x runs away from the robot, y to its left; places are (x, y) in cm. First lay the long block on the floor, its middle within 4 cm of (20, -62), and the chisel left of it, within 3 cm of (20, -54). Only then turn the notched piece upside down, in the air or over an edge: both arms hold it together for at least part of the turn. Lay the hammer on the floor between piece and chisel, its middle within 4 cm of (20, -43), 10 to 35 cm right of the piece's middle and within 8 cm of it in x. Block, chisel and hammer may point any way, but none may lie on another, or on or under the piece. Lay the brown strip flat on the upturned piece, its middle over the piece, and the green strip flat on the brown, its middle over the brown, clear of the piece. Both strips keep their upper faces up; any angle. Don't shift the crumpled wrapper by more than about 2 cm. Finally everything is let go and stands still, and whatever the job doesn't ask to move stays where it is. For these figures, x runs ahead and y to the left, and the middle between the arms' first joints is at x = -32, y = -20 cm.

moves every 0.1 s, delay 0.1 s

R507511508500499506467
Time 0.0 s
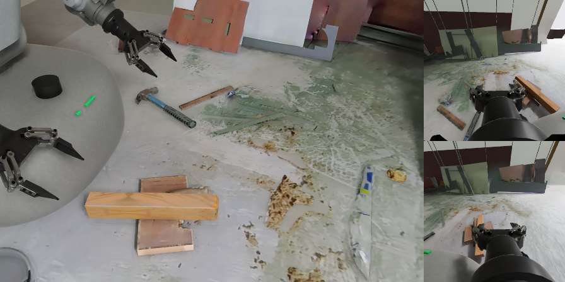C541 R441619362582555487483501401097e296549382 L474617459575555462455499410097e343546530

R514521517501497511467
R519519520502496510476e525528483
R518521520501497512494e529529480
R518523521500496513500
R519520522501496511500
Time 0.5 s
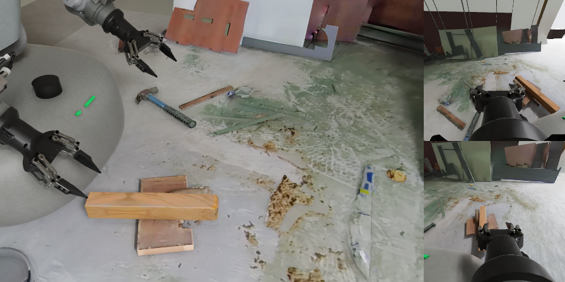C541 R448630370568573491488499401065e310559371 L474617459575555462455499410097e343546530

R518522521502497511500
R514528521499492514500e577502389
R511528518497492514500e577499420
R510527515497493514500
R511527519500494513500
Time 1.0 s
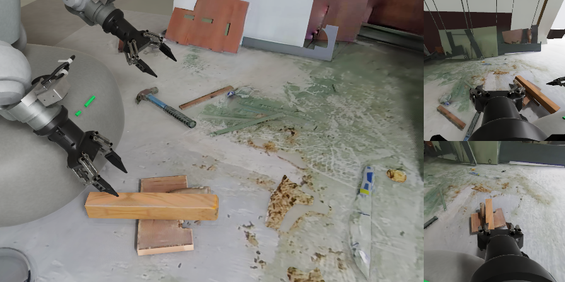C541 R457642380551586497493501400065e340564339 L474617459575555462455499410097e343546530

R513523516500496511500
R506516509499497507500e542495485
R506514506499498503500e528496491
R503517502499499503500
R504516502
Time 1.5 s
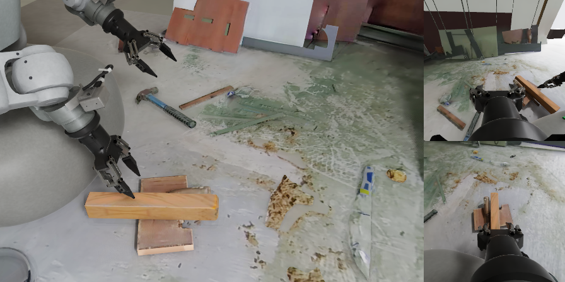C541 R462651385541591499497500400065e362564331 L474617459575555462455499410097e343546530

R505512504500499502500e519496495
R504509503e522492490
R503507499
R500509500
R503508502500500501500e516494494
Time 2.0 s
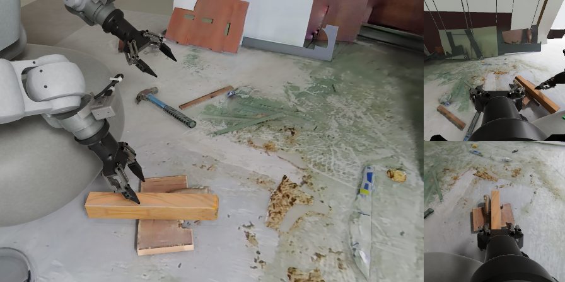C541 R463655386539592499498500400065e369563329 L474617459575555462455499410097e343546530

R504507503e521491492
R502506499
R498505499
Re505497498
Re505497497
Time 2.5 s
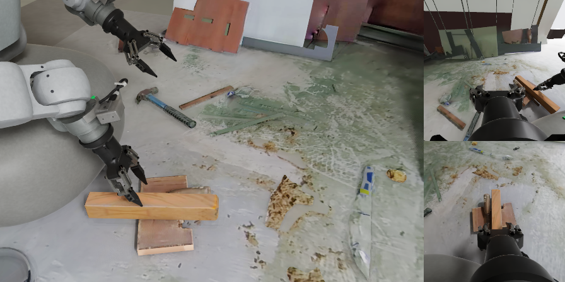C541 R465657387538592500498500400065e373561328 L474617459575555462455499410097e343546530

hold
hold
hold
R506513500
R512526499
R511525500e520500505
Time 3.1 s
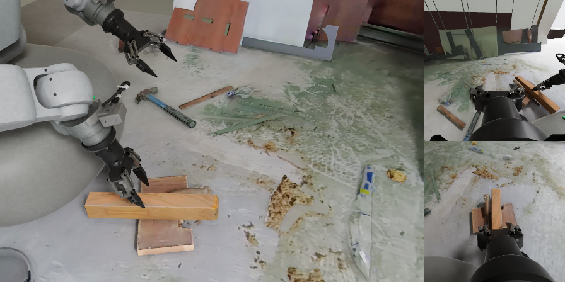C541 R467663386539592499498500400065e377561328 L474617459575555462455499410097e343546530

R507518500e520497501
R504511501
R501509501
R502503502500500501460
R502500501500500501460e507497499
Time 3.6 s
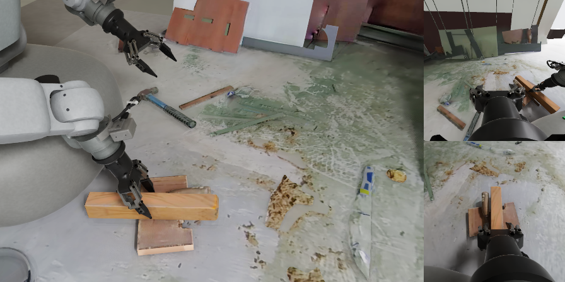C541 R469668386538593499498500400054e381561329 L474617459575555462455499410097e343546530

R502499502501500500460e506497498
R502499500500500499460
R502499500500500499460
R502499500500500499460
R503485499
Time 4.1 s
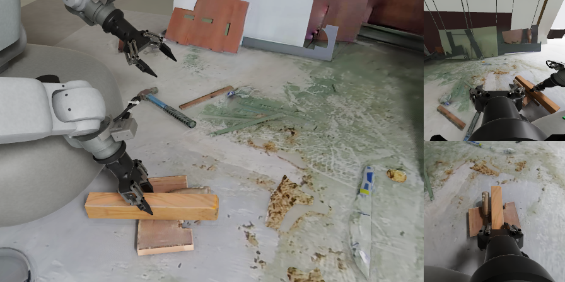C541 R469668387537593499498500400043e382560328 L474617459575555462455499410097e343546530

R504472499
R507463501
R509461501e509484485
R506475501e509487489
R504490500
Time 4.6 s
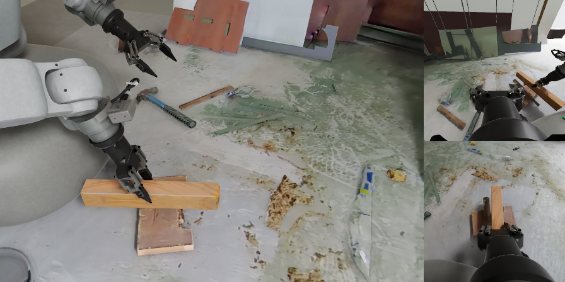C541 R471654386538592499497500400043e383556325 L474617459575555462455499410097e343546530

R497500502
R499499502
R500499502
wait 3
R501499485500501500490
R501499470500503500490
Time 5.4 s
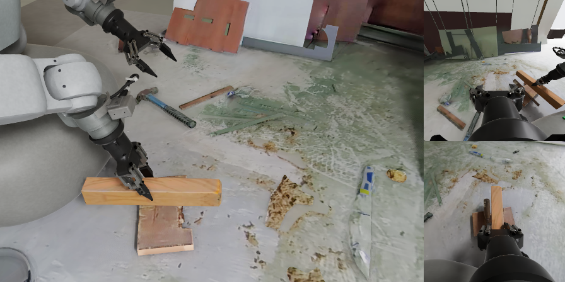C541 R470654385538593500498501400043e383554322 L474617459575555462455499410097e343546530

R503499459499504500490
R504499459499504500490e497481483
R503500459499504500490e498480483
R502501459499504500490
R500502460499504500490
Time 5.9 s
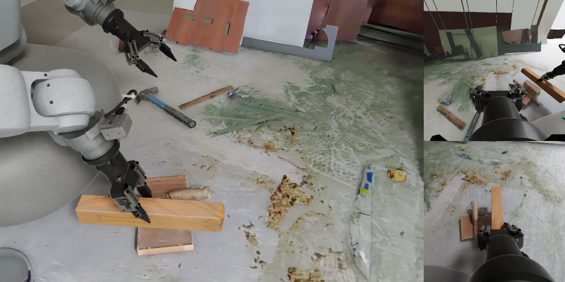C541 R470654367537593497491501400043e380546316 L474617459575555462455499410097e343546530

R501500460499504500490
R504498459499504500490
R504498458500505500490
R503499458500505499490e496483489
R503499458499504499490e497483490
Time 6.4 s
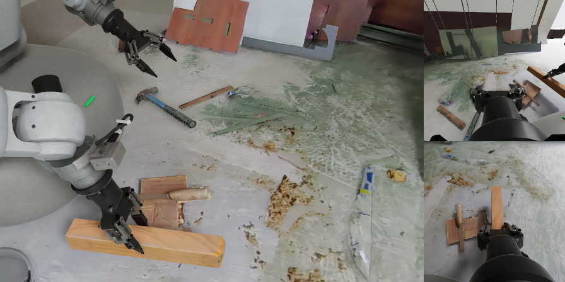C541 R471654349537593495484501401043e376540311 L474617459575555462455499410097e343546530

R501500458499504500490
R500501459499504501490
R501500459499504500490
R504499459499504500490
R503499458499505500490
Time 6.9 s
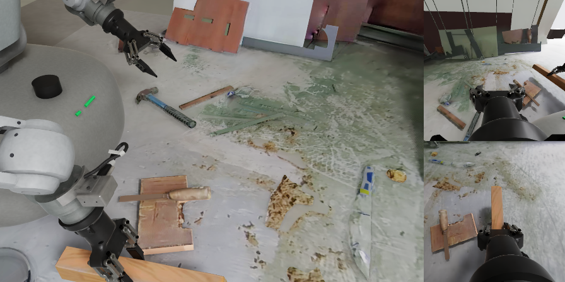C541 R471655330536593493479501402043e374535307 L474617459575555462455499410097e343546530

R503498458499505499490
R503500459499505499490
R503502458499505500490e503491496
R503503459499504500490e505492497
R501509460499503500490
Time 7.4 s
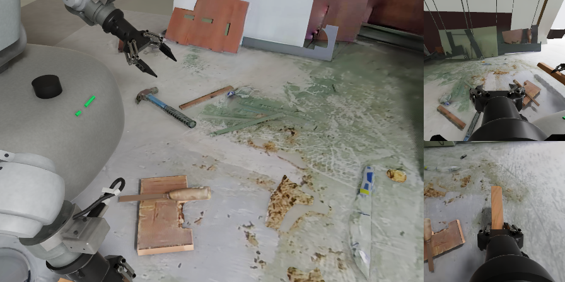C541 R472656312537593490472501404043e374532306 L474617459575555462455499410097e343546530

R499516461499503500490
R500515466499503500490
R501518474
R501520481
R500519485
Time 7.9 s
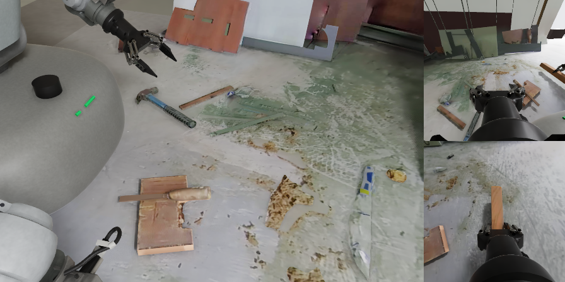C541 R472664298536592488469500405043e377534307 L474617459575555462455499410097e343546530

R499515488
R499512490
R499508493
R499507496e508499501
R500507498e509499501
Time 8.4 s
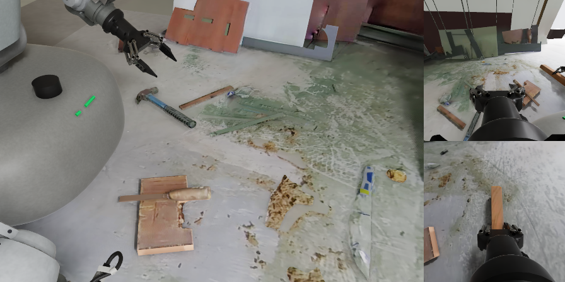C541 R472670295536592488468500405043e380537309 L474617459575555462455499410097e343546530

R500508498
R500508498
R501505498
R499505498
R499506498
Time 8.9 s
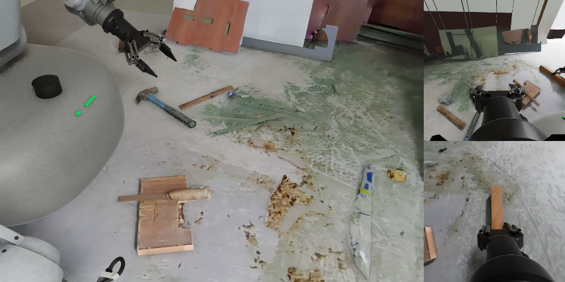C541 R472672295536593488469500405043e383537310 L474617459575555462455499410097e343546530

R499504498500500500520
R499502498500500500520
R500500498500500500517
R499501498500500501505
R499501498
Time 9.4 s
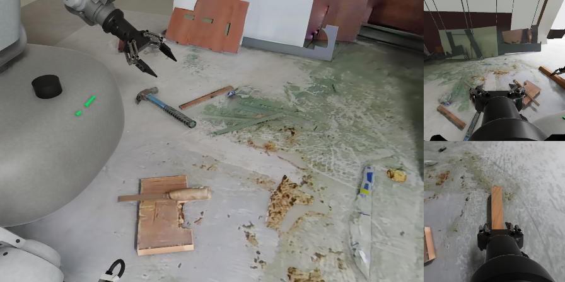C541 R473673295536593488469500405061e383537310 L474617459575555462455499410097e343546530

R499501498
hold
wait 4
R498479501
R497458501
R500449508500500499495
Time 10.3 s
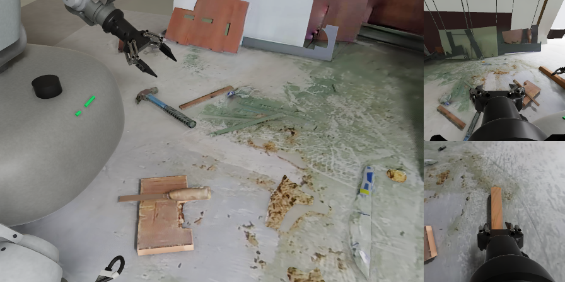C541 R471666295535593488469500405061e381534308 L474617459575555462455499410097e343546530

R500452517500499499495
R502471531501497499500
R504485535501496499500
R503494535501496499500
R503497535500497500500
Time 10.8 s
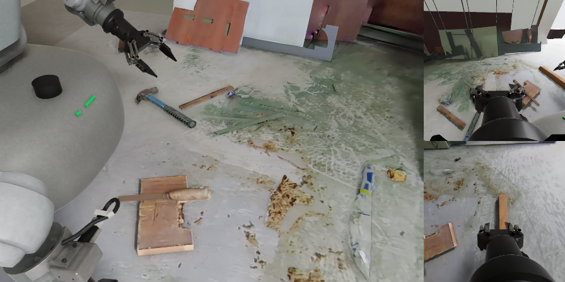C541 R473653307537593490473500404057e375527304 L474617459575555462455499410097e343546530

R503500536500497500500
R504501539501496500500
R503501537501497500500
R503501538501497500500
R503502538501496500500
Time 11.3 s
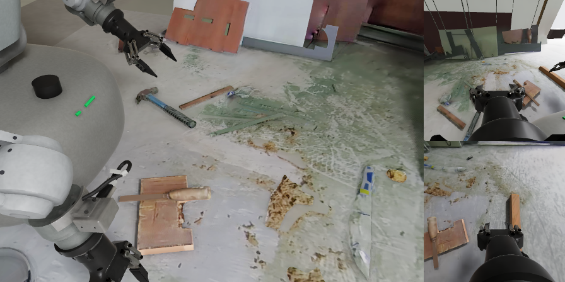C541 R475652324537593491478499402057e378530306 L474617459575555462455499410097e343546530

R502502538501496500500
R502501538501496500500e512505505
R502501537501497500500e513504505
R503500536500497500500
R503501538500496500500
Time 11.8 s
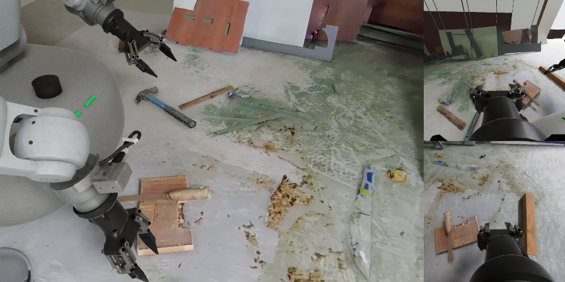C541 R476653341537593493484499401057e383533308 L474617459575555462455499410097e343546530

R504501538501496500500
R503501537501496500500
R502501538500497500500
R502501537501497500500
R502501539501496500500
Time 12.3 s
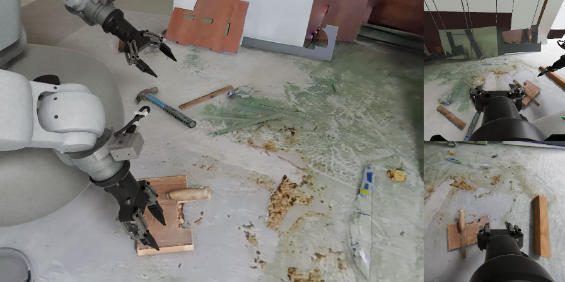C541 R479653359538592496490500401057e389538313 L474617459575555462455499410097e343546530

R502501537500496500500
R501502539501497500500
R502502538501497500500
R502501538501496501500e518508514
R502501536501496501500e518507514
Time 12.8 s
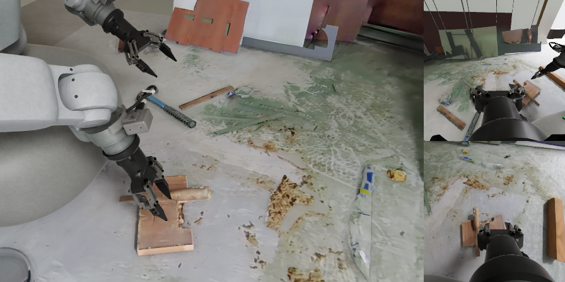C541 R480653377538593499496500400057e396543319 L474617459575555462455499410097e343546530

R504500535500497500500
R503501534500497500500
R502501533501497500500
R500502521
R501508514
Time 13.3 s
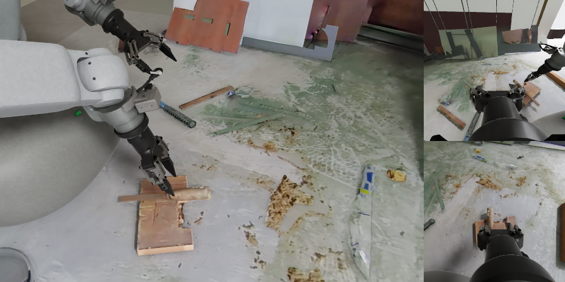C541 R482653392538592501501501400057e403547325 L474617459575555462455499410097e343546530

R503512510500499500500
R502512509e511502509
R502510507e510500507
R503507505
R502506505
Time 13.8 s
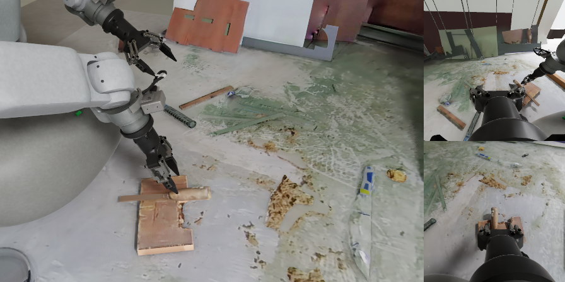C541 R484658395538593501502500400057e407548329 L474617459575555462455499410097e343546530

R502506505
R501507505
R500507505500499500500
R500505503
R499503501
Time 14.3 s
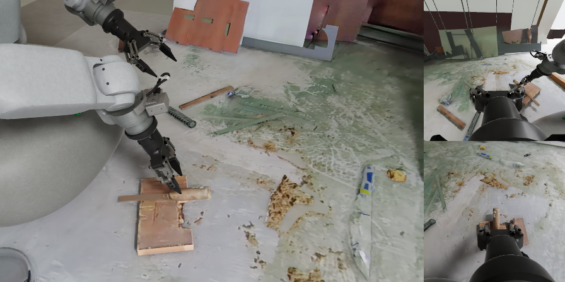C541 R485660397538592501503500400057e408549331 L474617459575555462455499410097e343546530

R498502500e504497500
R498501501e504497500
hold
hold
hold
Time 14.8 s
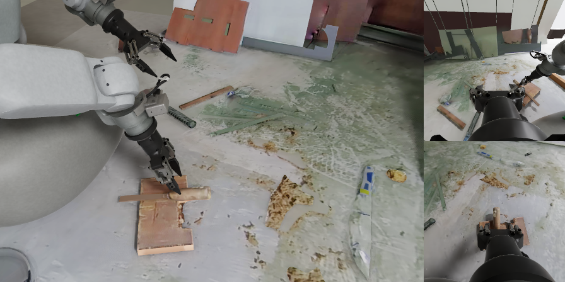C541 R485660397538592501503500400057e409549332 L474617459575555462455499410097e343546530

R503513500500501501500
R507525501
R506526500
R505520500
R504512499
R502508499
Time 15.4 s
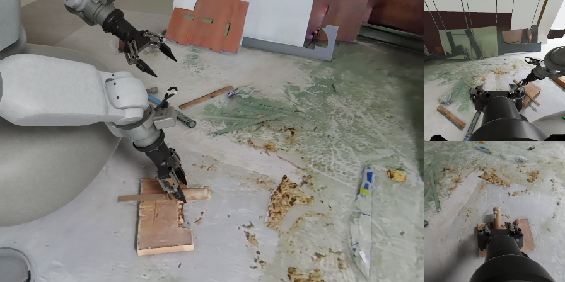C541 R488670398537593501502500400057e411552337 L474617459575555462455499410097e343546530

R500505500500501500460
R499503500500501500460
R499501500500500500460
R500501500500500500469
R500501500500500500469
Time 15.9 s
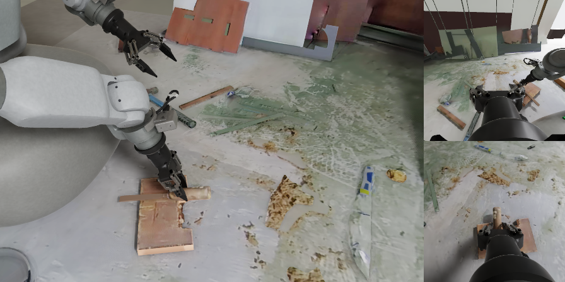C541 R488671398538593501502500400032e411552337 L474617459575555462455499410097e343546530

R500501500500500500469
R501487499
R502473499
R505464499
R506462500
R504477500
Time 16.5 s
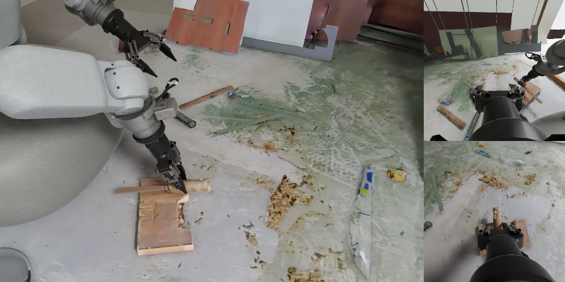C541 R488660397537593500502500400032e411549334 L474617459575555462455499410097e343546530

R503491501
hold
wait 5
R501499485500502500490
R502499470500504500490
R503499462499505499490
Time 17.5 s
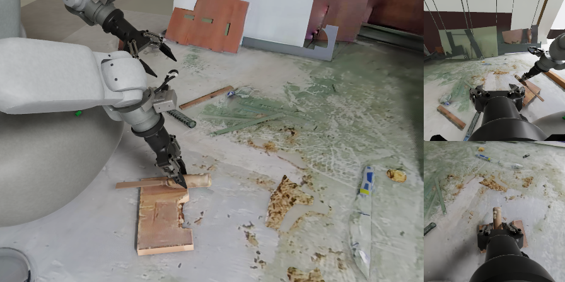C541 R488658392537593500500500400032e410547330 L474617459575555462455499410097e343546530

R503499462500505499490
R502500464500504500490
R503499463500504500490
R503499464500504500490
R502500461499505500490
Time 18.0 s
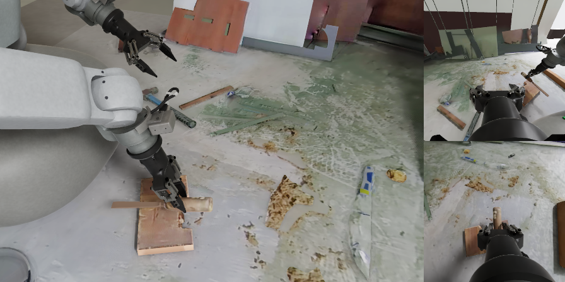C541 R489658375537593498493501400032e404543323 L474617459575555462455499410097e343546530

R502500463499505500490
R502499463500505500490
R503499462500505500490
R503499462499504499490
R502500463500504499490
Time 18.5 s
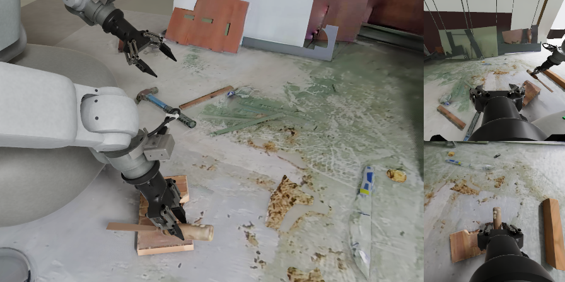C541 R490658357537593494485500401032e400539317 L474617459575555462455499410097e343546530

R502500462500505500490
R502499460499505500490
R503498462499505500490
R502499462500505500490
R503499463500504500490
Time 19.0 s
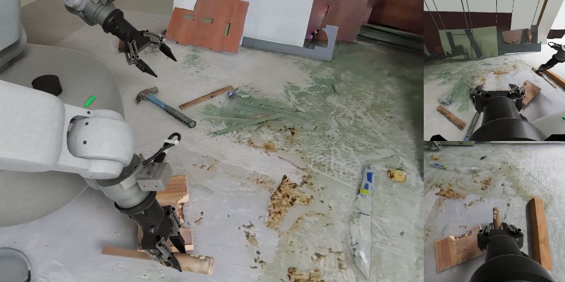C541 R490658340537593492477501403032e396536314 L474617459575555462455499410097e343546530

R502502462499505500490
R502504461499506499490
R502505464500505499490
R501511464500504500490
R500516465
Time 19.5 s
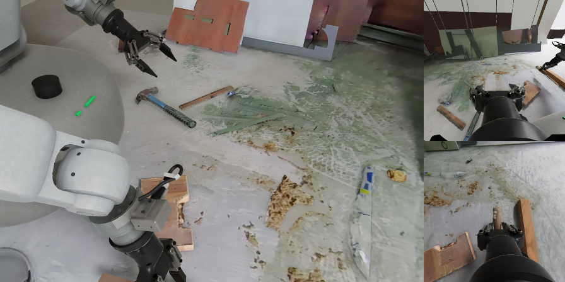C541 R491660322537592489470501405032e395535313 L474617459575555462455499410097e343546530

R499516471499502501490
R498519478
R500520485
R499519488
R499516490
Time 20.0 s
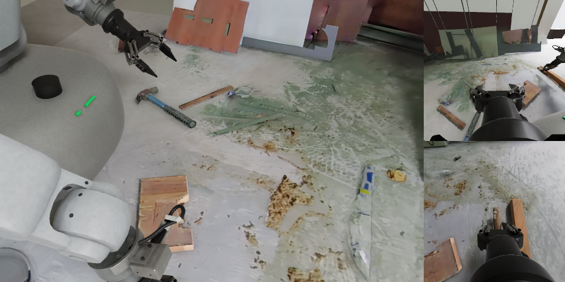C541 R491669312536593488468500405032e397538315 L474617459575555462455499410097e343546530

R499513492
R499508495
R500507498
R500508500
R499509501e507501504
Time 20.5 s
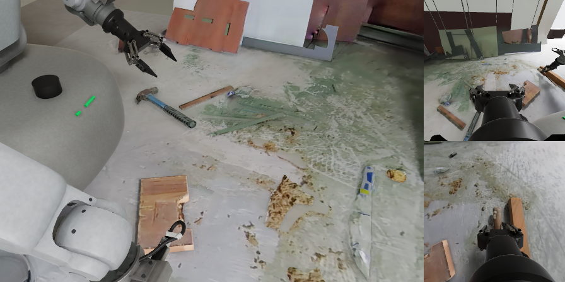C541 R491673310536593488468500405032e399540318 L474617459575555462455499410097e343546530

R499508500e507500504
R500505499
R501504499
R501505500
R500504500500500500523
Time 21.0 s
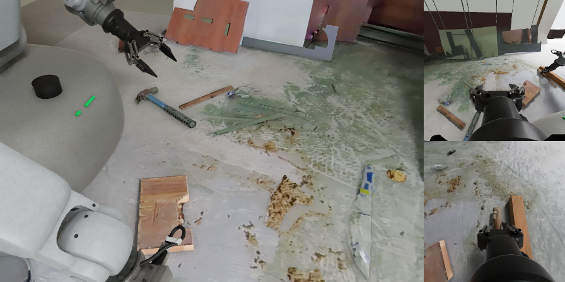C541 R491676310536593488468500405032e401541319 L474617459575555462455499410097e343546530

R499503500500500500523
R500501500500500500520
R499501500500500500507
hold
hold
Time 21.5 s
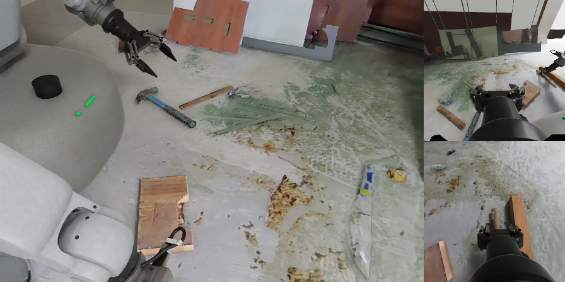C541 R491676310536593488468500405054e400540318 L474617459575555462455499410097e343546530

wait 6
R499481501
R498461501
R500450507500499499508
R499452516501498499508
R498472530501494501506
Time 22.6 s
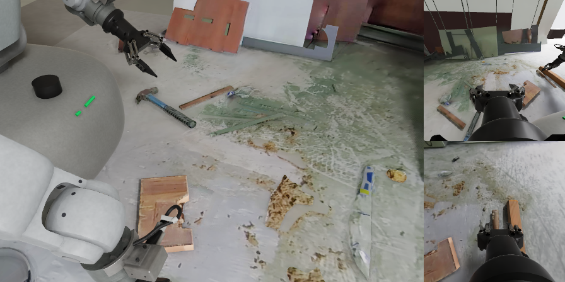C541 R489661313535593488469500405060e396533312 L474617459575555462455499410097e343546530

R500487535501492502500
R500495534501492502500
R500498533500492502500
R500501535500492502500
R501502535501493501500
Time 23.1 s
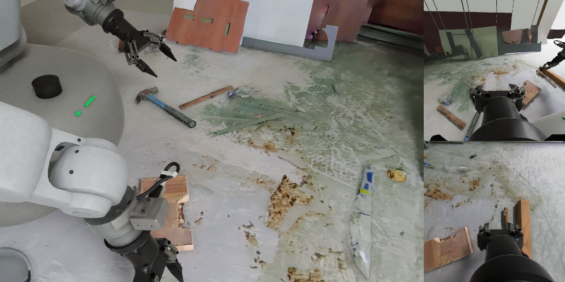C541 R488658329533594493482499402061e396531311 L474617459575555462455499410097e343546530

R500502534500493501500
R499503535500492502500e515499507
R499503535501492502500e517497507
R500502534500492502500
R499503536500492502500
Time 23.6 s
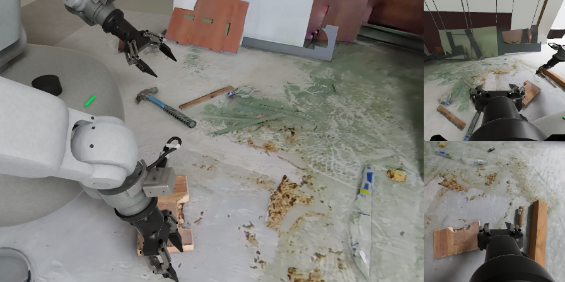C541 R487660345531595498494499400061e402531314 L474617459575555462455499410097e343546530

R500502535500493502500
R500502533500493502500
R500503533500493502500
R501502531500493501500e520496511
R501501521500495501500e518492508
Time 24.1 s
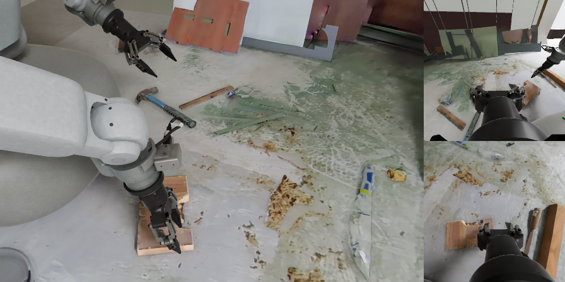C541 R487662362528596502506500400061e408533319 L474617459575555462455499410097e343546530

R502506512500497501500
R502510509
R502510507500498500500
R502509507e513497509
R502507504e514495508
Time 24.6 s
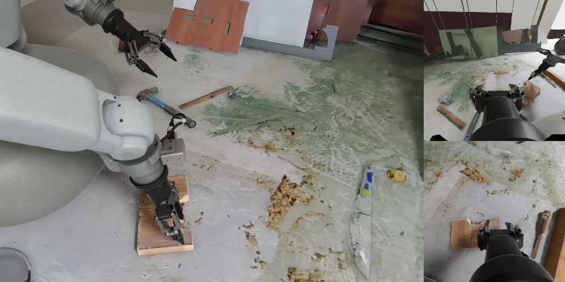C541 R487666367527596504510501400061e414533323 L474617459575555462455499410097e343546530

R503505503499498500500
R502505504
R503505504
R502506504500499501500
R501504502e509497506
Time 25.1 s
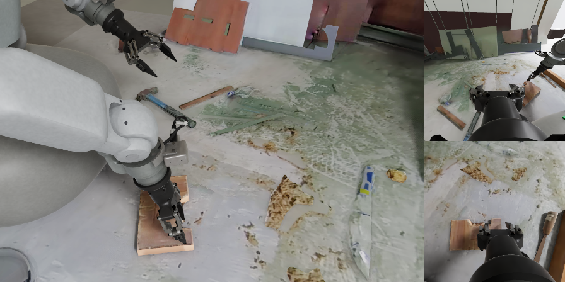C541 R488668369526596504512501401061e417533325 L474617459575555462455499410097e343546530

Re507495503
R502499499
R502499500
R502498500
R502498500
R502499500
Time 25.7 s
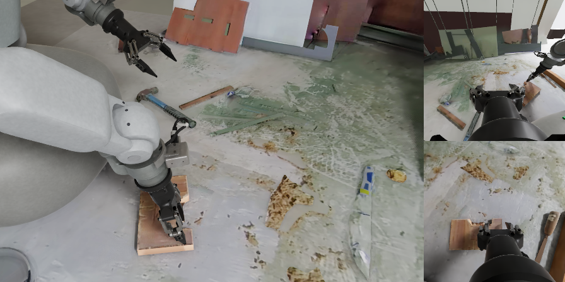C541 R488669369526597504512501401061e419532327 L474617459575555462455499410097e343546530

hold
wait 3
R502508500
R504514500
R503516501
R502513500
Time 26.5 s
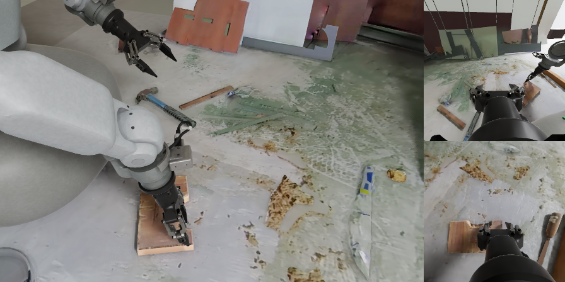C541 R490672370526597504512501401061e420534329 L474617459575555462455499410097e343546530

R501511500
R500510500
R500509501e507501508
R501508501e507500508
R501505500
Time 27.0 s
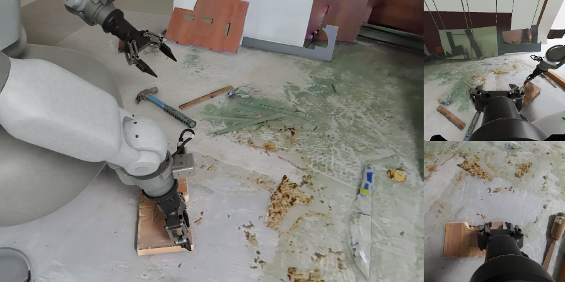C541 R491677370526597504512501401061e422536332 L474617459575555462455499410097e343546530

R501505499
R500507500
R499506500500500500460
R498503501500500500460
R498501500500500500460
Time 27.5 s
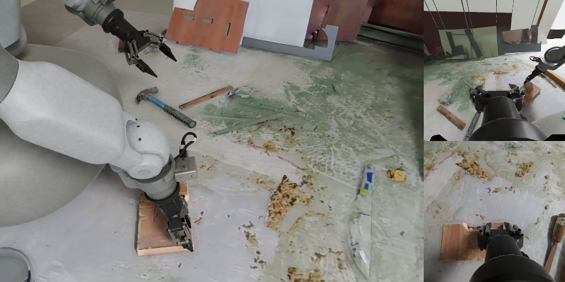C541 R492678370526597504512501401043e423537334 L474617459575555462455499410097e343546530

R498501500499500500460
R498501500499500500460
R499501500500500500460
R499501500
R499501500
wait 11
R499486501 L502500497497503503466
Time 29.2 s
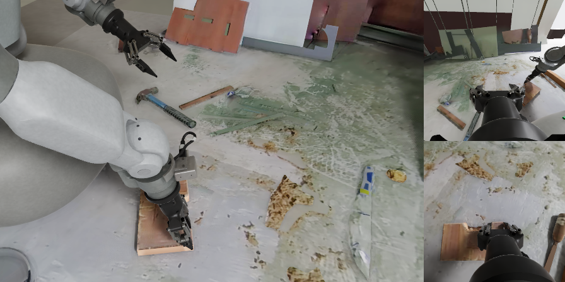C541 R492678370526596503512500401043e422536333 L474617459575555462455499410097e344547531

R499471501 L504501493494506507466
R503461503501500498490 L508499494494507507476
R506459506502501493490 L507499494494507507493e525506520
R502460509504502491490 L507500494494507507500e527505521
R500461510504502491490 L507500494495507507500
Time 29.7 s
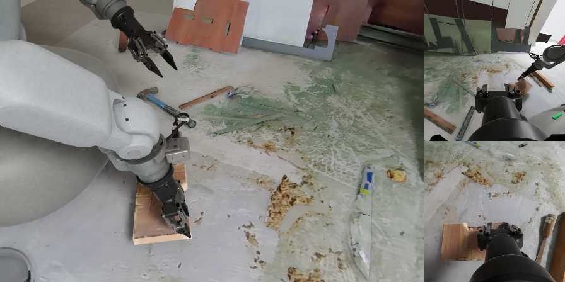C541 R490663371532595504510501401043e418529325 L476618455561559447446481418063e353549537

R503460509503502490490 L507500495494507507500
R503459511504502490490 L507500494494507507500
R501460511504502490490e477493481 L507502496495507507500
R502459509503502490490e475496482 L507501494494507508500e536500521
R502459510504503490490 L507502495494507508500e540497524
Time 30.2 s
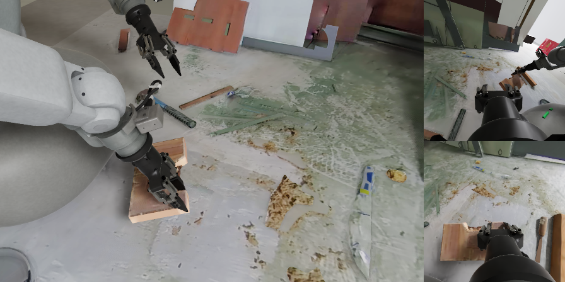C541 R490645374548588506507503400043e409523315 L478617451544559433440463429063e367552544

R503460511504503490490 L506502495495507507500
R502460511504502490490 L505503494494507508500
R503458511504502489490 L505502493493507508500e540495517
R503459509503502489490 L506503495494506508500e543490519
R503474506502501494490e487500494 L503504499498504504500
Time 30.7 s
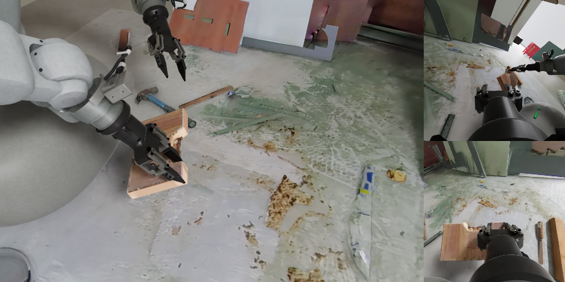C541 R489628379563577508503508400043e400521309 L480617447527555421438447442063e386551552

R503488503e493502497 L504503496496506506500
R505494501 L504501490492509511500e547495507
R505494501 L512502492491510512500e557494506
R505494501 L509505494492511511500
R504494502 L509506493492510512500
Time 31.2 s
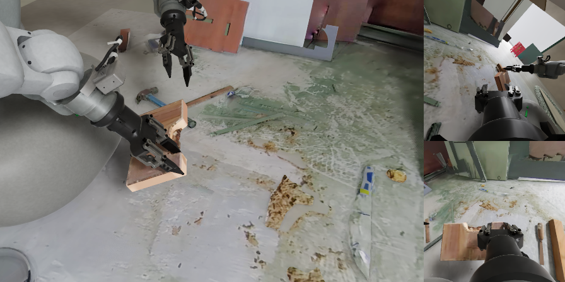C541 R489626379564577509503508400043e398521308 L482617442504546411441430461063e407549553

R503496501 L510506493491509512500e549503486
R503497501 L510505493492508511500e547500485
R502498500 L507507497495508509500
L507504496495506508500
L504504497497503505500
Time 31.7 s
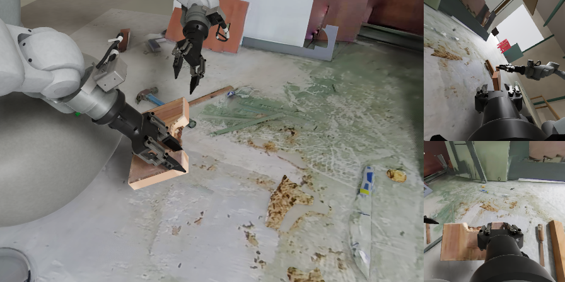C541 R490625379564576509503509400043e398521308 L485617438482531407450415481063e427551546

L504504498498503504500e522495493
L504501496496505505500e529494489
L506502496496506506500
L505504496496504506500
L503504498498502503500
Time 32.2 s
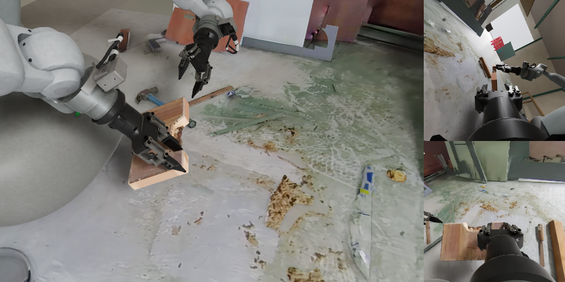C541 R490625379564576509503509400043e398521308 L487617435472522407457410491063e438552540

L502503501e508495499
Le505494502
hold
hold
hold
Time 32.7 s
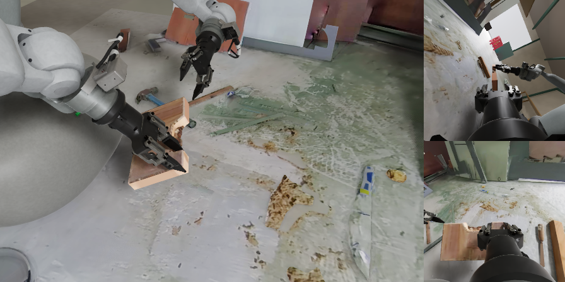C541 R490625379564576509503509400043e398521308 L487618435472522407458410491063e441552537

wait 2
L498506487
L495511474
L493509474
L494507479e507500493
L496507482e508498495
L493507483
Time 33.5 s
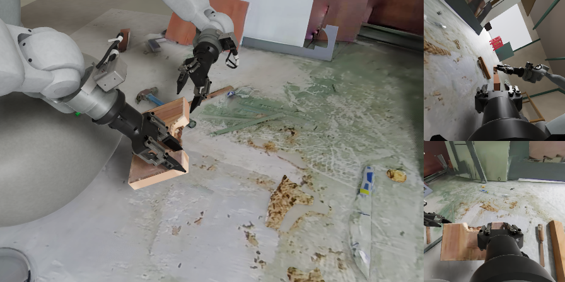C541 R490625379564576509503509400043e398521308 L485622424472522407457410491063e442554533

L496503489
L497501490
L497501490e506496499
L496501489e508495499
L496502493
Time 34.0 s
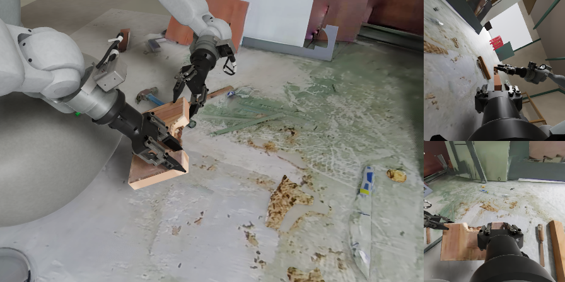C541 R490625379564576509503509400043e398521308 L483624419472522407458410492063e444555531

L498502494
L498501492
L497501491
L498501493e507495499
L499500496500500501460e507494500
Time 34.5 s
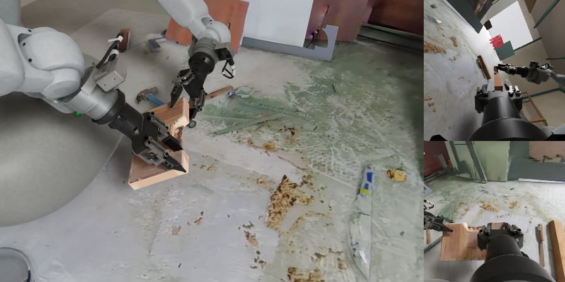C541 R490625379564576509503509400043e398521308 L482624415472521406458410492063e445554530

L499502501501500500460
L500501502500500500460
L499501501500500500468
L500504502501499500475
L501503502501499500475
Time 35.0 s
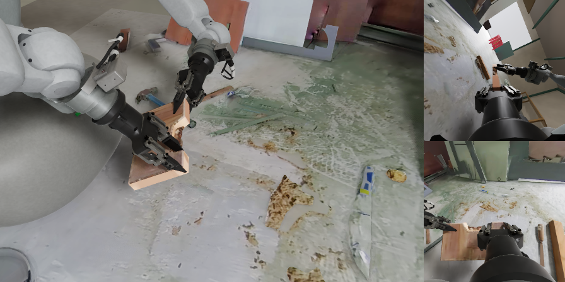C541 R490625379564576509503508400043e397522308 L482624415472521407458410492026e446553530

L500503502501500500475
L501503502
L501503502
L501502501
L501502501
L501502502
L501502502
L501502501
L501502501
L501502501
L501502501
L501502501
L501502501
L501502501
R501499500501501492490 L502504502501500492490
R501499500501501484490 L503505502501501484490
R497501501501502482490 L501506502502502482490
R497502501501502482490 L502507502502501482490
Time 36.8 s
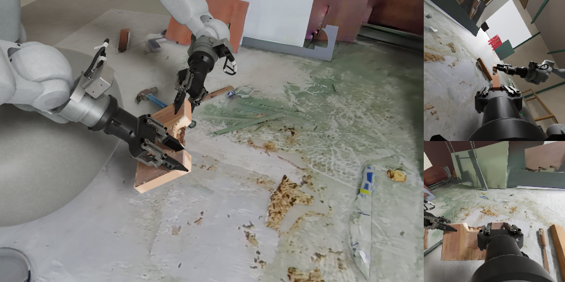C541 R491624379578562508503508400043e394526309 L483624415474526407442419493026e446552532

R498502501501502482490 L503506502502501482490
R498502501501501482490 L504506503502501482490
R499501501501501482490e488529511 L505505503502501481490
R499502501501502482490e485533514 L505505503502501481490
R500501501501502482490 L506504503502500482490
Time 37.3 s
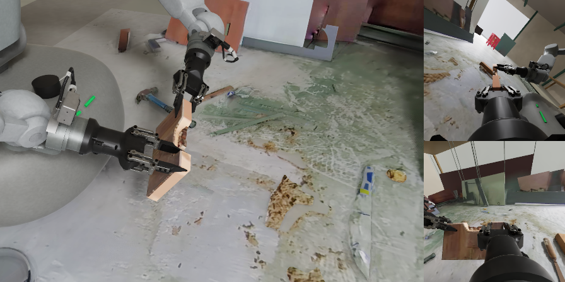C541 R490623379594533506503508400043e389538313 L484626415482535408418444495026e444549537

R501500501501502481490 L508503502502500482490
R501501501500501489520e489523513 L506503502501500489490
R501502502500500498520e490511505 L504502503501499497490
R501500500500500500517 L503499501
R499504495499501501506 L496491494
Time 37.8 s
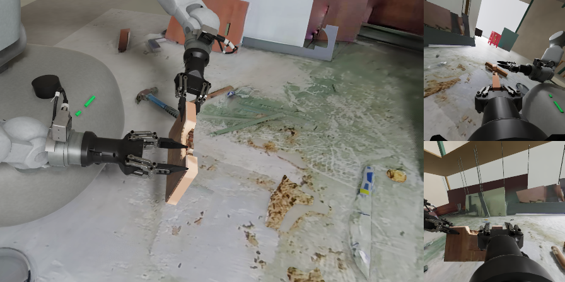C541 R491622381599516506504509401061e386547318 L488630418490541410409459492026e443548540

R497506495 L495490492497501501490
R497506495 L495490492497501501490
R498505496 L497492494
R499504498499500506500 L501495496499502492490
R500504499499499511500 L504497498500502483490
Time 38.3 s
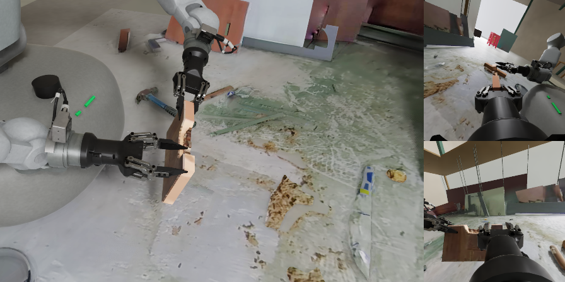C541 R490625379598521504503508400062e385546317 L487628416490540409408462494026e442547540

R502497501500498511500 L504498500500502481490
R500497501500499511500e490489490 L501500501501502482490
R499497502500499512500e489490491 L502500500501502481490
R501496500501499511500 L502498500500502481490e491500507
R503494500500499511500 L502497500500502482490e491500506
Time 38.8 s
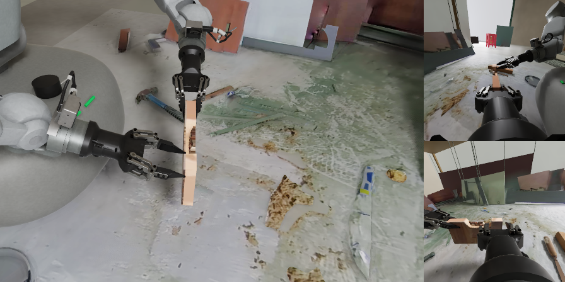C541 R490625380590543507503509400062e384540312 L490627416501543410400498497026e441546543

R502496499500499511500 L504496500500501482490
R503494502500499511500 L506495500500501481490
R502496500500499511500 L503496500500502481490
R503494501500499511500 L502497500501502481490
R502496500499499511500 L502496500501501481490
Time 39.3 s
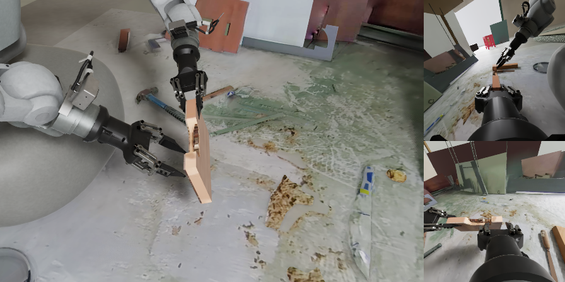C541 R489626379577563508503509400062e386534309 L492626416513541410405532501026e438545546

R504495501500498511500 L502495499500501481490
R503496501500498511500 L501495499500502481490
R504495501500499511500e508497501 L502495500500502481490
R503496502500499511500e509499502 L503494500500502481490
R505495501500499510500 L502495500500502481490
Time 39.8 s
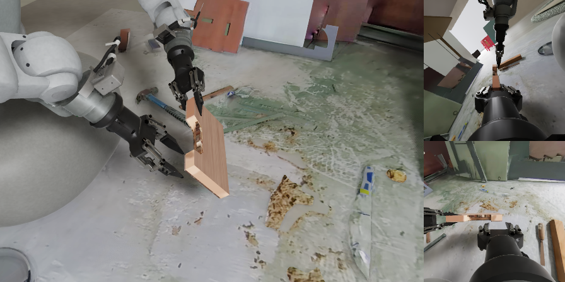C541 R489626380561579509504509400062e391530309 L494624416524535410423564504026e435546547

R505496500499499511500 L501495499500501481490e491506500
R505497500499499511500 L501495499500501482490e491507499
R506496501499499511500 L502494499500501482490
R504497500499499511500 L505492500500501480490
R505497501500499511500 L503493500500501480490
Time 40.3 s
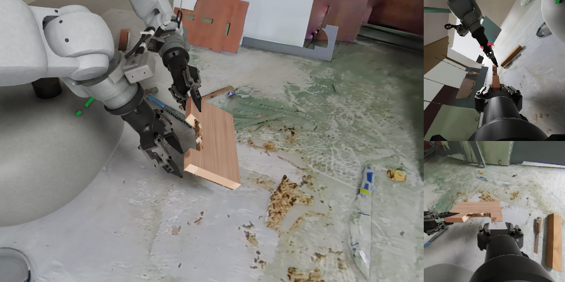C541 R488626380541591509504509400062e399527311 L494622416532526409450586507026e432548547

R504498500500499511500e527483507 L501495499500501481490
R505498499499499511500e531478508 L500495499500502481490
R503500498498499507500 L500497500499501489490
R501502499
hold
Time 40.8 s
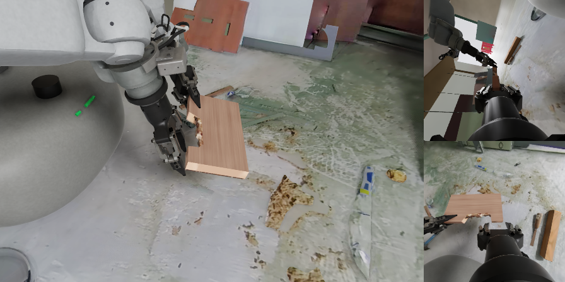C541 R489625379527596509503509400062e408521313 L494621416535518408472596508026e431550546

L501497499
L501497499
L500498500
hold
hold
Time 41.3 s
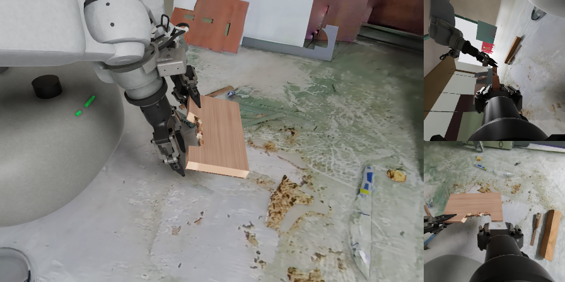C541 R489625379527596509503509400062e409521314 L495620416535518408472596508026e431550546

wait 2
R506498500
R510497501
R509498501
R508498501e512481502
R508497501e515477502
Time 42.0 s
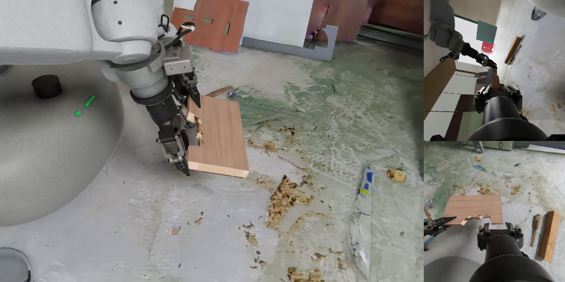C541 R492624380527596510503510400062e411520315 L495620416535518408472596508026e431550546

R507499498
R502502500
R502500501501500500460e505491501
R501500501501500500460e504491500
R500501498499500500460
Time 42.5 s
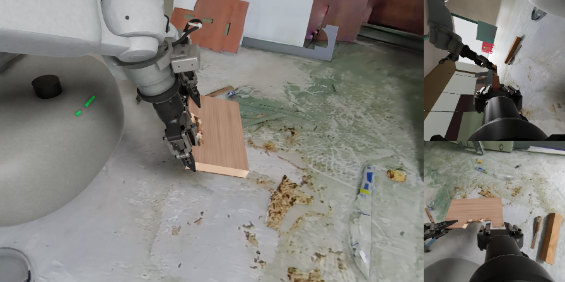C541 R495624380528596510503509400043e415514316 L495620416535517408472596508026e431550546

R499501499500500500460
R499501499500500500460
R499501499500500500460
R500499499500501492490 L501498499501501492490
R500497499500501484490 L500496499501501484490
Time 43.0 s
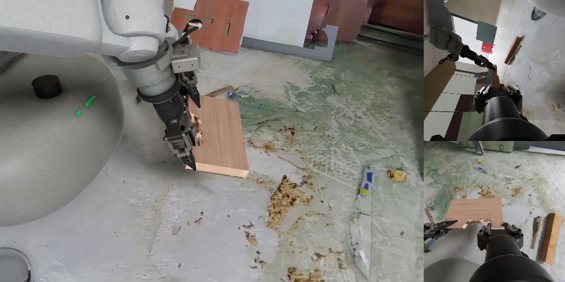C541 R496623380533594510503509400043e413514315 L495619416536516408477597508026e431550545

R496498498501502482490 L498497498501502482490
R494499498501502483490 L496498498501502483490
R494500498500501491490 L497499498500501491537
R495501498 L498501499500500498537
R499500500 L500501500500500500532
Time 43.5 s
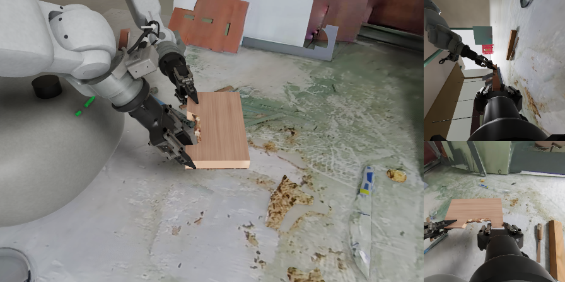C541 R494623379552585508503508400043e405517310 L494617415537508407500600508050e431552544

R502498502 L500504501501500500513
R503496502 L500505501
R503497502 L500505502
R503497502 L500504501
R502497502 L500503500
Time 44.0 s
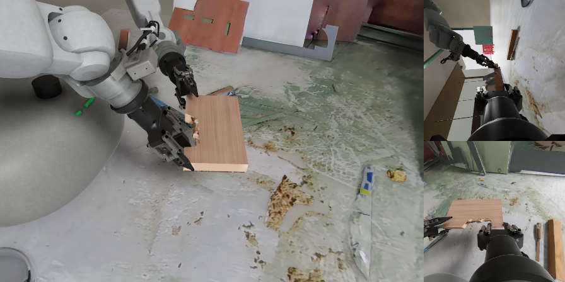C541 R494623379552585509503508400043e405517310 L494617415537508407500600509062e431552544

R502498501 L500502500
hold
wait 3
L494499514
L489498528
L487500533
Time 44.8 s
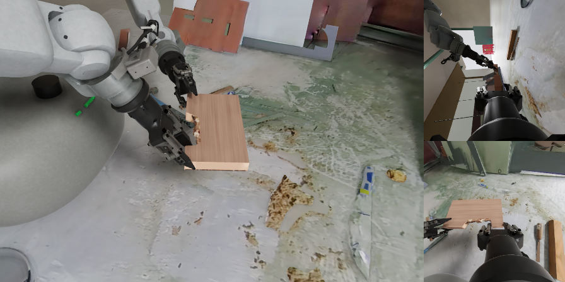C541 R494623379552585509503508400043e405518310 L493617421537508407500600509062e430550546

R497515499500500499490 L487501529499499502490
R495529499499500498490 L487502528499498504490
R488539498 L487505529499498504493
R488540499498500501490 L489505525498496507500
R492538498497500500490 L490508523498494511500
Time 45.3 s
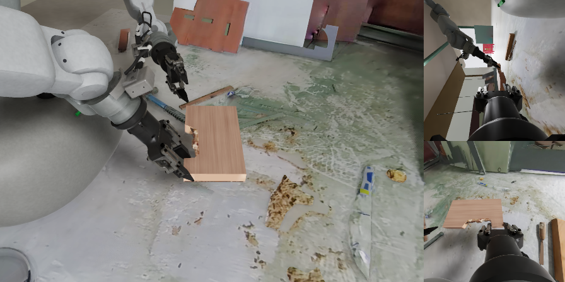C541 R494634379555583508503507400043e405523312 L487619435540509409493600507053e426543554

R490538498e497525509 L489507521497494511500
R490538499498500500490e494526509 L490508520497494510500
R491538497498501499490 L489510520497494510500
R494535498 L490509520497494510500
R490537498498499500490 L490510521497493511500
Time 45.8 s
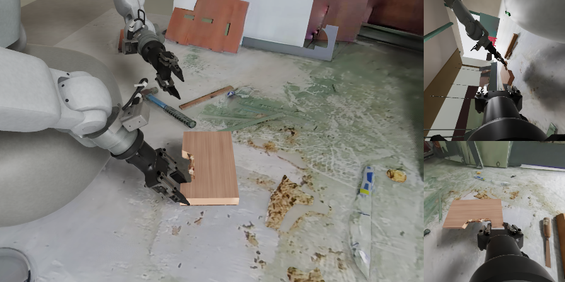C541 R491652378557582505503504400043e405534317 L482624445548513413474597500053e422540557

R489538498497499500490 L490510522497493511500
R489538499497500500490 L490510520497494510500
R486536498e491524512 L490510521497494510500
R483535497e487523509 L490511523497493512500
R483531495 L490510521498494510500
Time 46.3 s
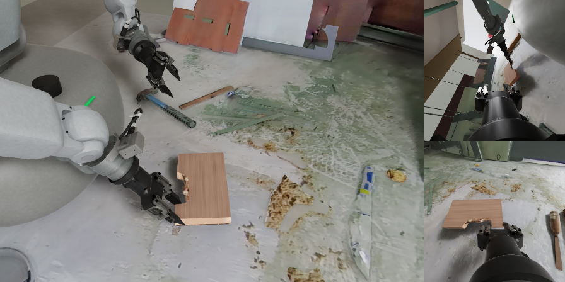C541 R485670377557582503504501400043e404543323 L478629456556519419456589491053e418537560

R493520496 L490509520497494510500
R497514499 L490510521497494511500
R497512501 L490510520498495510500e491494505
R496508501 L494505511499497505500e492497503
R496505501 L496503509498497504500
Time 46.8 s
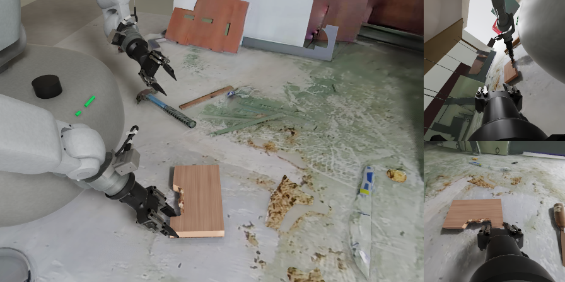C541 R484676376558582502503500400043e402548326 L474634465559525423444581484053e416535562

R496505500 L497503510498496505500
R496505501 L495505511499496505500
R496504501 L496503509499498504500
R496504501 L496503507499498504500
R496504500 L497504508499498504500
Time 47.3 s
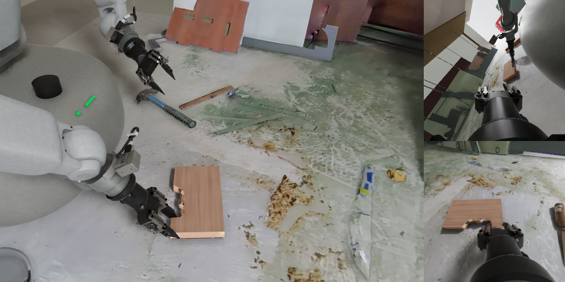C541 R484677376558582502503501400043e402548326 L473636469561528426439576479053e414534563

R496504500 L495503507499498504500
R497504501 L496504508499498503500
R498502501 L496502505
R498501501500500500518 L499501503
R499501500500500500518
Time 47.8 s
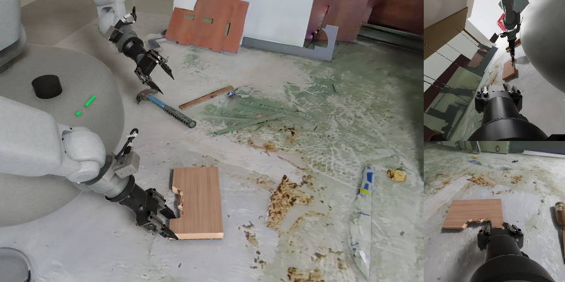C541 R484677376558582502503500400043e402549327 L471637471561529427437574476053e414533563

R498502500499500500516
R497502499499500501505
R497502499
R498502499
hold
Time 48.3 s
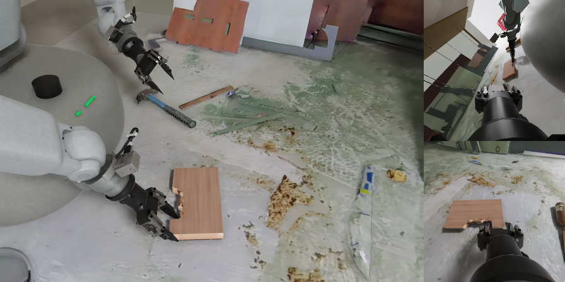C541 R483678376557582502503500400059e402548326 L471637471561529427436573476053e414532564

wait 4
R494486500 L496505509499497505500
R488472500 L492510519498494510500
R489469501 L489511519498495510500
R497468505501503502500 L488511519498495510500
R503466510502506506500 L488513521497493512500
R511467513503505505500e500494496 L490511518498494510500
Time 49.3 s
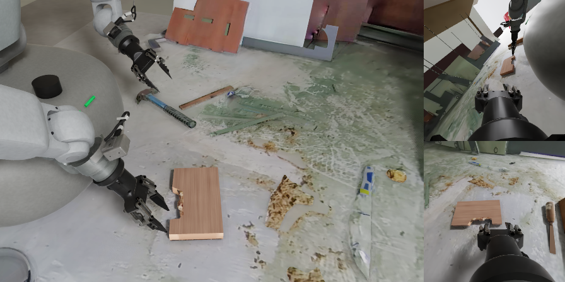C541 R478665378552585499498500400059e401543321 L467642481564537433428559464053e413530565

R516469514502506505500e504499501 L490510517498495509500
R517470514502509507500 L490511520497495511500
R521469519503507506500 L489512519498495510500
R523468518503507506500 L490511520498494510500
R520469517502508507500 L488512520497494511500
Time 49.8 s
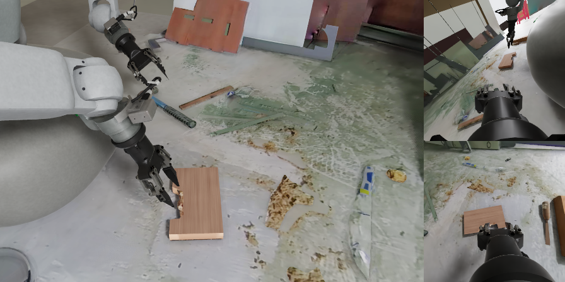C541 R484652384539592496485502401059e406541323 L463647491564546438423543453053e413527566

R522469517502508506500 L489511519498495510500
R521470517502508506500 L490511520498495510500
R522469516502508507500e520501518 L489511521498494511500
R522470516502507506500e520500518 L490511520498495510500
R522470516502508506500 L489511518497495510500e495496502
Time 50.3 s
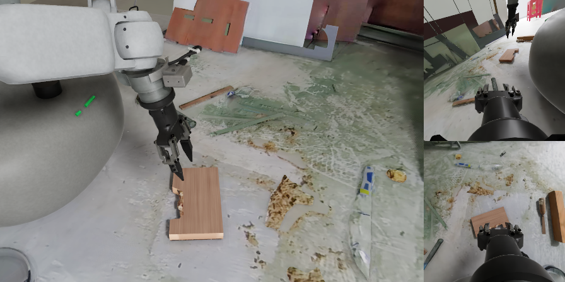C541 R492638391524597494470501404059e417540330 L458653501560555442422525443053e414524568

R521469516502509508500 L490512521498494511500e494496503
R521470516502508507500 L491510520498494509500
R515482509501504502500 L492510519497494510500
R507494503e511484500 L491513519497494511500
Re509482497 L493510516498495509500
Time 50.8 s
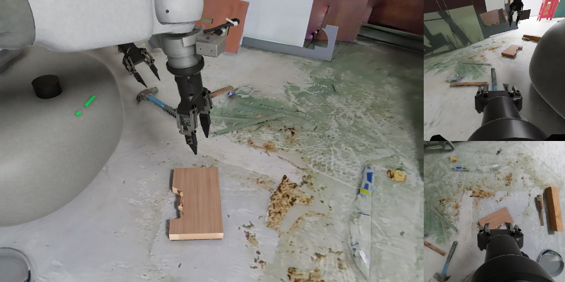C541 R498628398514599495461501408059e426537337 L453659512555564446427507432053e412522568

R502499496 L498511508499497505500
R500500498 L502512502e488509499
L503512499500500501500e486511498
Re506487498 L502510501500499502500
Re507486498 L502509502
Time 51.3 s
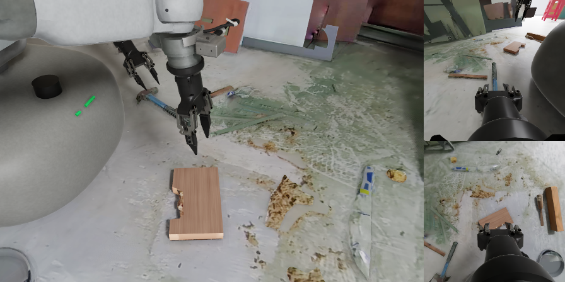C541 R498628397515599495461501408059e428533337 L452664514553566447429502430053e409525568

R501500497 L502508500
R499502501 L503507499499499501500
L503508499e488508498
L502506499e486506499
Re504491499 L500503501
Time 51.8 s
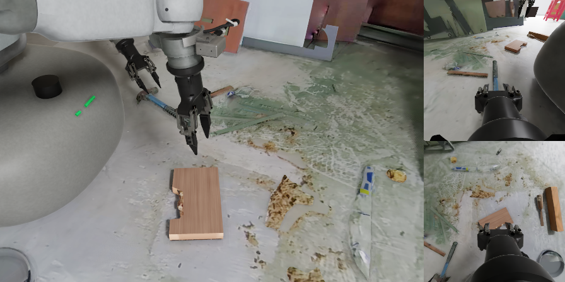C541 R498628397515599494461500408059e429530336 L453668514553566447429500429053e407528567

Re504492499 L500501500
hold
L499500498
L499500498
hold
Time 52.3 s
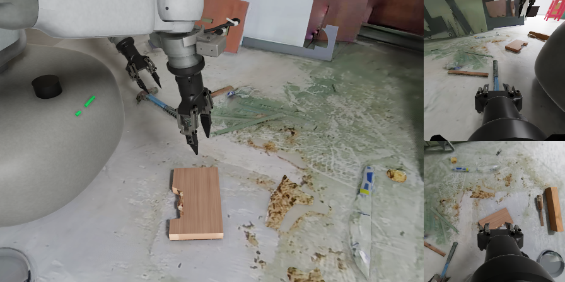C541 R498628396515599494461500408059e430529336 L453668514553567447429500429053e405528567

hold
hold
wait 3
L504510496
L507519491500501500500
L511522491
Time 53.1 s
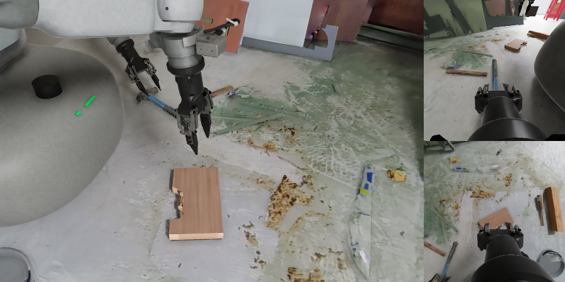C541 R498628397515599494461500408059e430529336 L454672512552567447429499430053e404532565

L512522495
L508515498e489517491
L505508500e488510495
L503503504501499500460
L501501503501500500460
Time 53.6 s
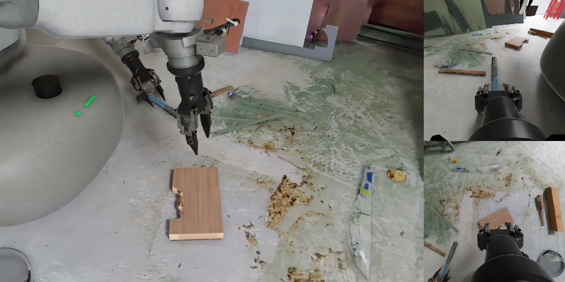C541 R498628397515599494461500408059e430529336 L457678510552567447429500430042e400539561

L501500501500500500460
L501500501500500500474
L501500501500500500474
L501500501500500500474
L501486501
L501472501
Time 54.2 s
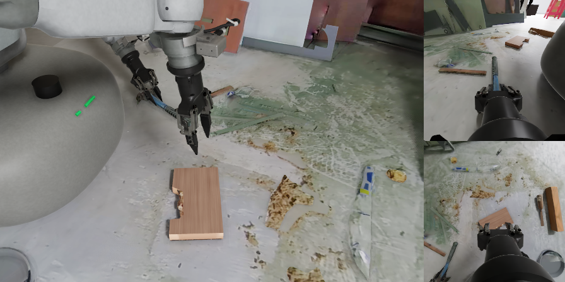C541 R498628397515599494461500408059e430529336 L456677510551568447429500430027e400537563

L503464498
L505462494e503469514
L503476494e499482508
L503490495
L504497497
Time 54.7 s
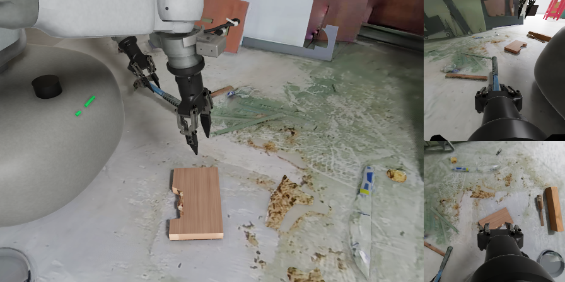C541 R498628397515599494461500408059e430529336 L456665510551568447429499430027e402526568

L504497499
L504497499
L504497499
L503498499
L502498499
hold
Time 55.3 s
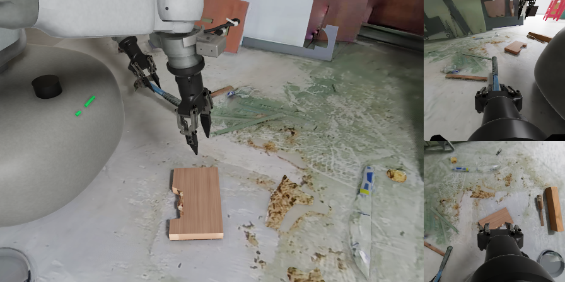C541 R498628397515599494461500408059e430529336 L456665510552567447429500430027e402526568

hold
hold
hold
L505497486500499500490
L509495472500497500490
L512492463499497499490
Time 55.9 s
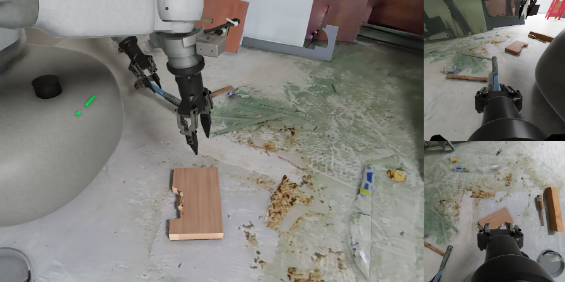C541 R498628397515599494461500408059e430529336 L458664506553568449430500428027e402527568

L512491461498497499490
L511491462499497500490
L512491463499497500490
L513491462498497500490e492513494
L513491461499497500490e490516493
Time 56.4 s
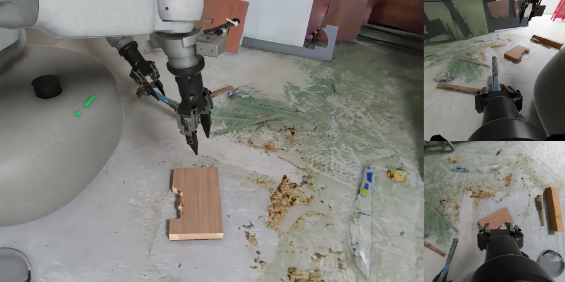C541 R498628397515599494461500408059e430529336 L464661489555568452434500425027e401531566

L512491463499497499490
L513490462499497499490
L512491463499497500490
L511490462498497500490
L511491462499497500490
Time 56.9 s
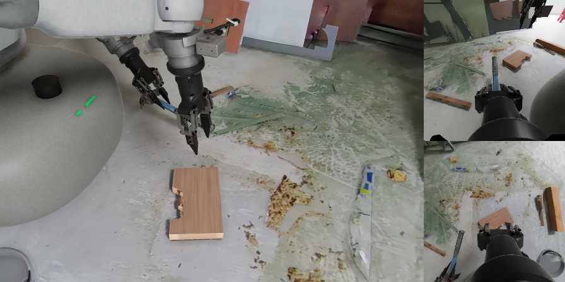C541 R498628397515599494461500408059e430529336 L470657471559568456439500420027e398541560

L511491461499497500490
L512490461498497499490
L511491462499497499490
L511492463500497500490
L511490462499498500490
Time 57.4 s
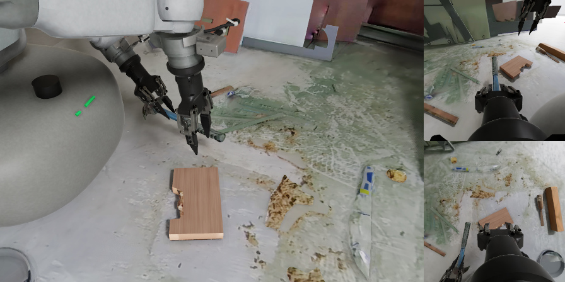C541 R498628397515599494461500408059e430529336 L475655456561568459444501417027e396551553

L512489461498498499490
L512490462499497499490e494526473
L511491462499497500490e494526472
L512490463499497500490
L514489463499497499490
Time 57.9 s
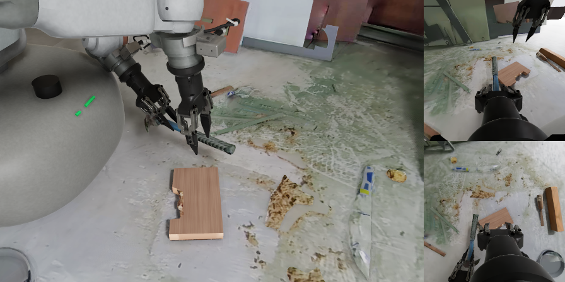C541 R498628397515599494461500408059e430529336 L480651438563568463449501414027e395563540

L511491463499497500490
L511492464499497500490
L512492463499497499490
L511492463500498499490
L510492463500498500490
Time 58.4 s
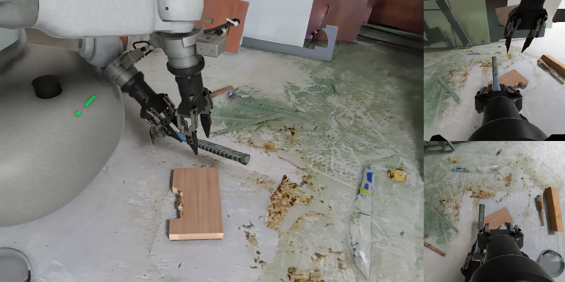C541 R498628397515599494461500408059e430529336 L486647421566567466454500411027e396572525

L512491463500497500490
L511491465
L507494476499499500490
L506495482
L505495482500499500490e514504486
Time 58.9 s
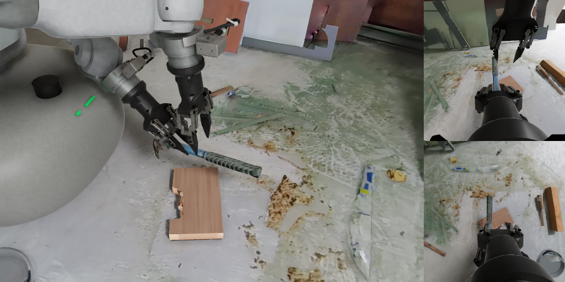C541 R498628397515599494461500408059e430529336 L490645409567568469458500409027e399578512

L506493480e517503487
L505494482500500499490
L503496485
L502496486500500500490
L502496488e516500495
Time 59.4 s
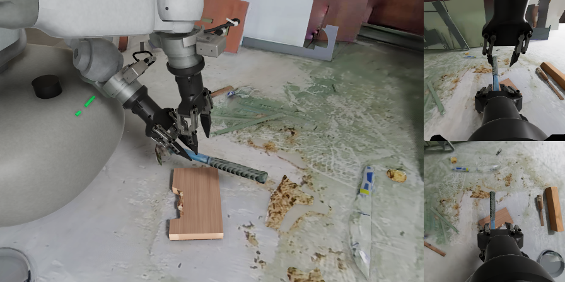C541 R498628397515599494461500408059e430529336 L492644402567568470460500408027e404579507

L503495489499499499490e520499497
L504495489
L502497490
L501497492
L500496493e507500498
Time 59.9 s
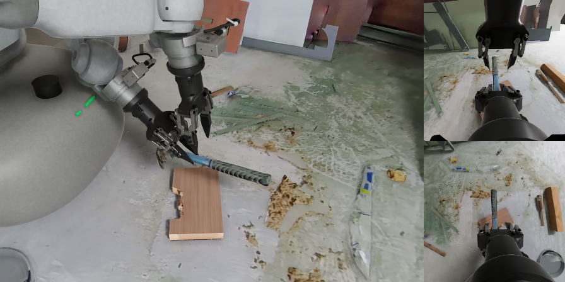C541 R498628397515599494461500408059e430529336 L493643400568567471461500408027e408579505

L500497495e507499499
L501497496
L501497497
L501497496
L500497496
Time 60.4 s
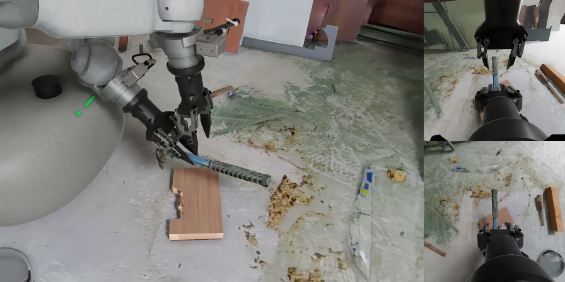C541 R498628397515599494461500408059e430529336 L493643400568567471461500408027e409579505

L500498497
L500499498
hold
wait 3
R501512501
R501521502
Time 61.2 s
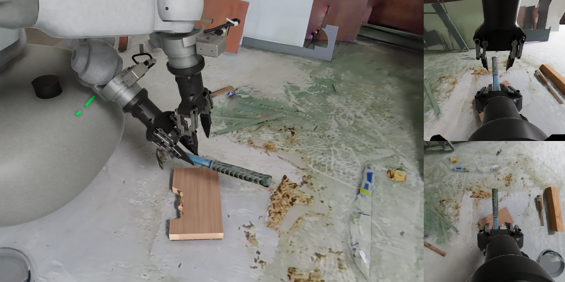C541 R499629397516599494461501408059e430529337 L493643399568567470460500408027e409579505

R498525501
R499517501
R500513500
R501512501
R499512500
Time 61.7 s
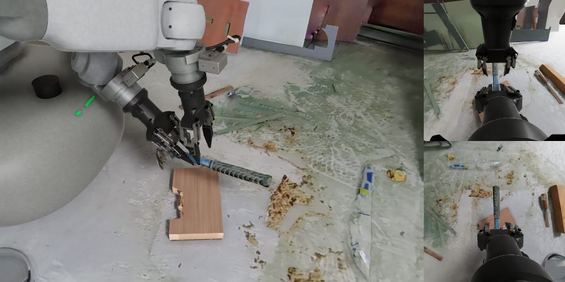C541 R499638397515599494461500408059e430532340 L493642399568567470460500408027e409579505

R499509500
R499508500
R500508500
R499509500
R499509500
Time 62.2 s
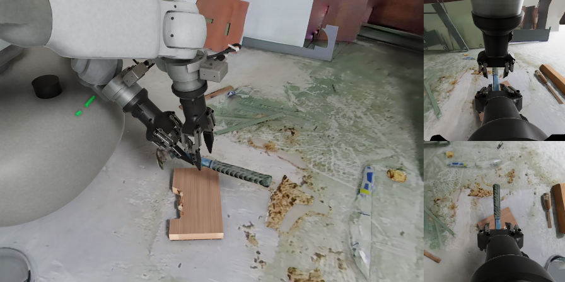C541 R500641397515599494461500408059e430534341 L493642399568567470460500408027e409579505

R499507500
R499504500500500501460
R499502500500500500460
R499501500500500500460
R498501500500500500471
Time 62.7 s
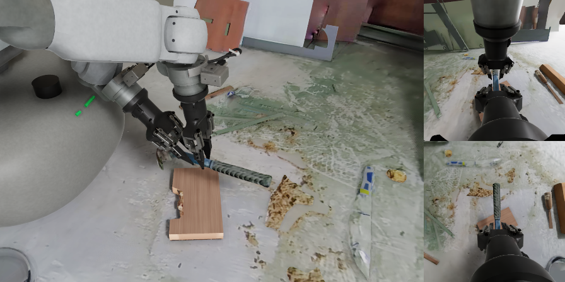C541 R500643397515599494461500408027e430535342 L493642399568567470460500408027e409579505

R498501501500500500474
R498501501500500500474
R499501501500500500474
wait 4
L500499500500500500524
L500499500500500500524
L500500500500500500521
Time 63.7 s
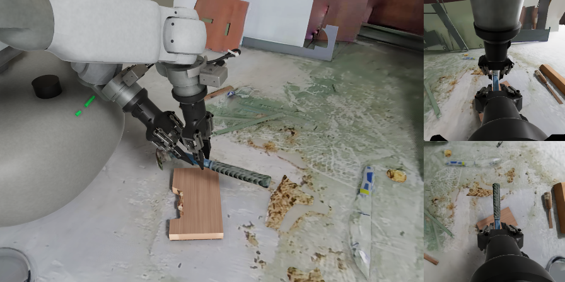C541 R498644397514599494460500408028e430535342 L494641398569566470460499408044e409579505

R505495499 L497507504501500501506
R505495499 L497506504
R504497499 L498504503
R502498499 L498503502
R501499499 L490491506
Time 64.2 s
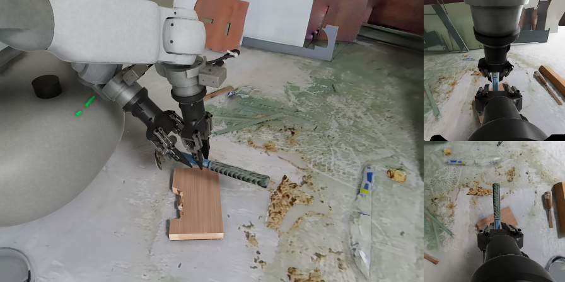C541 R499644397515599494461500408028e430535342 L493641398569566470460499408050e409579506

L481479510
L479473508
L486482518499496502493e496495518
L492492530499493504493e496494520
L496495529500494503495
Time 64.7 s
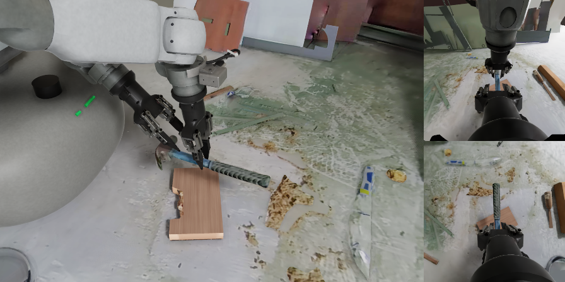C541 R499643397515599494460500408028e429535341 L486634408568569474465499406045e405578512

R497504487500499500490 L499501529499493503500
R494508474 L502506532499492503500
R492511465499499501490 L504509534500491503500
R490512466 L503508533499491504500
R490512468500499501490e482504482 L503509534499492504500e494494515
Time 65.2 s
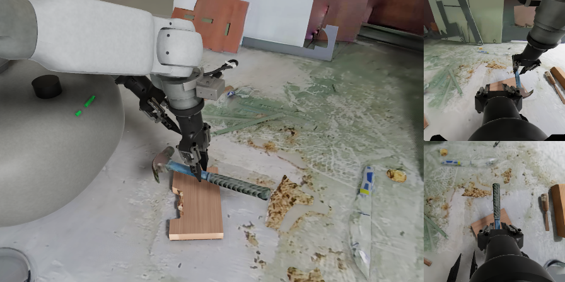C541 R498646387515599494462500407028e425534335 L486638424566573482479496402044e401575520

R489512468500498501490e482505483 L504508534500492504500
R489512468 L504508533500492504500
R491511468 L504508534499491504500
R490511469500499501490 L504509534499491503500
R488513468 L504508534500492503500
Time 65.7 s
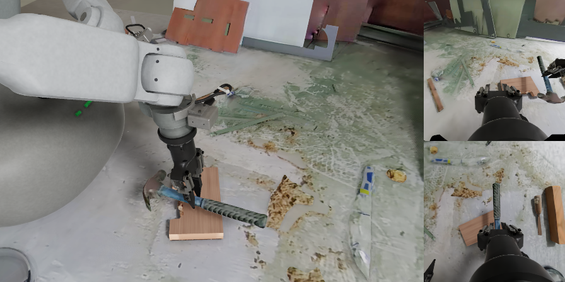C541 R494651371515599495465501406028e418534328 L488643441563578491494494400044e397572526

R489514467499499500490 L503509535500492504500
R488515467499499501490 L504508534499492504500
R487517468500498501490 L503509533499491504500
R489518468 L504509534500491504500e489497504
R488519469499499501490e496495494 L503509534500492504500e489497503
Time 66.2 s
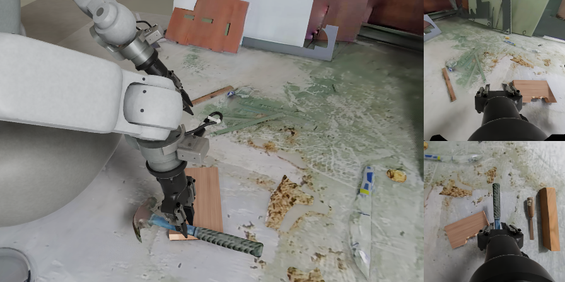C541 R491657357517599496468501405028e413534323 L490647459557582500509493401044e394570531

R489521472e500497498 L503510534499492504500
R492522474 L503510534500491504500
R493522475 L504509535500491503500
R491526478 L503509533500492503500
R491528482 L502511536500492504500
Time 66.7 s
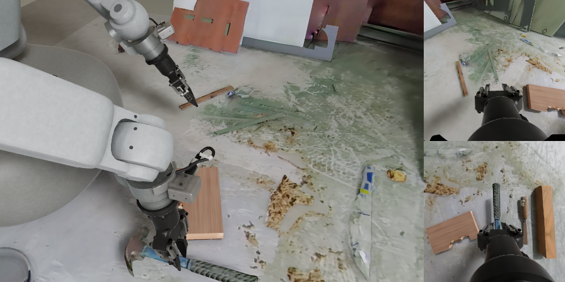C541 R488667345517599495469501405028e412534322 L491653475551586507524493403044e391568533

R492528484 L503510534500492504500
R494521491e508504509 L503510535500492504500
R496516496e510501509 L503510534500491504500
R499511499 L503509533500492504500e497500499
R499507498 L502505521500495502500
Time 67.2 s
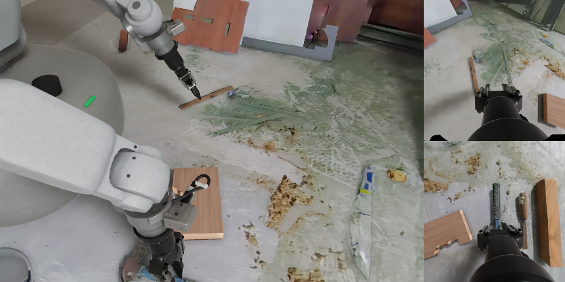C541 R487676342516599495469501405028e414537325 L493657493543589513538495408044e390567535

R498506498 L501505516499496502500
R496506499 L499506514499496502500
R497505500 L501504516500496502500
R497504499e507496503 L501504512500497502500
R497504499e508495503 L502503511
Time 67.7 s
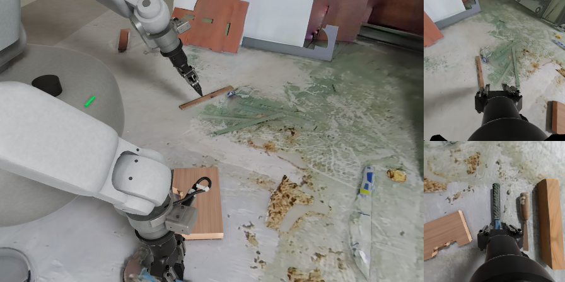C541 R486677342516599496468501405028e415537327 L492660500539591515545496411044e390567535

R498503497 L502501509500498501500
R499502498 L502501508
R499502499 L502501507500498500500
R498502500 L502502507500498500500
R498502500 L501502506500498501500
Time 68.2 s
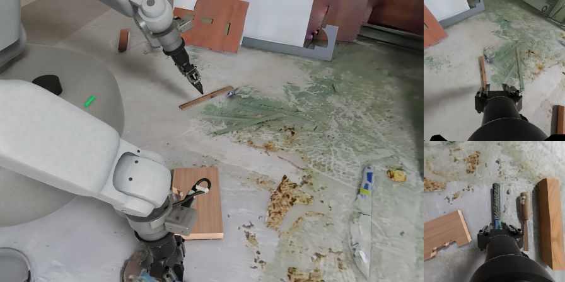C541 R486678341516599495469500405028e417536327 L493661504537591517547497412044e390566535

R498502500500500501524e505496503 L501501503
R499501499500500501524e505496502 L502499500
R501500498500500500520 L502499499
R498502500500500500506 L502499499
R497502500
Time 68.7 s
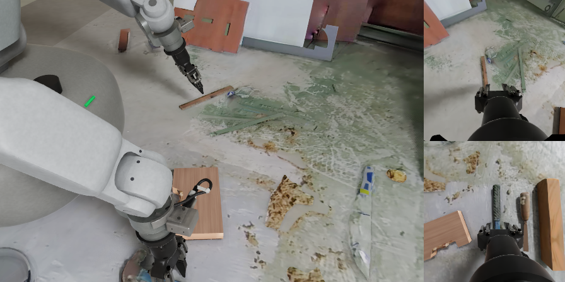C541 R487678341516599495469500405049e418535328 L493661505536592517548497412044e390567535

R498501500
hold
hold
hold
hold
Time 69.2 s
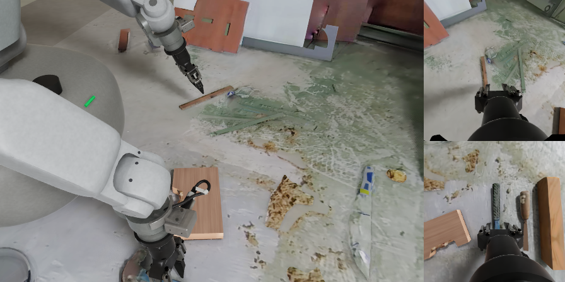C541 R486678341515599495469500405049e417534326 L493661505536592517548497412044e391567535

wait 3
R500486501 L501504514499496502500
R499472501 L502509529499493503500
R500466499 L504509537501492503500
R496466500 L505516532501493503500
R492466502 L508522527500494503500
R492469502 L506523524500496503500
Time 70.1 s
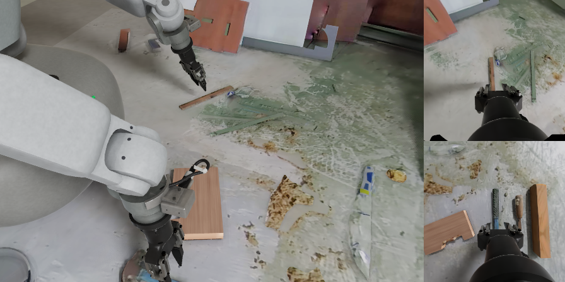C541 R485663341515599495469500405049e413525319 L495668518529594520559499419044e394567535

R487471502499500495500 L503513515
R481471502497500490500 L500504506
R476476504498500491500 Le503496507
R472479504498500491500 Le504495507
R472479502497500490500 L502499502
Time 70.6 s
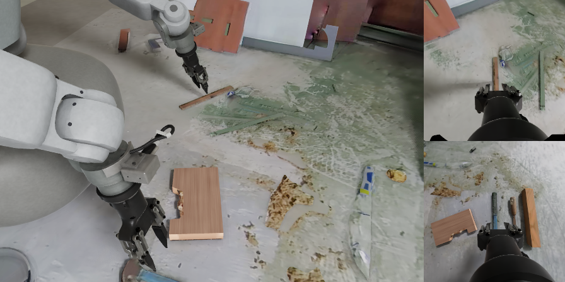C541 R478649342531595490468500405049e402518309 L496672522527594521560500420044e397567535

R470482503497499492500
R480490503499499496500
R484492503499500497500
R487490500498500495500
R485492502499500496500e480501494
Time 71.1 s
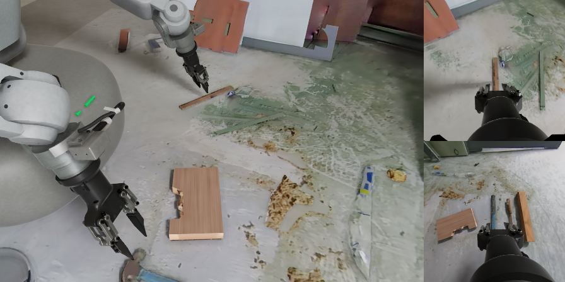C541 R469641343542590487469500405049e391515304 L496671522527594521560500420044e397567536

R486495500499500497500e482502495
R491494500500501497500
R493495500499501498500
R493496500499500498500
R492496501499499498500 Le502497504
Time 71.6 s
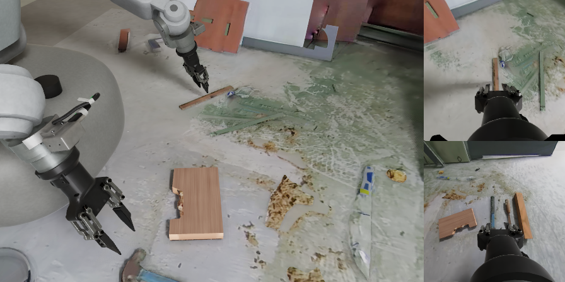C541 R465638343546587485469500405049e385514302 L496671522527594521560500420044e397566536

R491497500499500498500 Le502497505
R493498501
R495500500
R498501499
R498501499
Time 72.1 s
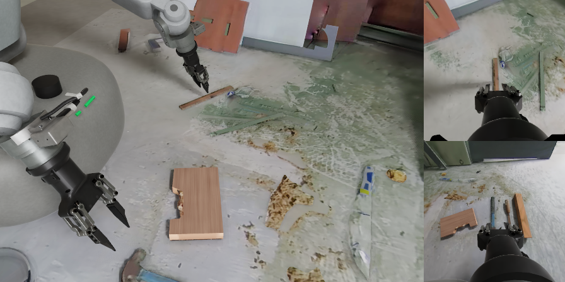C541 R463637343548586485469500405049e383514301 L496671522527594521560500420044e398566537

hold
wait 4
L502506500
L504511501
L503510502
L501510501
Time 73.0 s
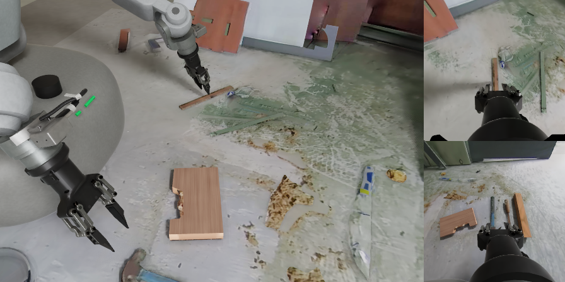C541 R462637343548586484469500405049e382514301 L498674523527594520560500420044e399566536

L501509501
L501509501
L501507501
L501507500
L501507500
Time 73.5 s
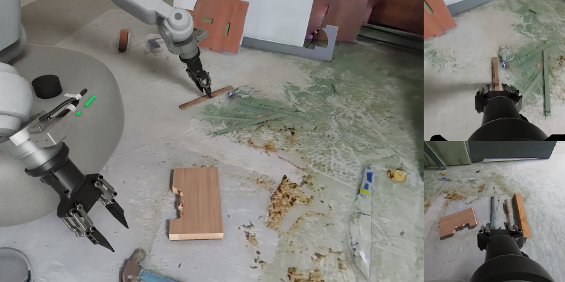C541 R462637343548586484469500405049e382514301 L499678523527594520560500420044e401567535

L500505500
L499504500
L499502499
hold
hold
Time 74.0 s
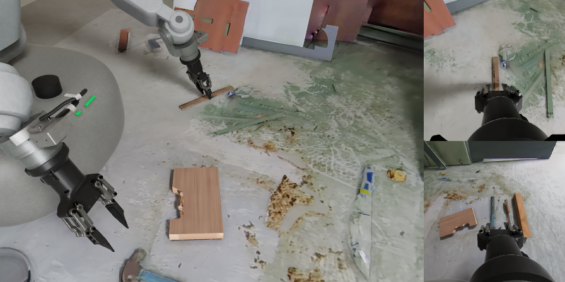C541 R462637343548586484469500405049e382514301 L499680523527594521560500420044e402568534

hold
hold
L500501499
hold
hold
hold
hold
hold
L500501500
L500502500
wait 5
L500501500
hold
hold
hold
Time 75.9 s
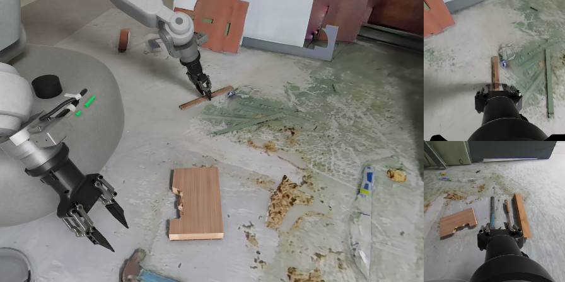C541 R462637343548586484469500405049e382514301 L499680523527594521560500420044e402568534

hold
hold
L500501500
hold
hold
hold
hold
L500501500
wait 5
L500501500
L500502500
hold
hold
L498501500
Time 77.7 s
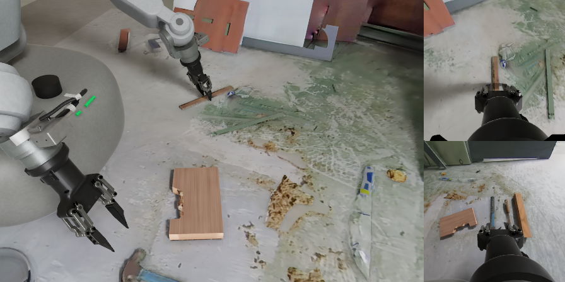C541 R462637343548586484469500405050e382514301 L499681523528594521560500420044e402568533

L498501500
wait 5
L499502500
L499502500
L499502500
L499502500
L499502500
L499502500
L499502500
L499502500
L499502500
L499502500
L499502500
L499502500
L499502500
L499502500
L499502500
L499501500
L499500500
L499500500500499500466
L499500500500499500466
L500500499499500500477
L500500499500500500489
L500500499500500500489
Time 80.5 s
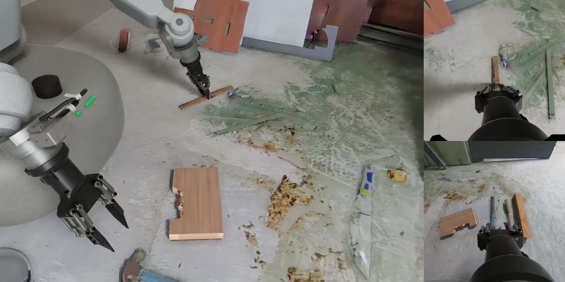C541 R462637343548586484469500405050e382514301 L499681523527594521561500420022e401568534

L500500499500500500489
L500485499
L500470499
L506459502
L508457502
L506474501
L505489501
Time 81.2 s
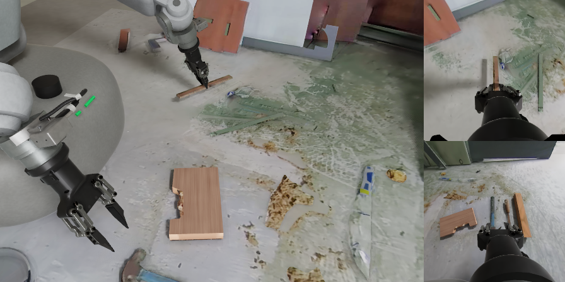C541 R462637343548586484469500405050e382514301 L498667523527594520560500420022e399565538

L502497502
L502497503
L503497503
L503497503
L502498502
L502498501
L501499501
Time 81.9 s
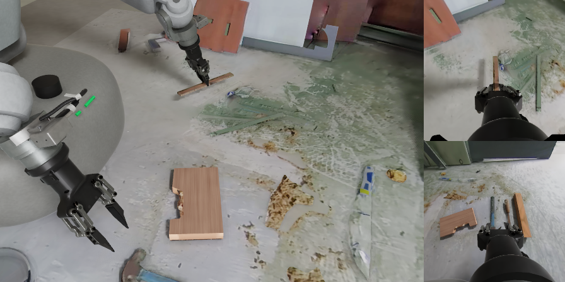C541 R462637343548586484469500405050e382514301 L499666523527594521560500420022e399565538

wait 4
L500499485500505500490
L500499470500509500490
L500500462499510500490
L500500462499510500490
L499500461499510500490
L499499462499510500490
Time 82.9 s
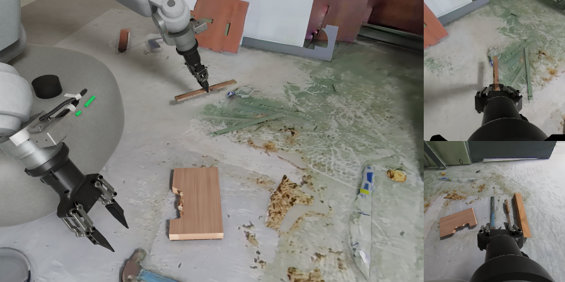C541 R462637343548586484469500405050e382514301 L498666508530594516546500411022e401566537

L499499462499510500490e511500500
L500499461499510500490e514499500
L500499464500510500490
L500500464500510500490
L499500462500511500490
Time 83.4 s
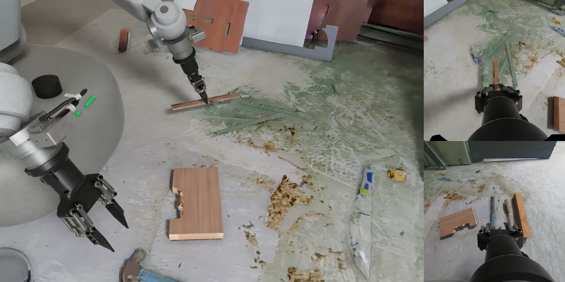C541 R462637343548586484469500405050e382514301 L498665488533594510528501404022e406567535

L498500463499510500490e514501496
L499499462499510500490e517500497
L500499463500510500490
L499499465500510500490
L498501464500510500490
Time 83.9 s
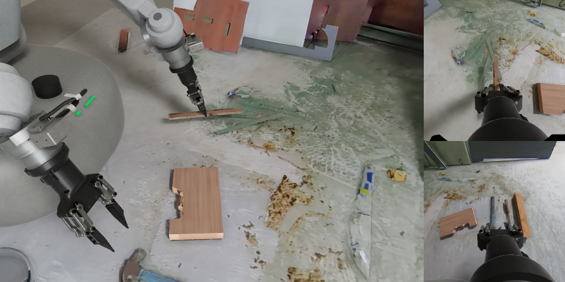C541 R462637343548586484469500405050e382514301 L498665472534594504512500401022e413568531

L499500463500510500490e520500492
L498500462499510501490e523498494
L499500466500510500490
L499501465500510500490
L498500463499510500490
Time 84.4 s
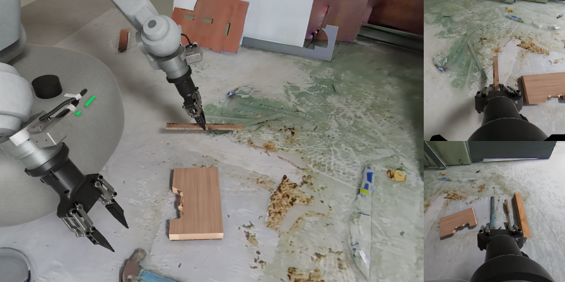C541 R462637343548586484469500405050e382514301 L497665454534594498494500400022e421569526

L499499464500510500490e524498489
L498500464500510501490e528496489
L500500466500510500490
L499501466500510500490
L497501463500511500490
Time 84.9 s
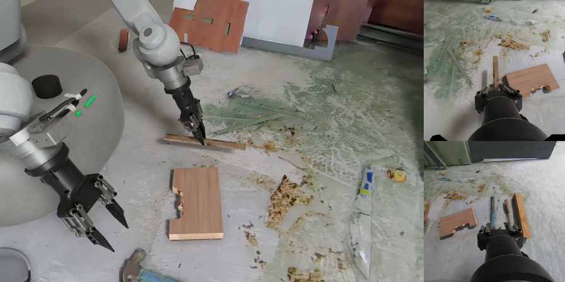C541 R462637343548586484469500405050e382514301 L497664437533594492477500403022e431569519

L499499464500510500490e527494484
L499500465500509500490e530492484
L501499465500510500490
L498501466500510501490
L499501465500510500490
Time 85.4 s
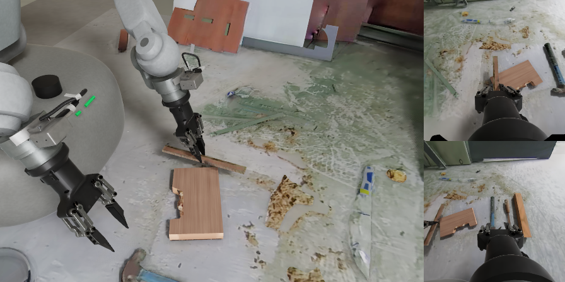C541 R462637343548586484469500405050e382514301 L496664418531594486460499409022e441567510

L499502464500511500490e526490477
L498502466500511500490e529487478
L502506473501507499490
L499512478501503500490
L498512482e513494480
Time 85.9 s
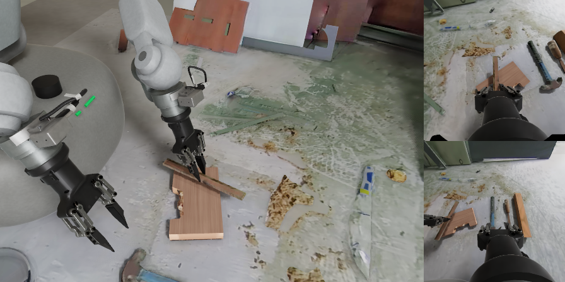C541 R462637343548586484469500405050e382514301 L496666403529594481447500415022e449564499

L501509487500502500490e516490485
L503507490
L500505495
L499505497
L500506498e511491494
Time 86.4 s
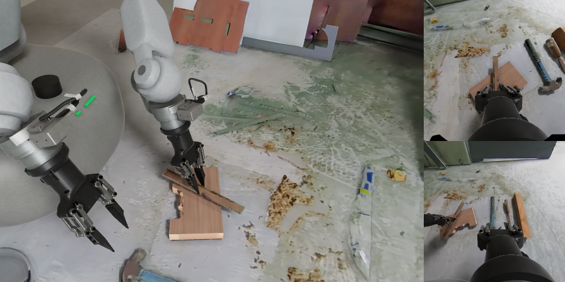C541 R462637343548586484469500405050e382514301 L496670399529594481446500416022e453562493

L499508498e513490493
L502507500
L499505500
L499504498
L499505497e506495494
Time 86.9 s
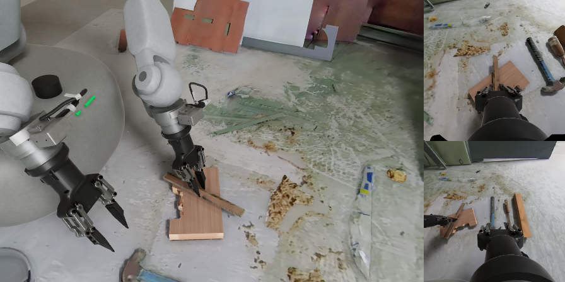C541 R462637343548586484469500405050e382514301 L496673399529594481446500416022e456560492

L499504498500500500520e506495495
L500501499500501500520
L499500498500500500515
hold
hold
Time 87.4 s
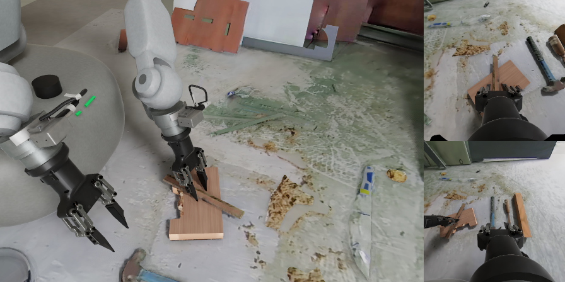C541 R462637343548586484469500405050e382514301 L496674399529594481446500416040e457559491

hold
hold
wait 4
L501480505
L501460510
L508464518499495500500
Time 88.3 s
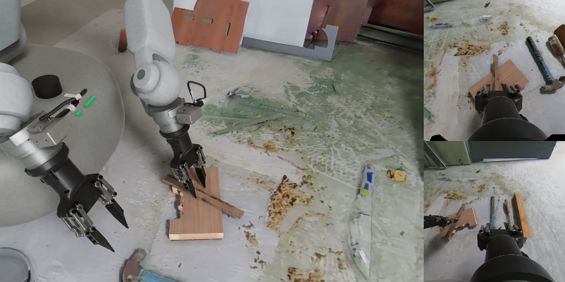C541 R462637343548586484469500405050e382514301 L496667402529594483446501416040e457558494

L509478523499490500500
L507491524500490500500
L507498525499491500500
L511501530499490500500e500495519
L513503534500489500500e500494518
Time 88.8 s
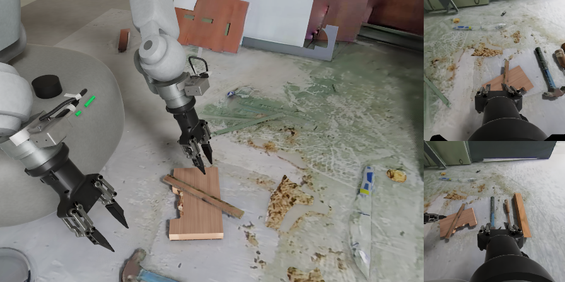C541 R462637343548586484469500405050e382514301 L501661414532594486463499407040e458556505

L513502532501490500500
L513502532500489500500
L512503532500490500500
L511504533500490501500
L513503533500489501500
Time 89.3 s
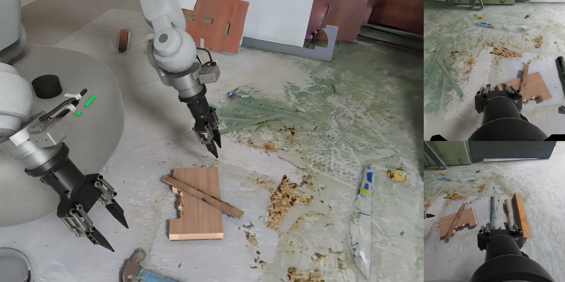C541 R462637343548586484469500405050e382514301 L508662430534594493480499402040e456554513

L513502533500489500500e490503514
L513503534501489500500e488504513
L512504535501489500500
L514503533500489500500
L513503534500489500500
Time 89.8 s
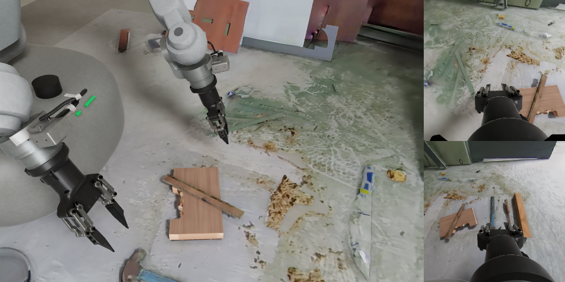C541 R462637343548586484469500405050e382514301 L516663446534594500500500400040e453554519

L513503535500489500500
L513503534500489500500
L513503534500489500500
L513503534500489500500e492503507
L513504534501489500500e492504506
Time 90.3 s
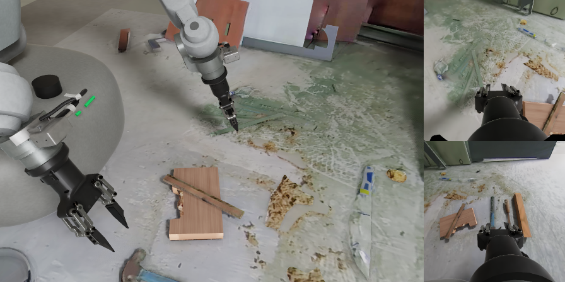C541 R462637343548586484469500405050e382514301 L523664462534594506520499402040e452553524

L513504535501489500500
L513503533500489500500
L512503532500490500500
L507503521500494500500
L505506515500496500500
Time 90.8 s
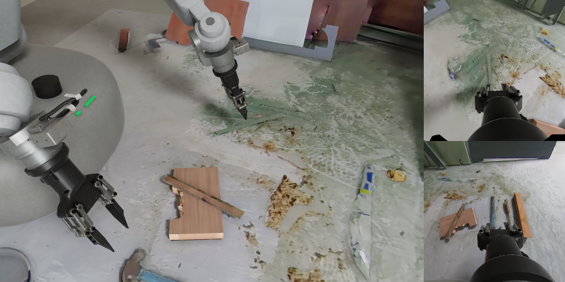C541 R462637343548586484469500405050e382514301 L529665476533594512535499406040e450553526

L505510512500497500500
L505510511501497501500
L504508508
L505505506500498500500
L505505506e497504498
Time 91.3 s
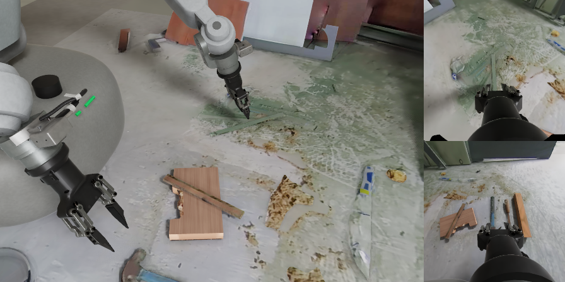C541 R462637343548586484469500405050e382514301 L531669481531594514540501408040e450554524

L504505504
L502506505500499500500
L501506506500498500500
L501504504
L500502502
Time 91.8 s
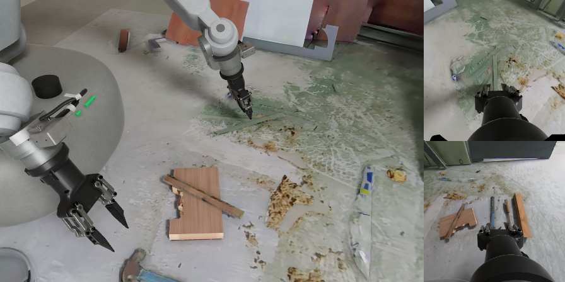C541 R462637343548586484469500405050e382514301 L533671482531594514542500409040e450555523

hold
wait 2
L499508499
L499514499500502500500
L499514500
L500512504
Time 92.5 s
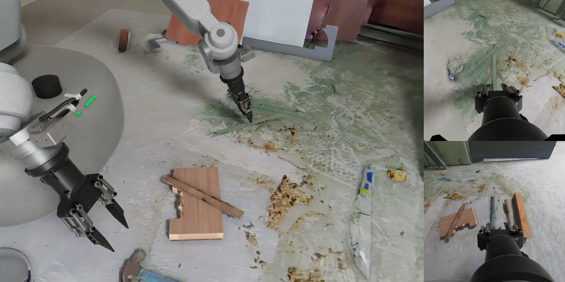C541 R462637343548586484469500405050e382514301 L533675482532594513541499409040e450556521

L502509503
L503507503
L504506502
L503505501
L503505502
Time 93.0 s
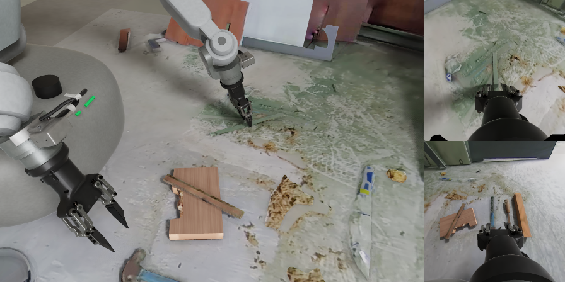C541 R462637343548586484469500405050e382514301 L533680483531594514541500409040e450558518

L503503501
L502502501
L502500500
hold
hold
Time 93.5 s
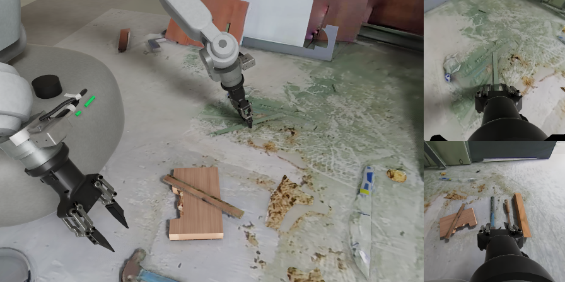C541 R462637343548586484469500405050e382514301 L534681483531594514540500409040e450558517

hold
L501500500
L501501500
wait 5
L500502501
L500501501
L499501501
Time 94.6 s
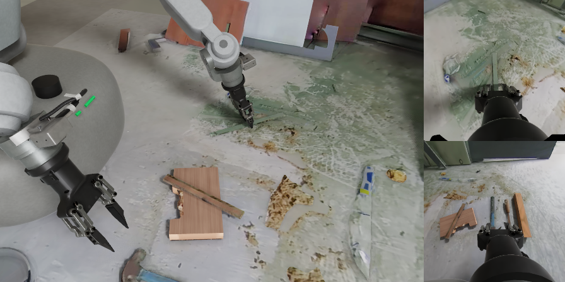C541 R462637343548586484469500405050e382514301 L534681483532594514540500408040e450558517

L498501501
L498501501
L498501501
L498501501
L498501500
L498501501
L499501501
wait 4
L499500500
L499500500500500500469
L499500500500500500469
L500499498499500500479
L501499496499500500492
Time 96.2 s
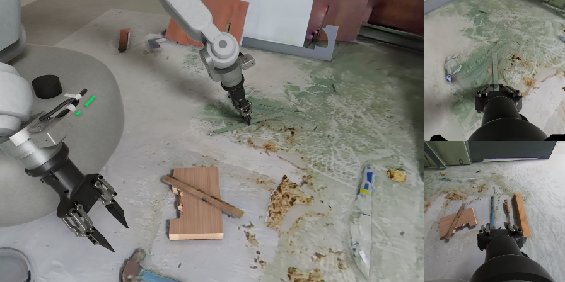C541 R462637343548586484469500405050e382514301 L534681484531594514541500409018e450558518

L501499497499500500492
L501499497499500500492
L501484497
L501469498
L506460501
L506459500
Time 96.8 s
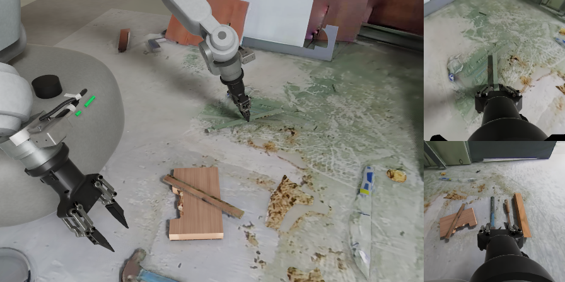C541 R462637343548586484469500405050e382514301 L533672483530594514541500409018e450556522

L504474499
L505489500
L504496502
L504497504
L503497504
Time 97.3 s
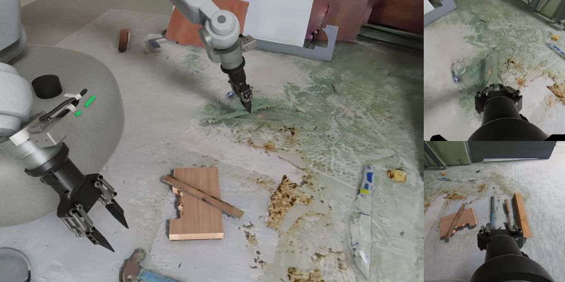C541 R462637343548586484469500405050e382514301 L533666482531594513540499408018e450553526

L503497504
L503497503
L503498502
L503498501
L502499501
hold
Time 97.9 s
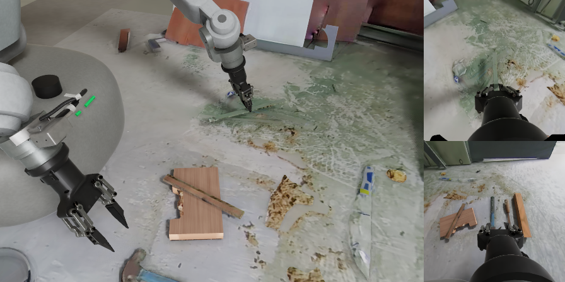C541 R462637343548586484469500405050e382514301 L534666483531594513540500409018e450553526

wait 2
L494499486500505500490
L488499472500510500490
L484500465500512500490
L483500464500511501490
L482500464500512501490
L484499465499512500490
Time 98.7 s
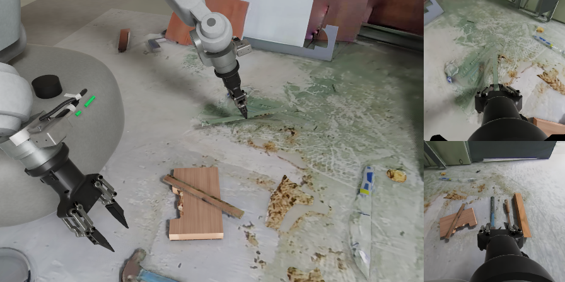C541 R462637343548586484469500405050e382514301 L528665469534594509523501403018e450554524

L484499465499511500490e496508493
L483499464500512501490e496509491
L480501464499511501490
L482500466500511501490
L481501465500512501490
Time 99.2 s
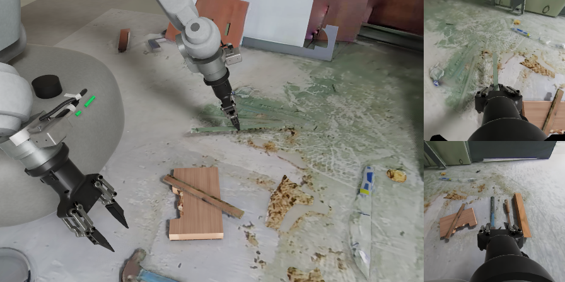C541 R462637343548586484469500405050e382514301 L521664453535594502504500400018e450556521

L483500464499511500490
L484499466499511500490
L483499464500512501490
L484498464500511501490
L484498465499511500490
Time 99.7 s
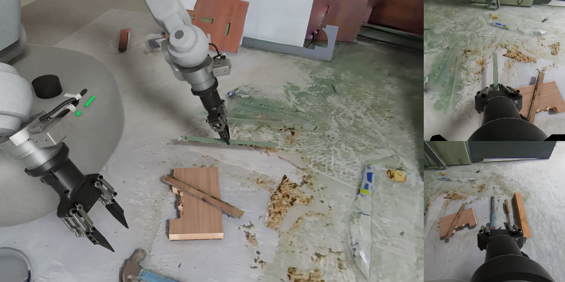C541 R462637343548586484469500405050e382514301 L514663436534594495484500401018e451558515

L483499465500512500490
L483499466500512501490
L484498465499511501490
L485499467500511500490
L483500467500511500490
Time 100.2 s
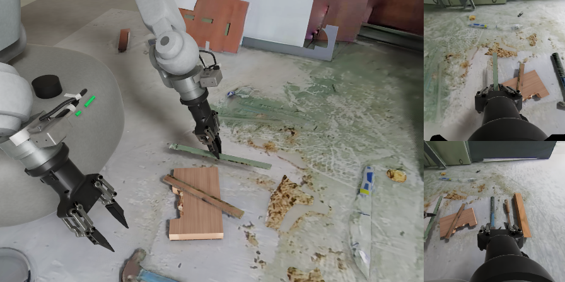C541 R462637343548586484469500405050e382514301 L507662420532594488465500406018e454559508

L483500466500512501490
L484501467500513501490e513493482
L485501468500512500490e515491482
L487507475500507500490
L489512480500504500490
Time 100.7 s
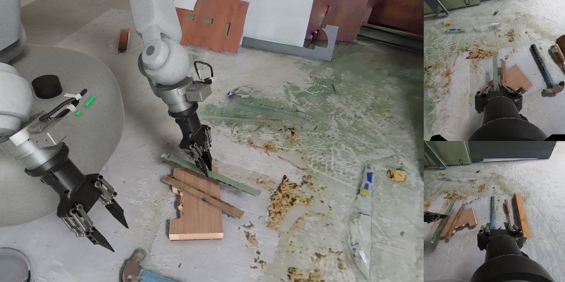C541 R462637343548586484469500405050e382514301 L499663404529594482448500414018e458557500

L491512485
L492511488500502501490e505497485
L492509489e507495487
L497508495
L497508497
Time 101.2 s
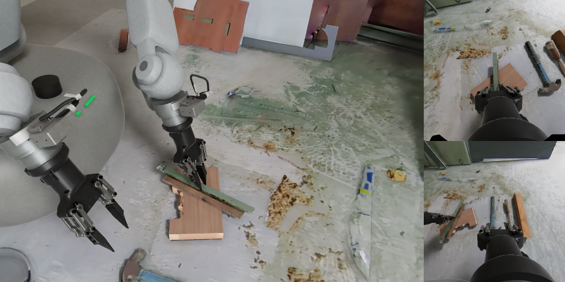C541 R462637343548586484469500405050e382514301 L497668399529594481446499416018e459557493

L497509500
L496509499e504497494
L495507499e505495494
L498505499
L499505498
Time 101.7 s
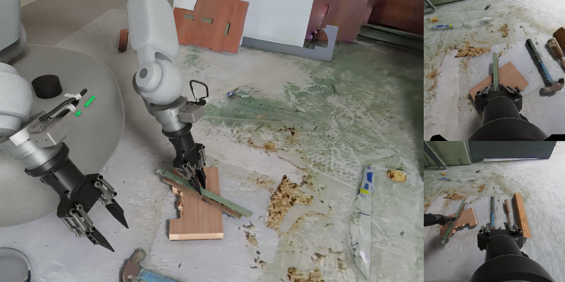C541 R462637343548586484469500405050e382514301 L497671399529594481446500416018e460556491

L497504498500501500524
L496502498500501500524
L496502498500500500518
L496501498500500501505
L495502499
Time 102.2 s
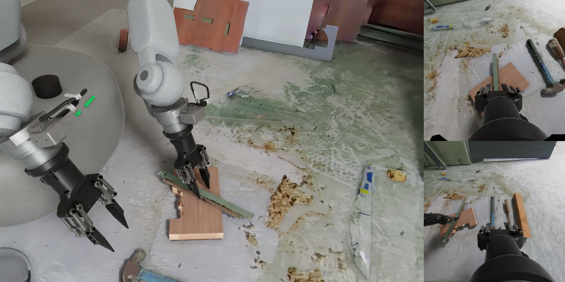C541 R462637343548586484469500405050e382514301 L497671398529594481446500416040e460556491

L497502500
L498501499
L498501499
hold
hold
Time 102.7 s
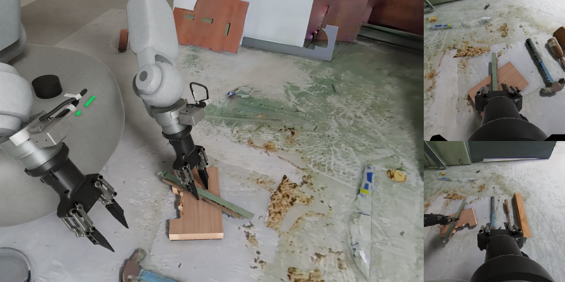C541 R462637343548586484469500405050e382514301 L497672398529594481446500416040e460556492

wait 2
L498481502
L497461503
L498452508
L496453513
L492463526
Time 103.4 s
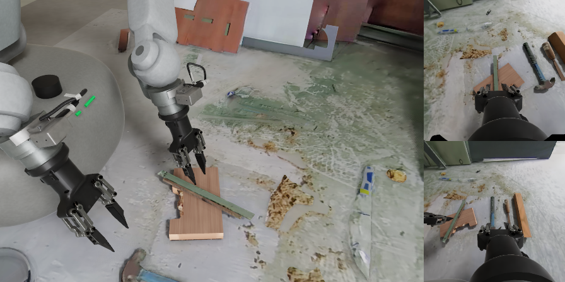C541 R462637343548586484469500405050e382514301 L494657404528594482446500416040e462552501

L491468531
L491474531e504479536
L491479526e504480529
L494482522
L497490513
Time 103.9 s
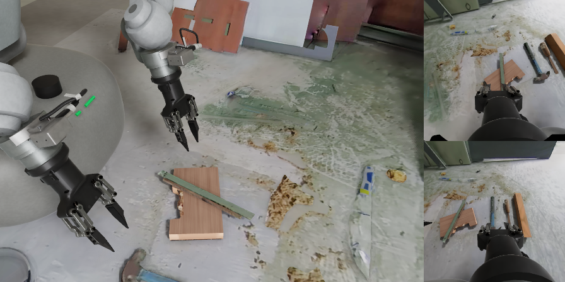C541 R462637343548586484469500405050e382514301 L490645419528594481446499416040e464544517

L499491510
L498491512
L499491514e504487511
L499492509e505487508
L501493507
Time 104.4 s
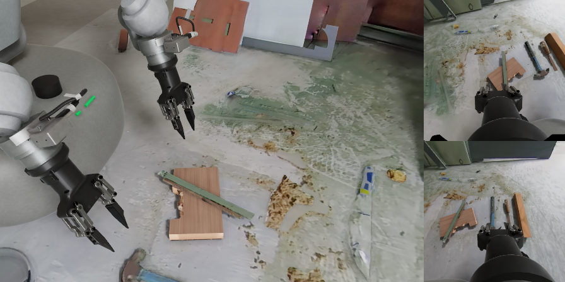C541 R462637343548586484469500405050e382514301 L488642424528594481446499416040e463540523

L500495507
L500495507
L500495506
L500494506
L501495505e504491503
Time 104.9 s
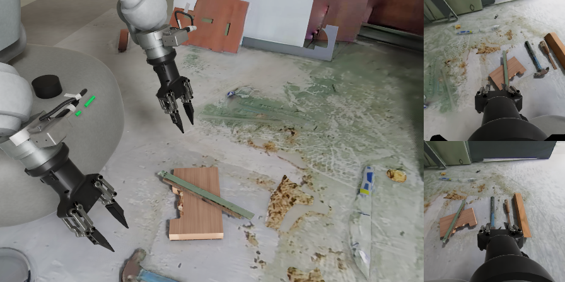C541 R462637343548586484469500405050e382514301 L487640427528594481446499416040e464538526

L502497503e505492500
L503498501
L502499501
L502499500
L502499501
L502499501
hold
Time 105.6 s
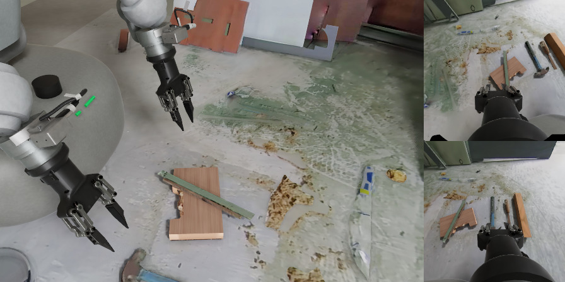C541 R462637343548586484469500405050e382514301 L487639428528594481446499416040e465536526

hold
hold
hold
hold
hold
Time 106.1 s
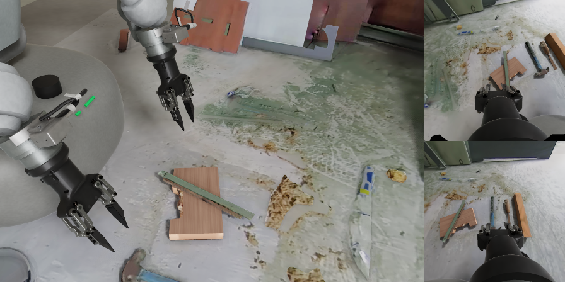C541 R462637343548586484469500405050e382514301 L488639428528594481446499416040e465536526

hold
hold
hold
hold
hold
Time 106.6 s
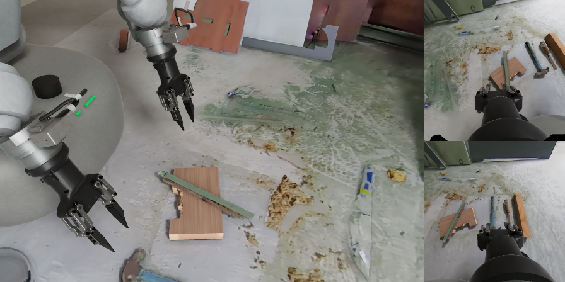C541 R462637343548586484469500405050e382514301 L488639428528594481446499416040e465536526

hold
hold
hold
hold
hold
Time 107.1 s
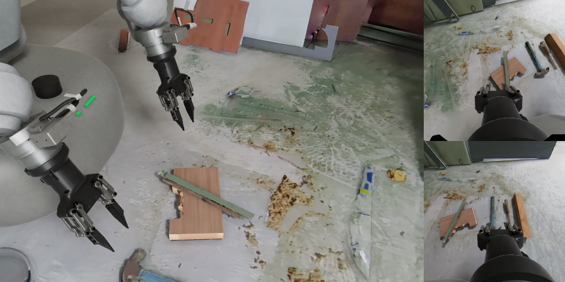C541 R462637343548586484469500405050e382514301 L488639428528594481446499416040e465536526

done
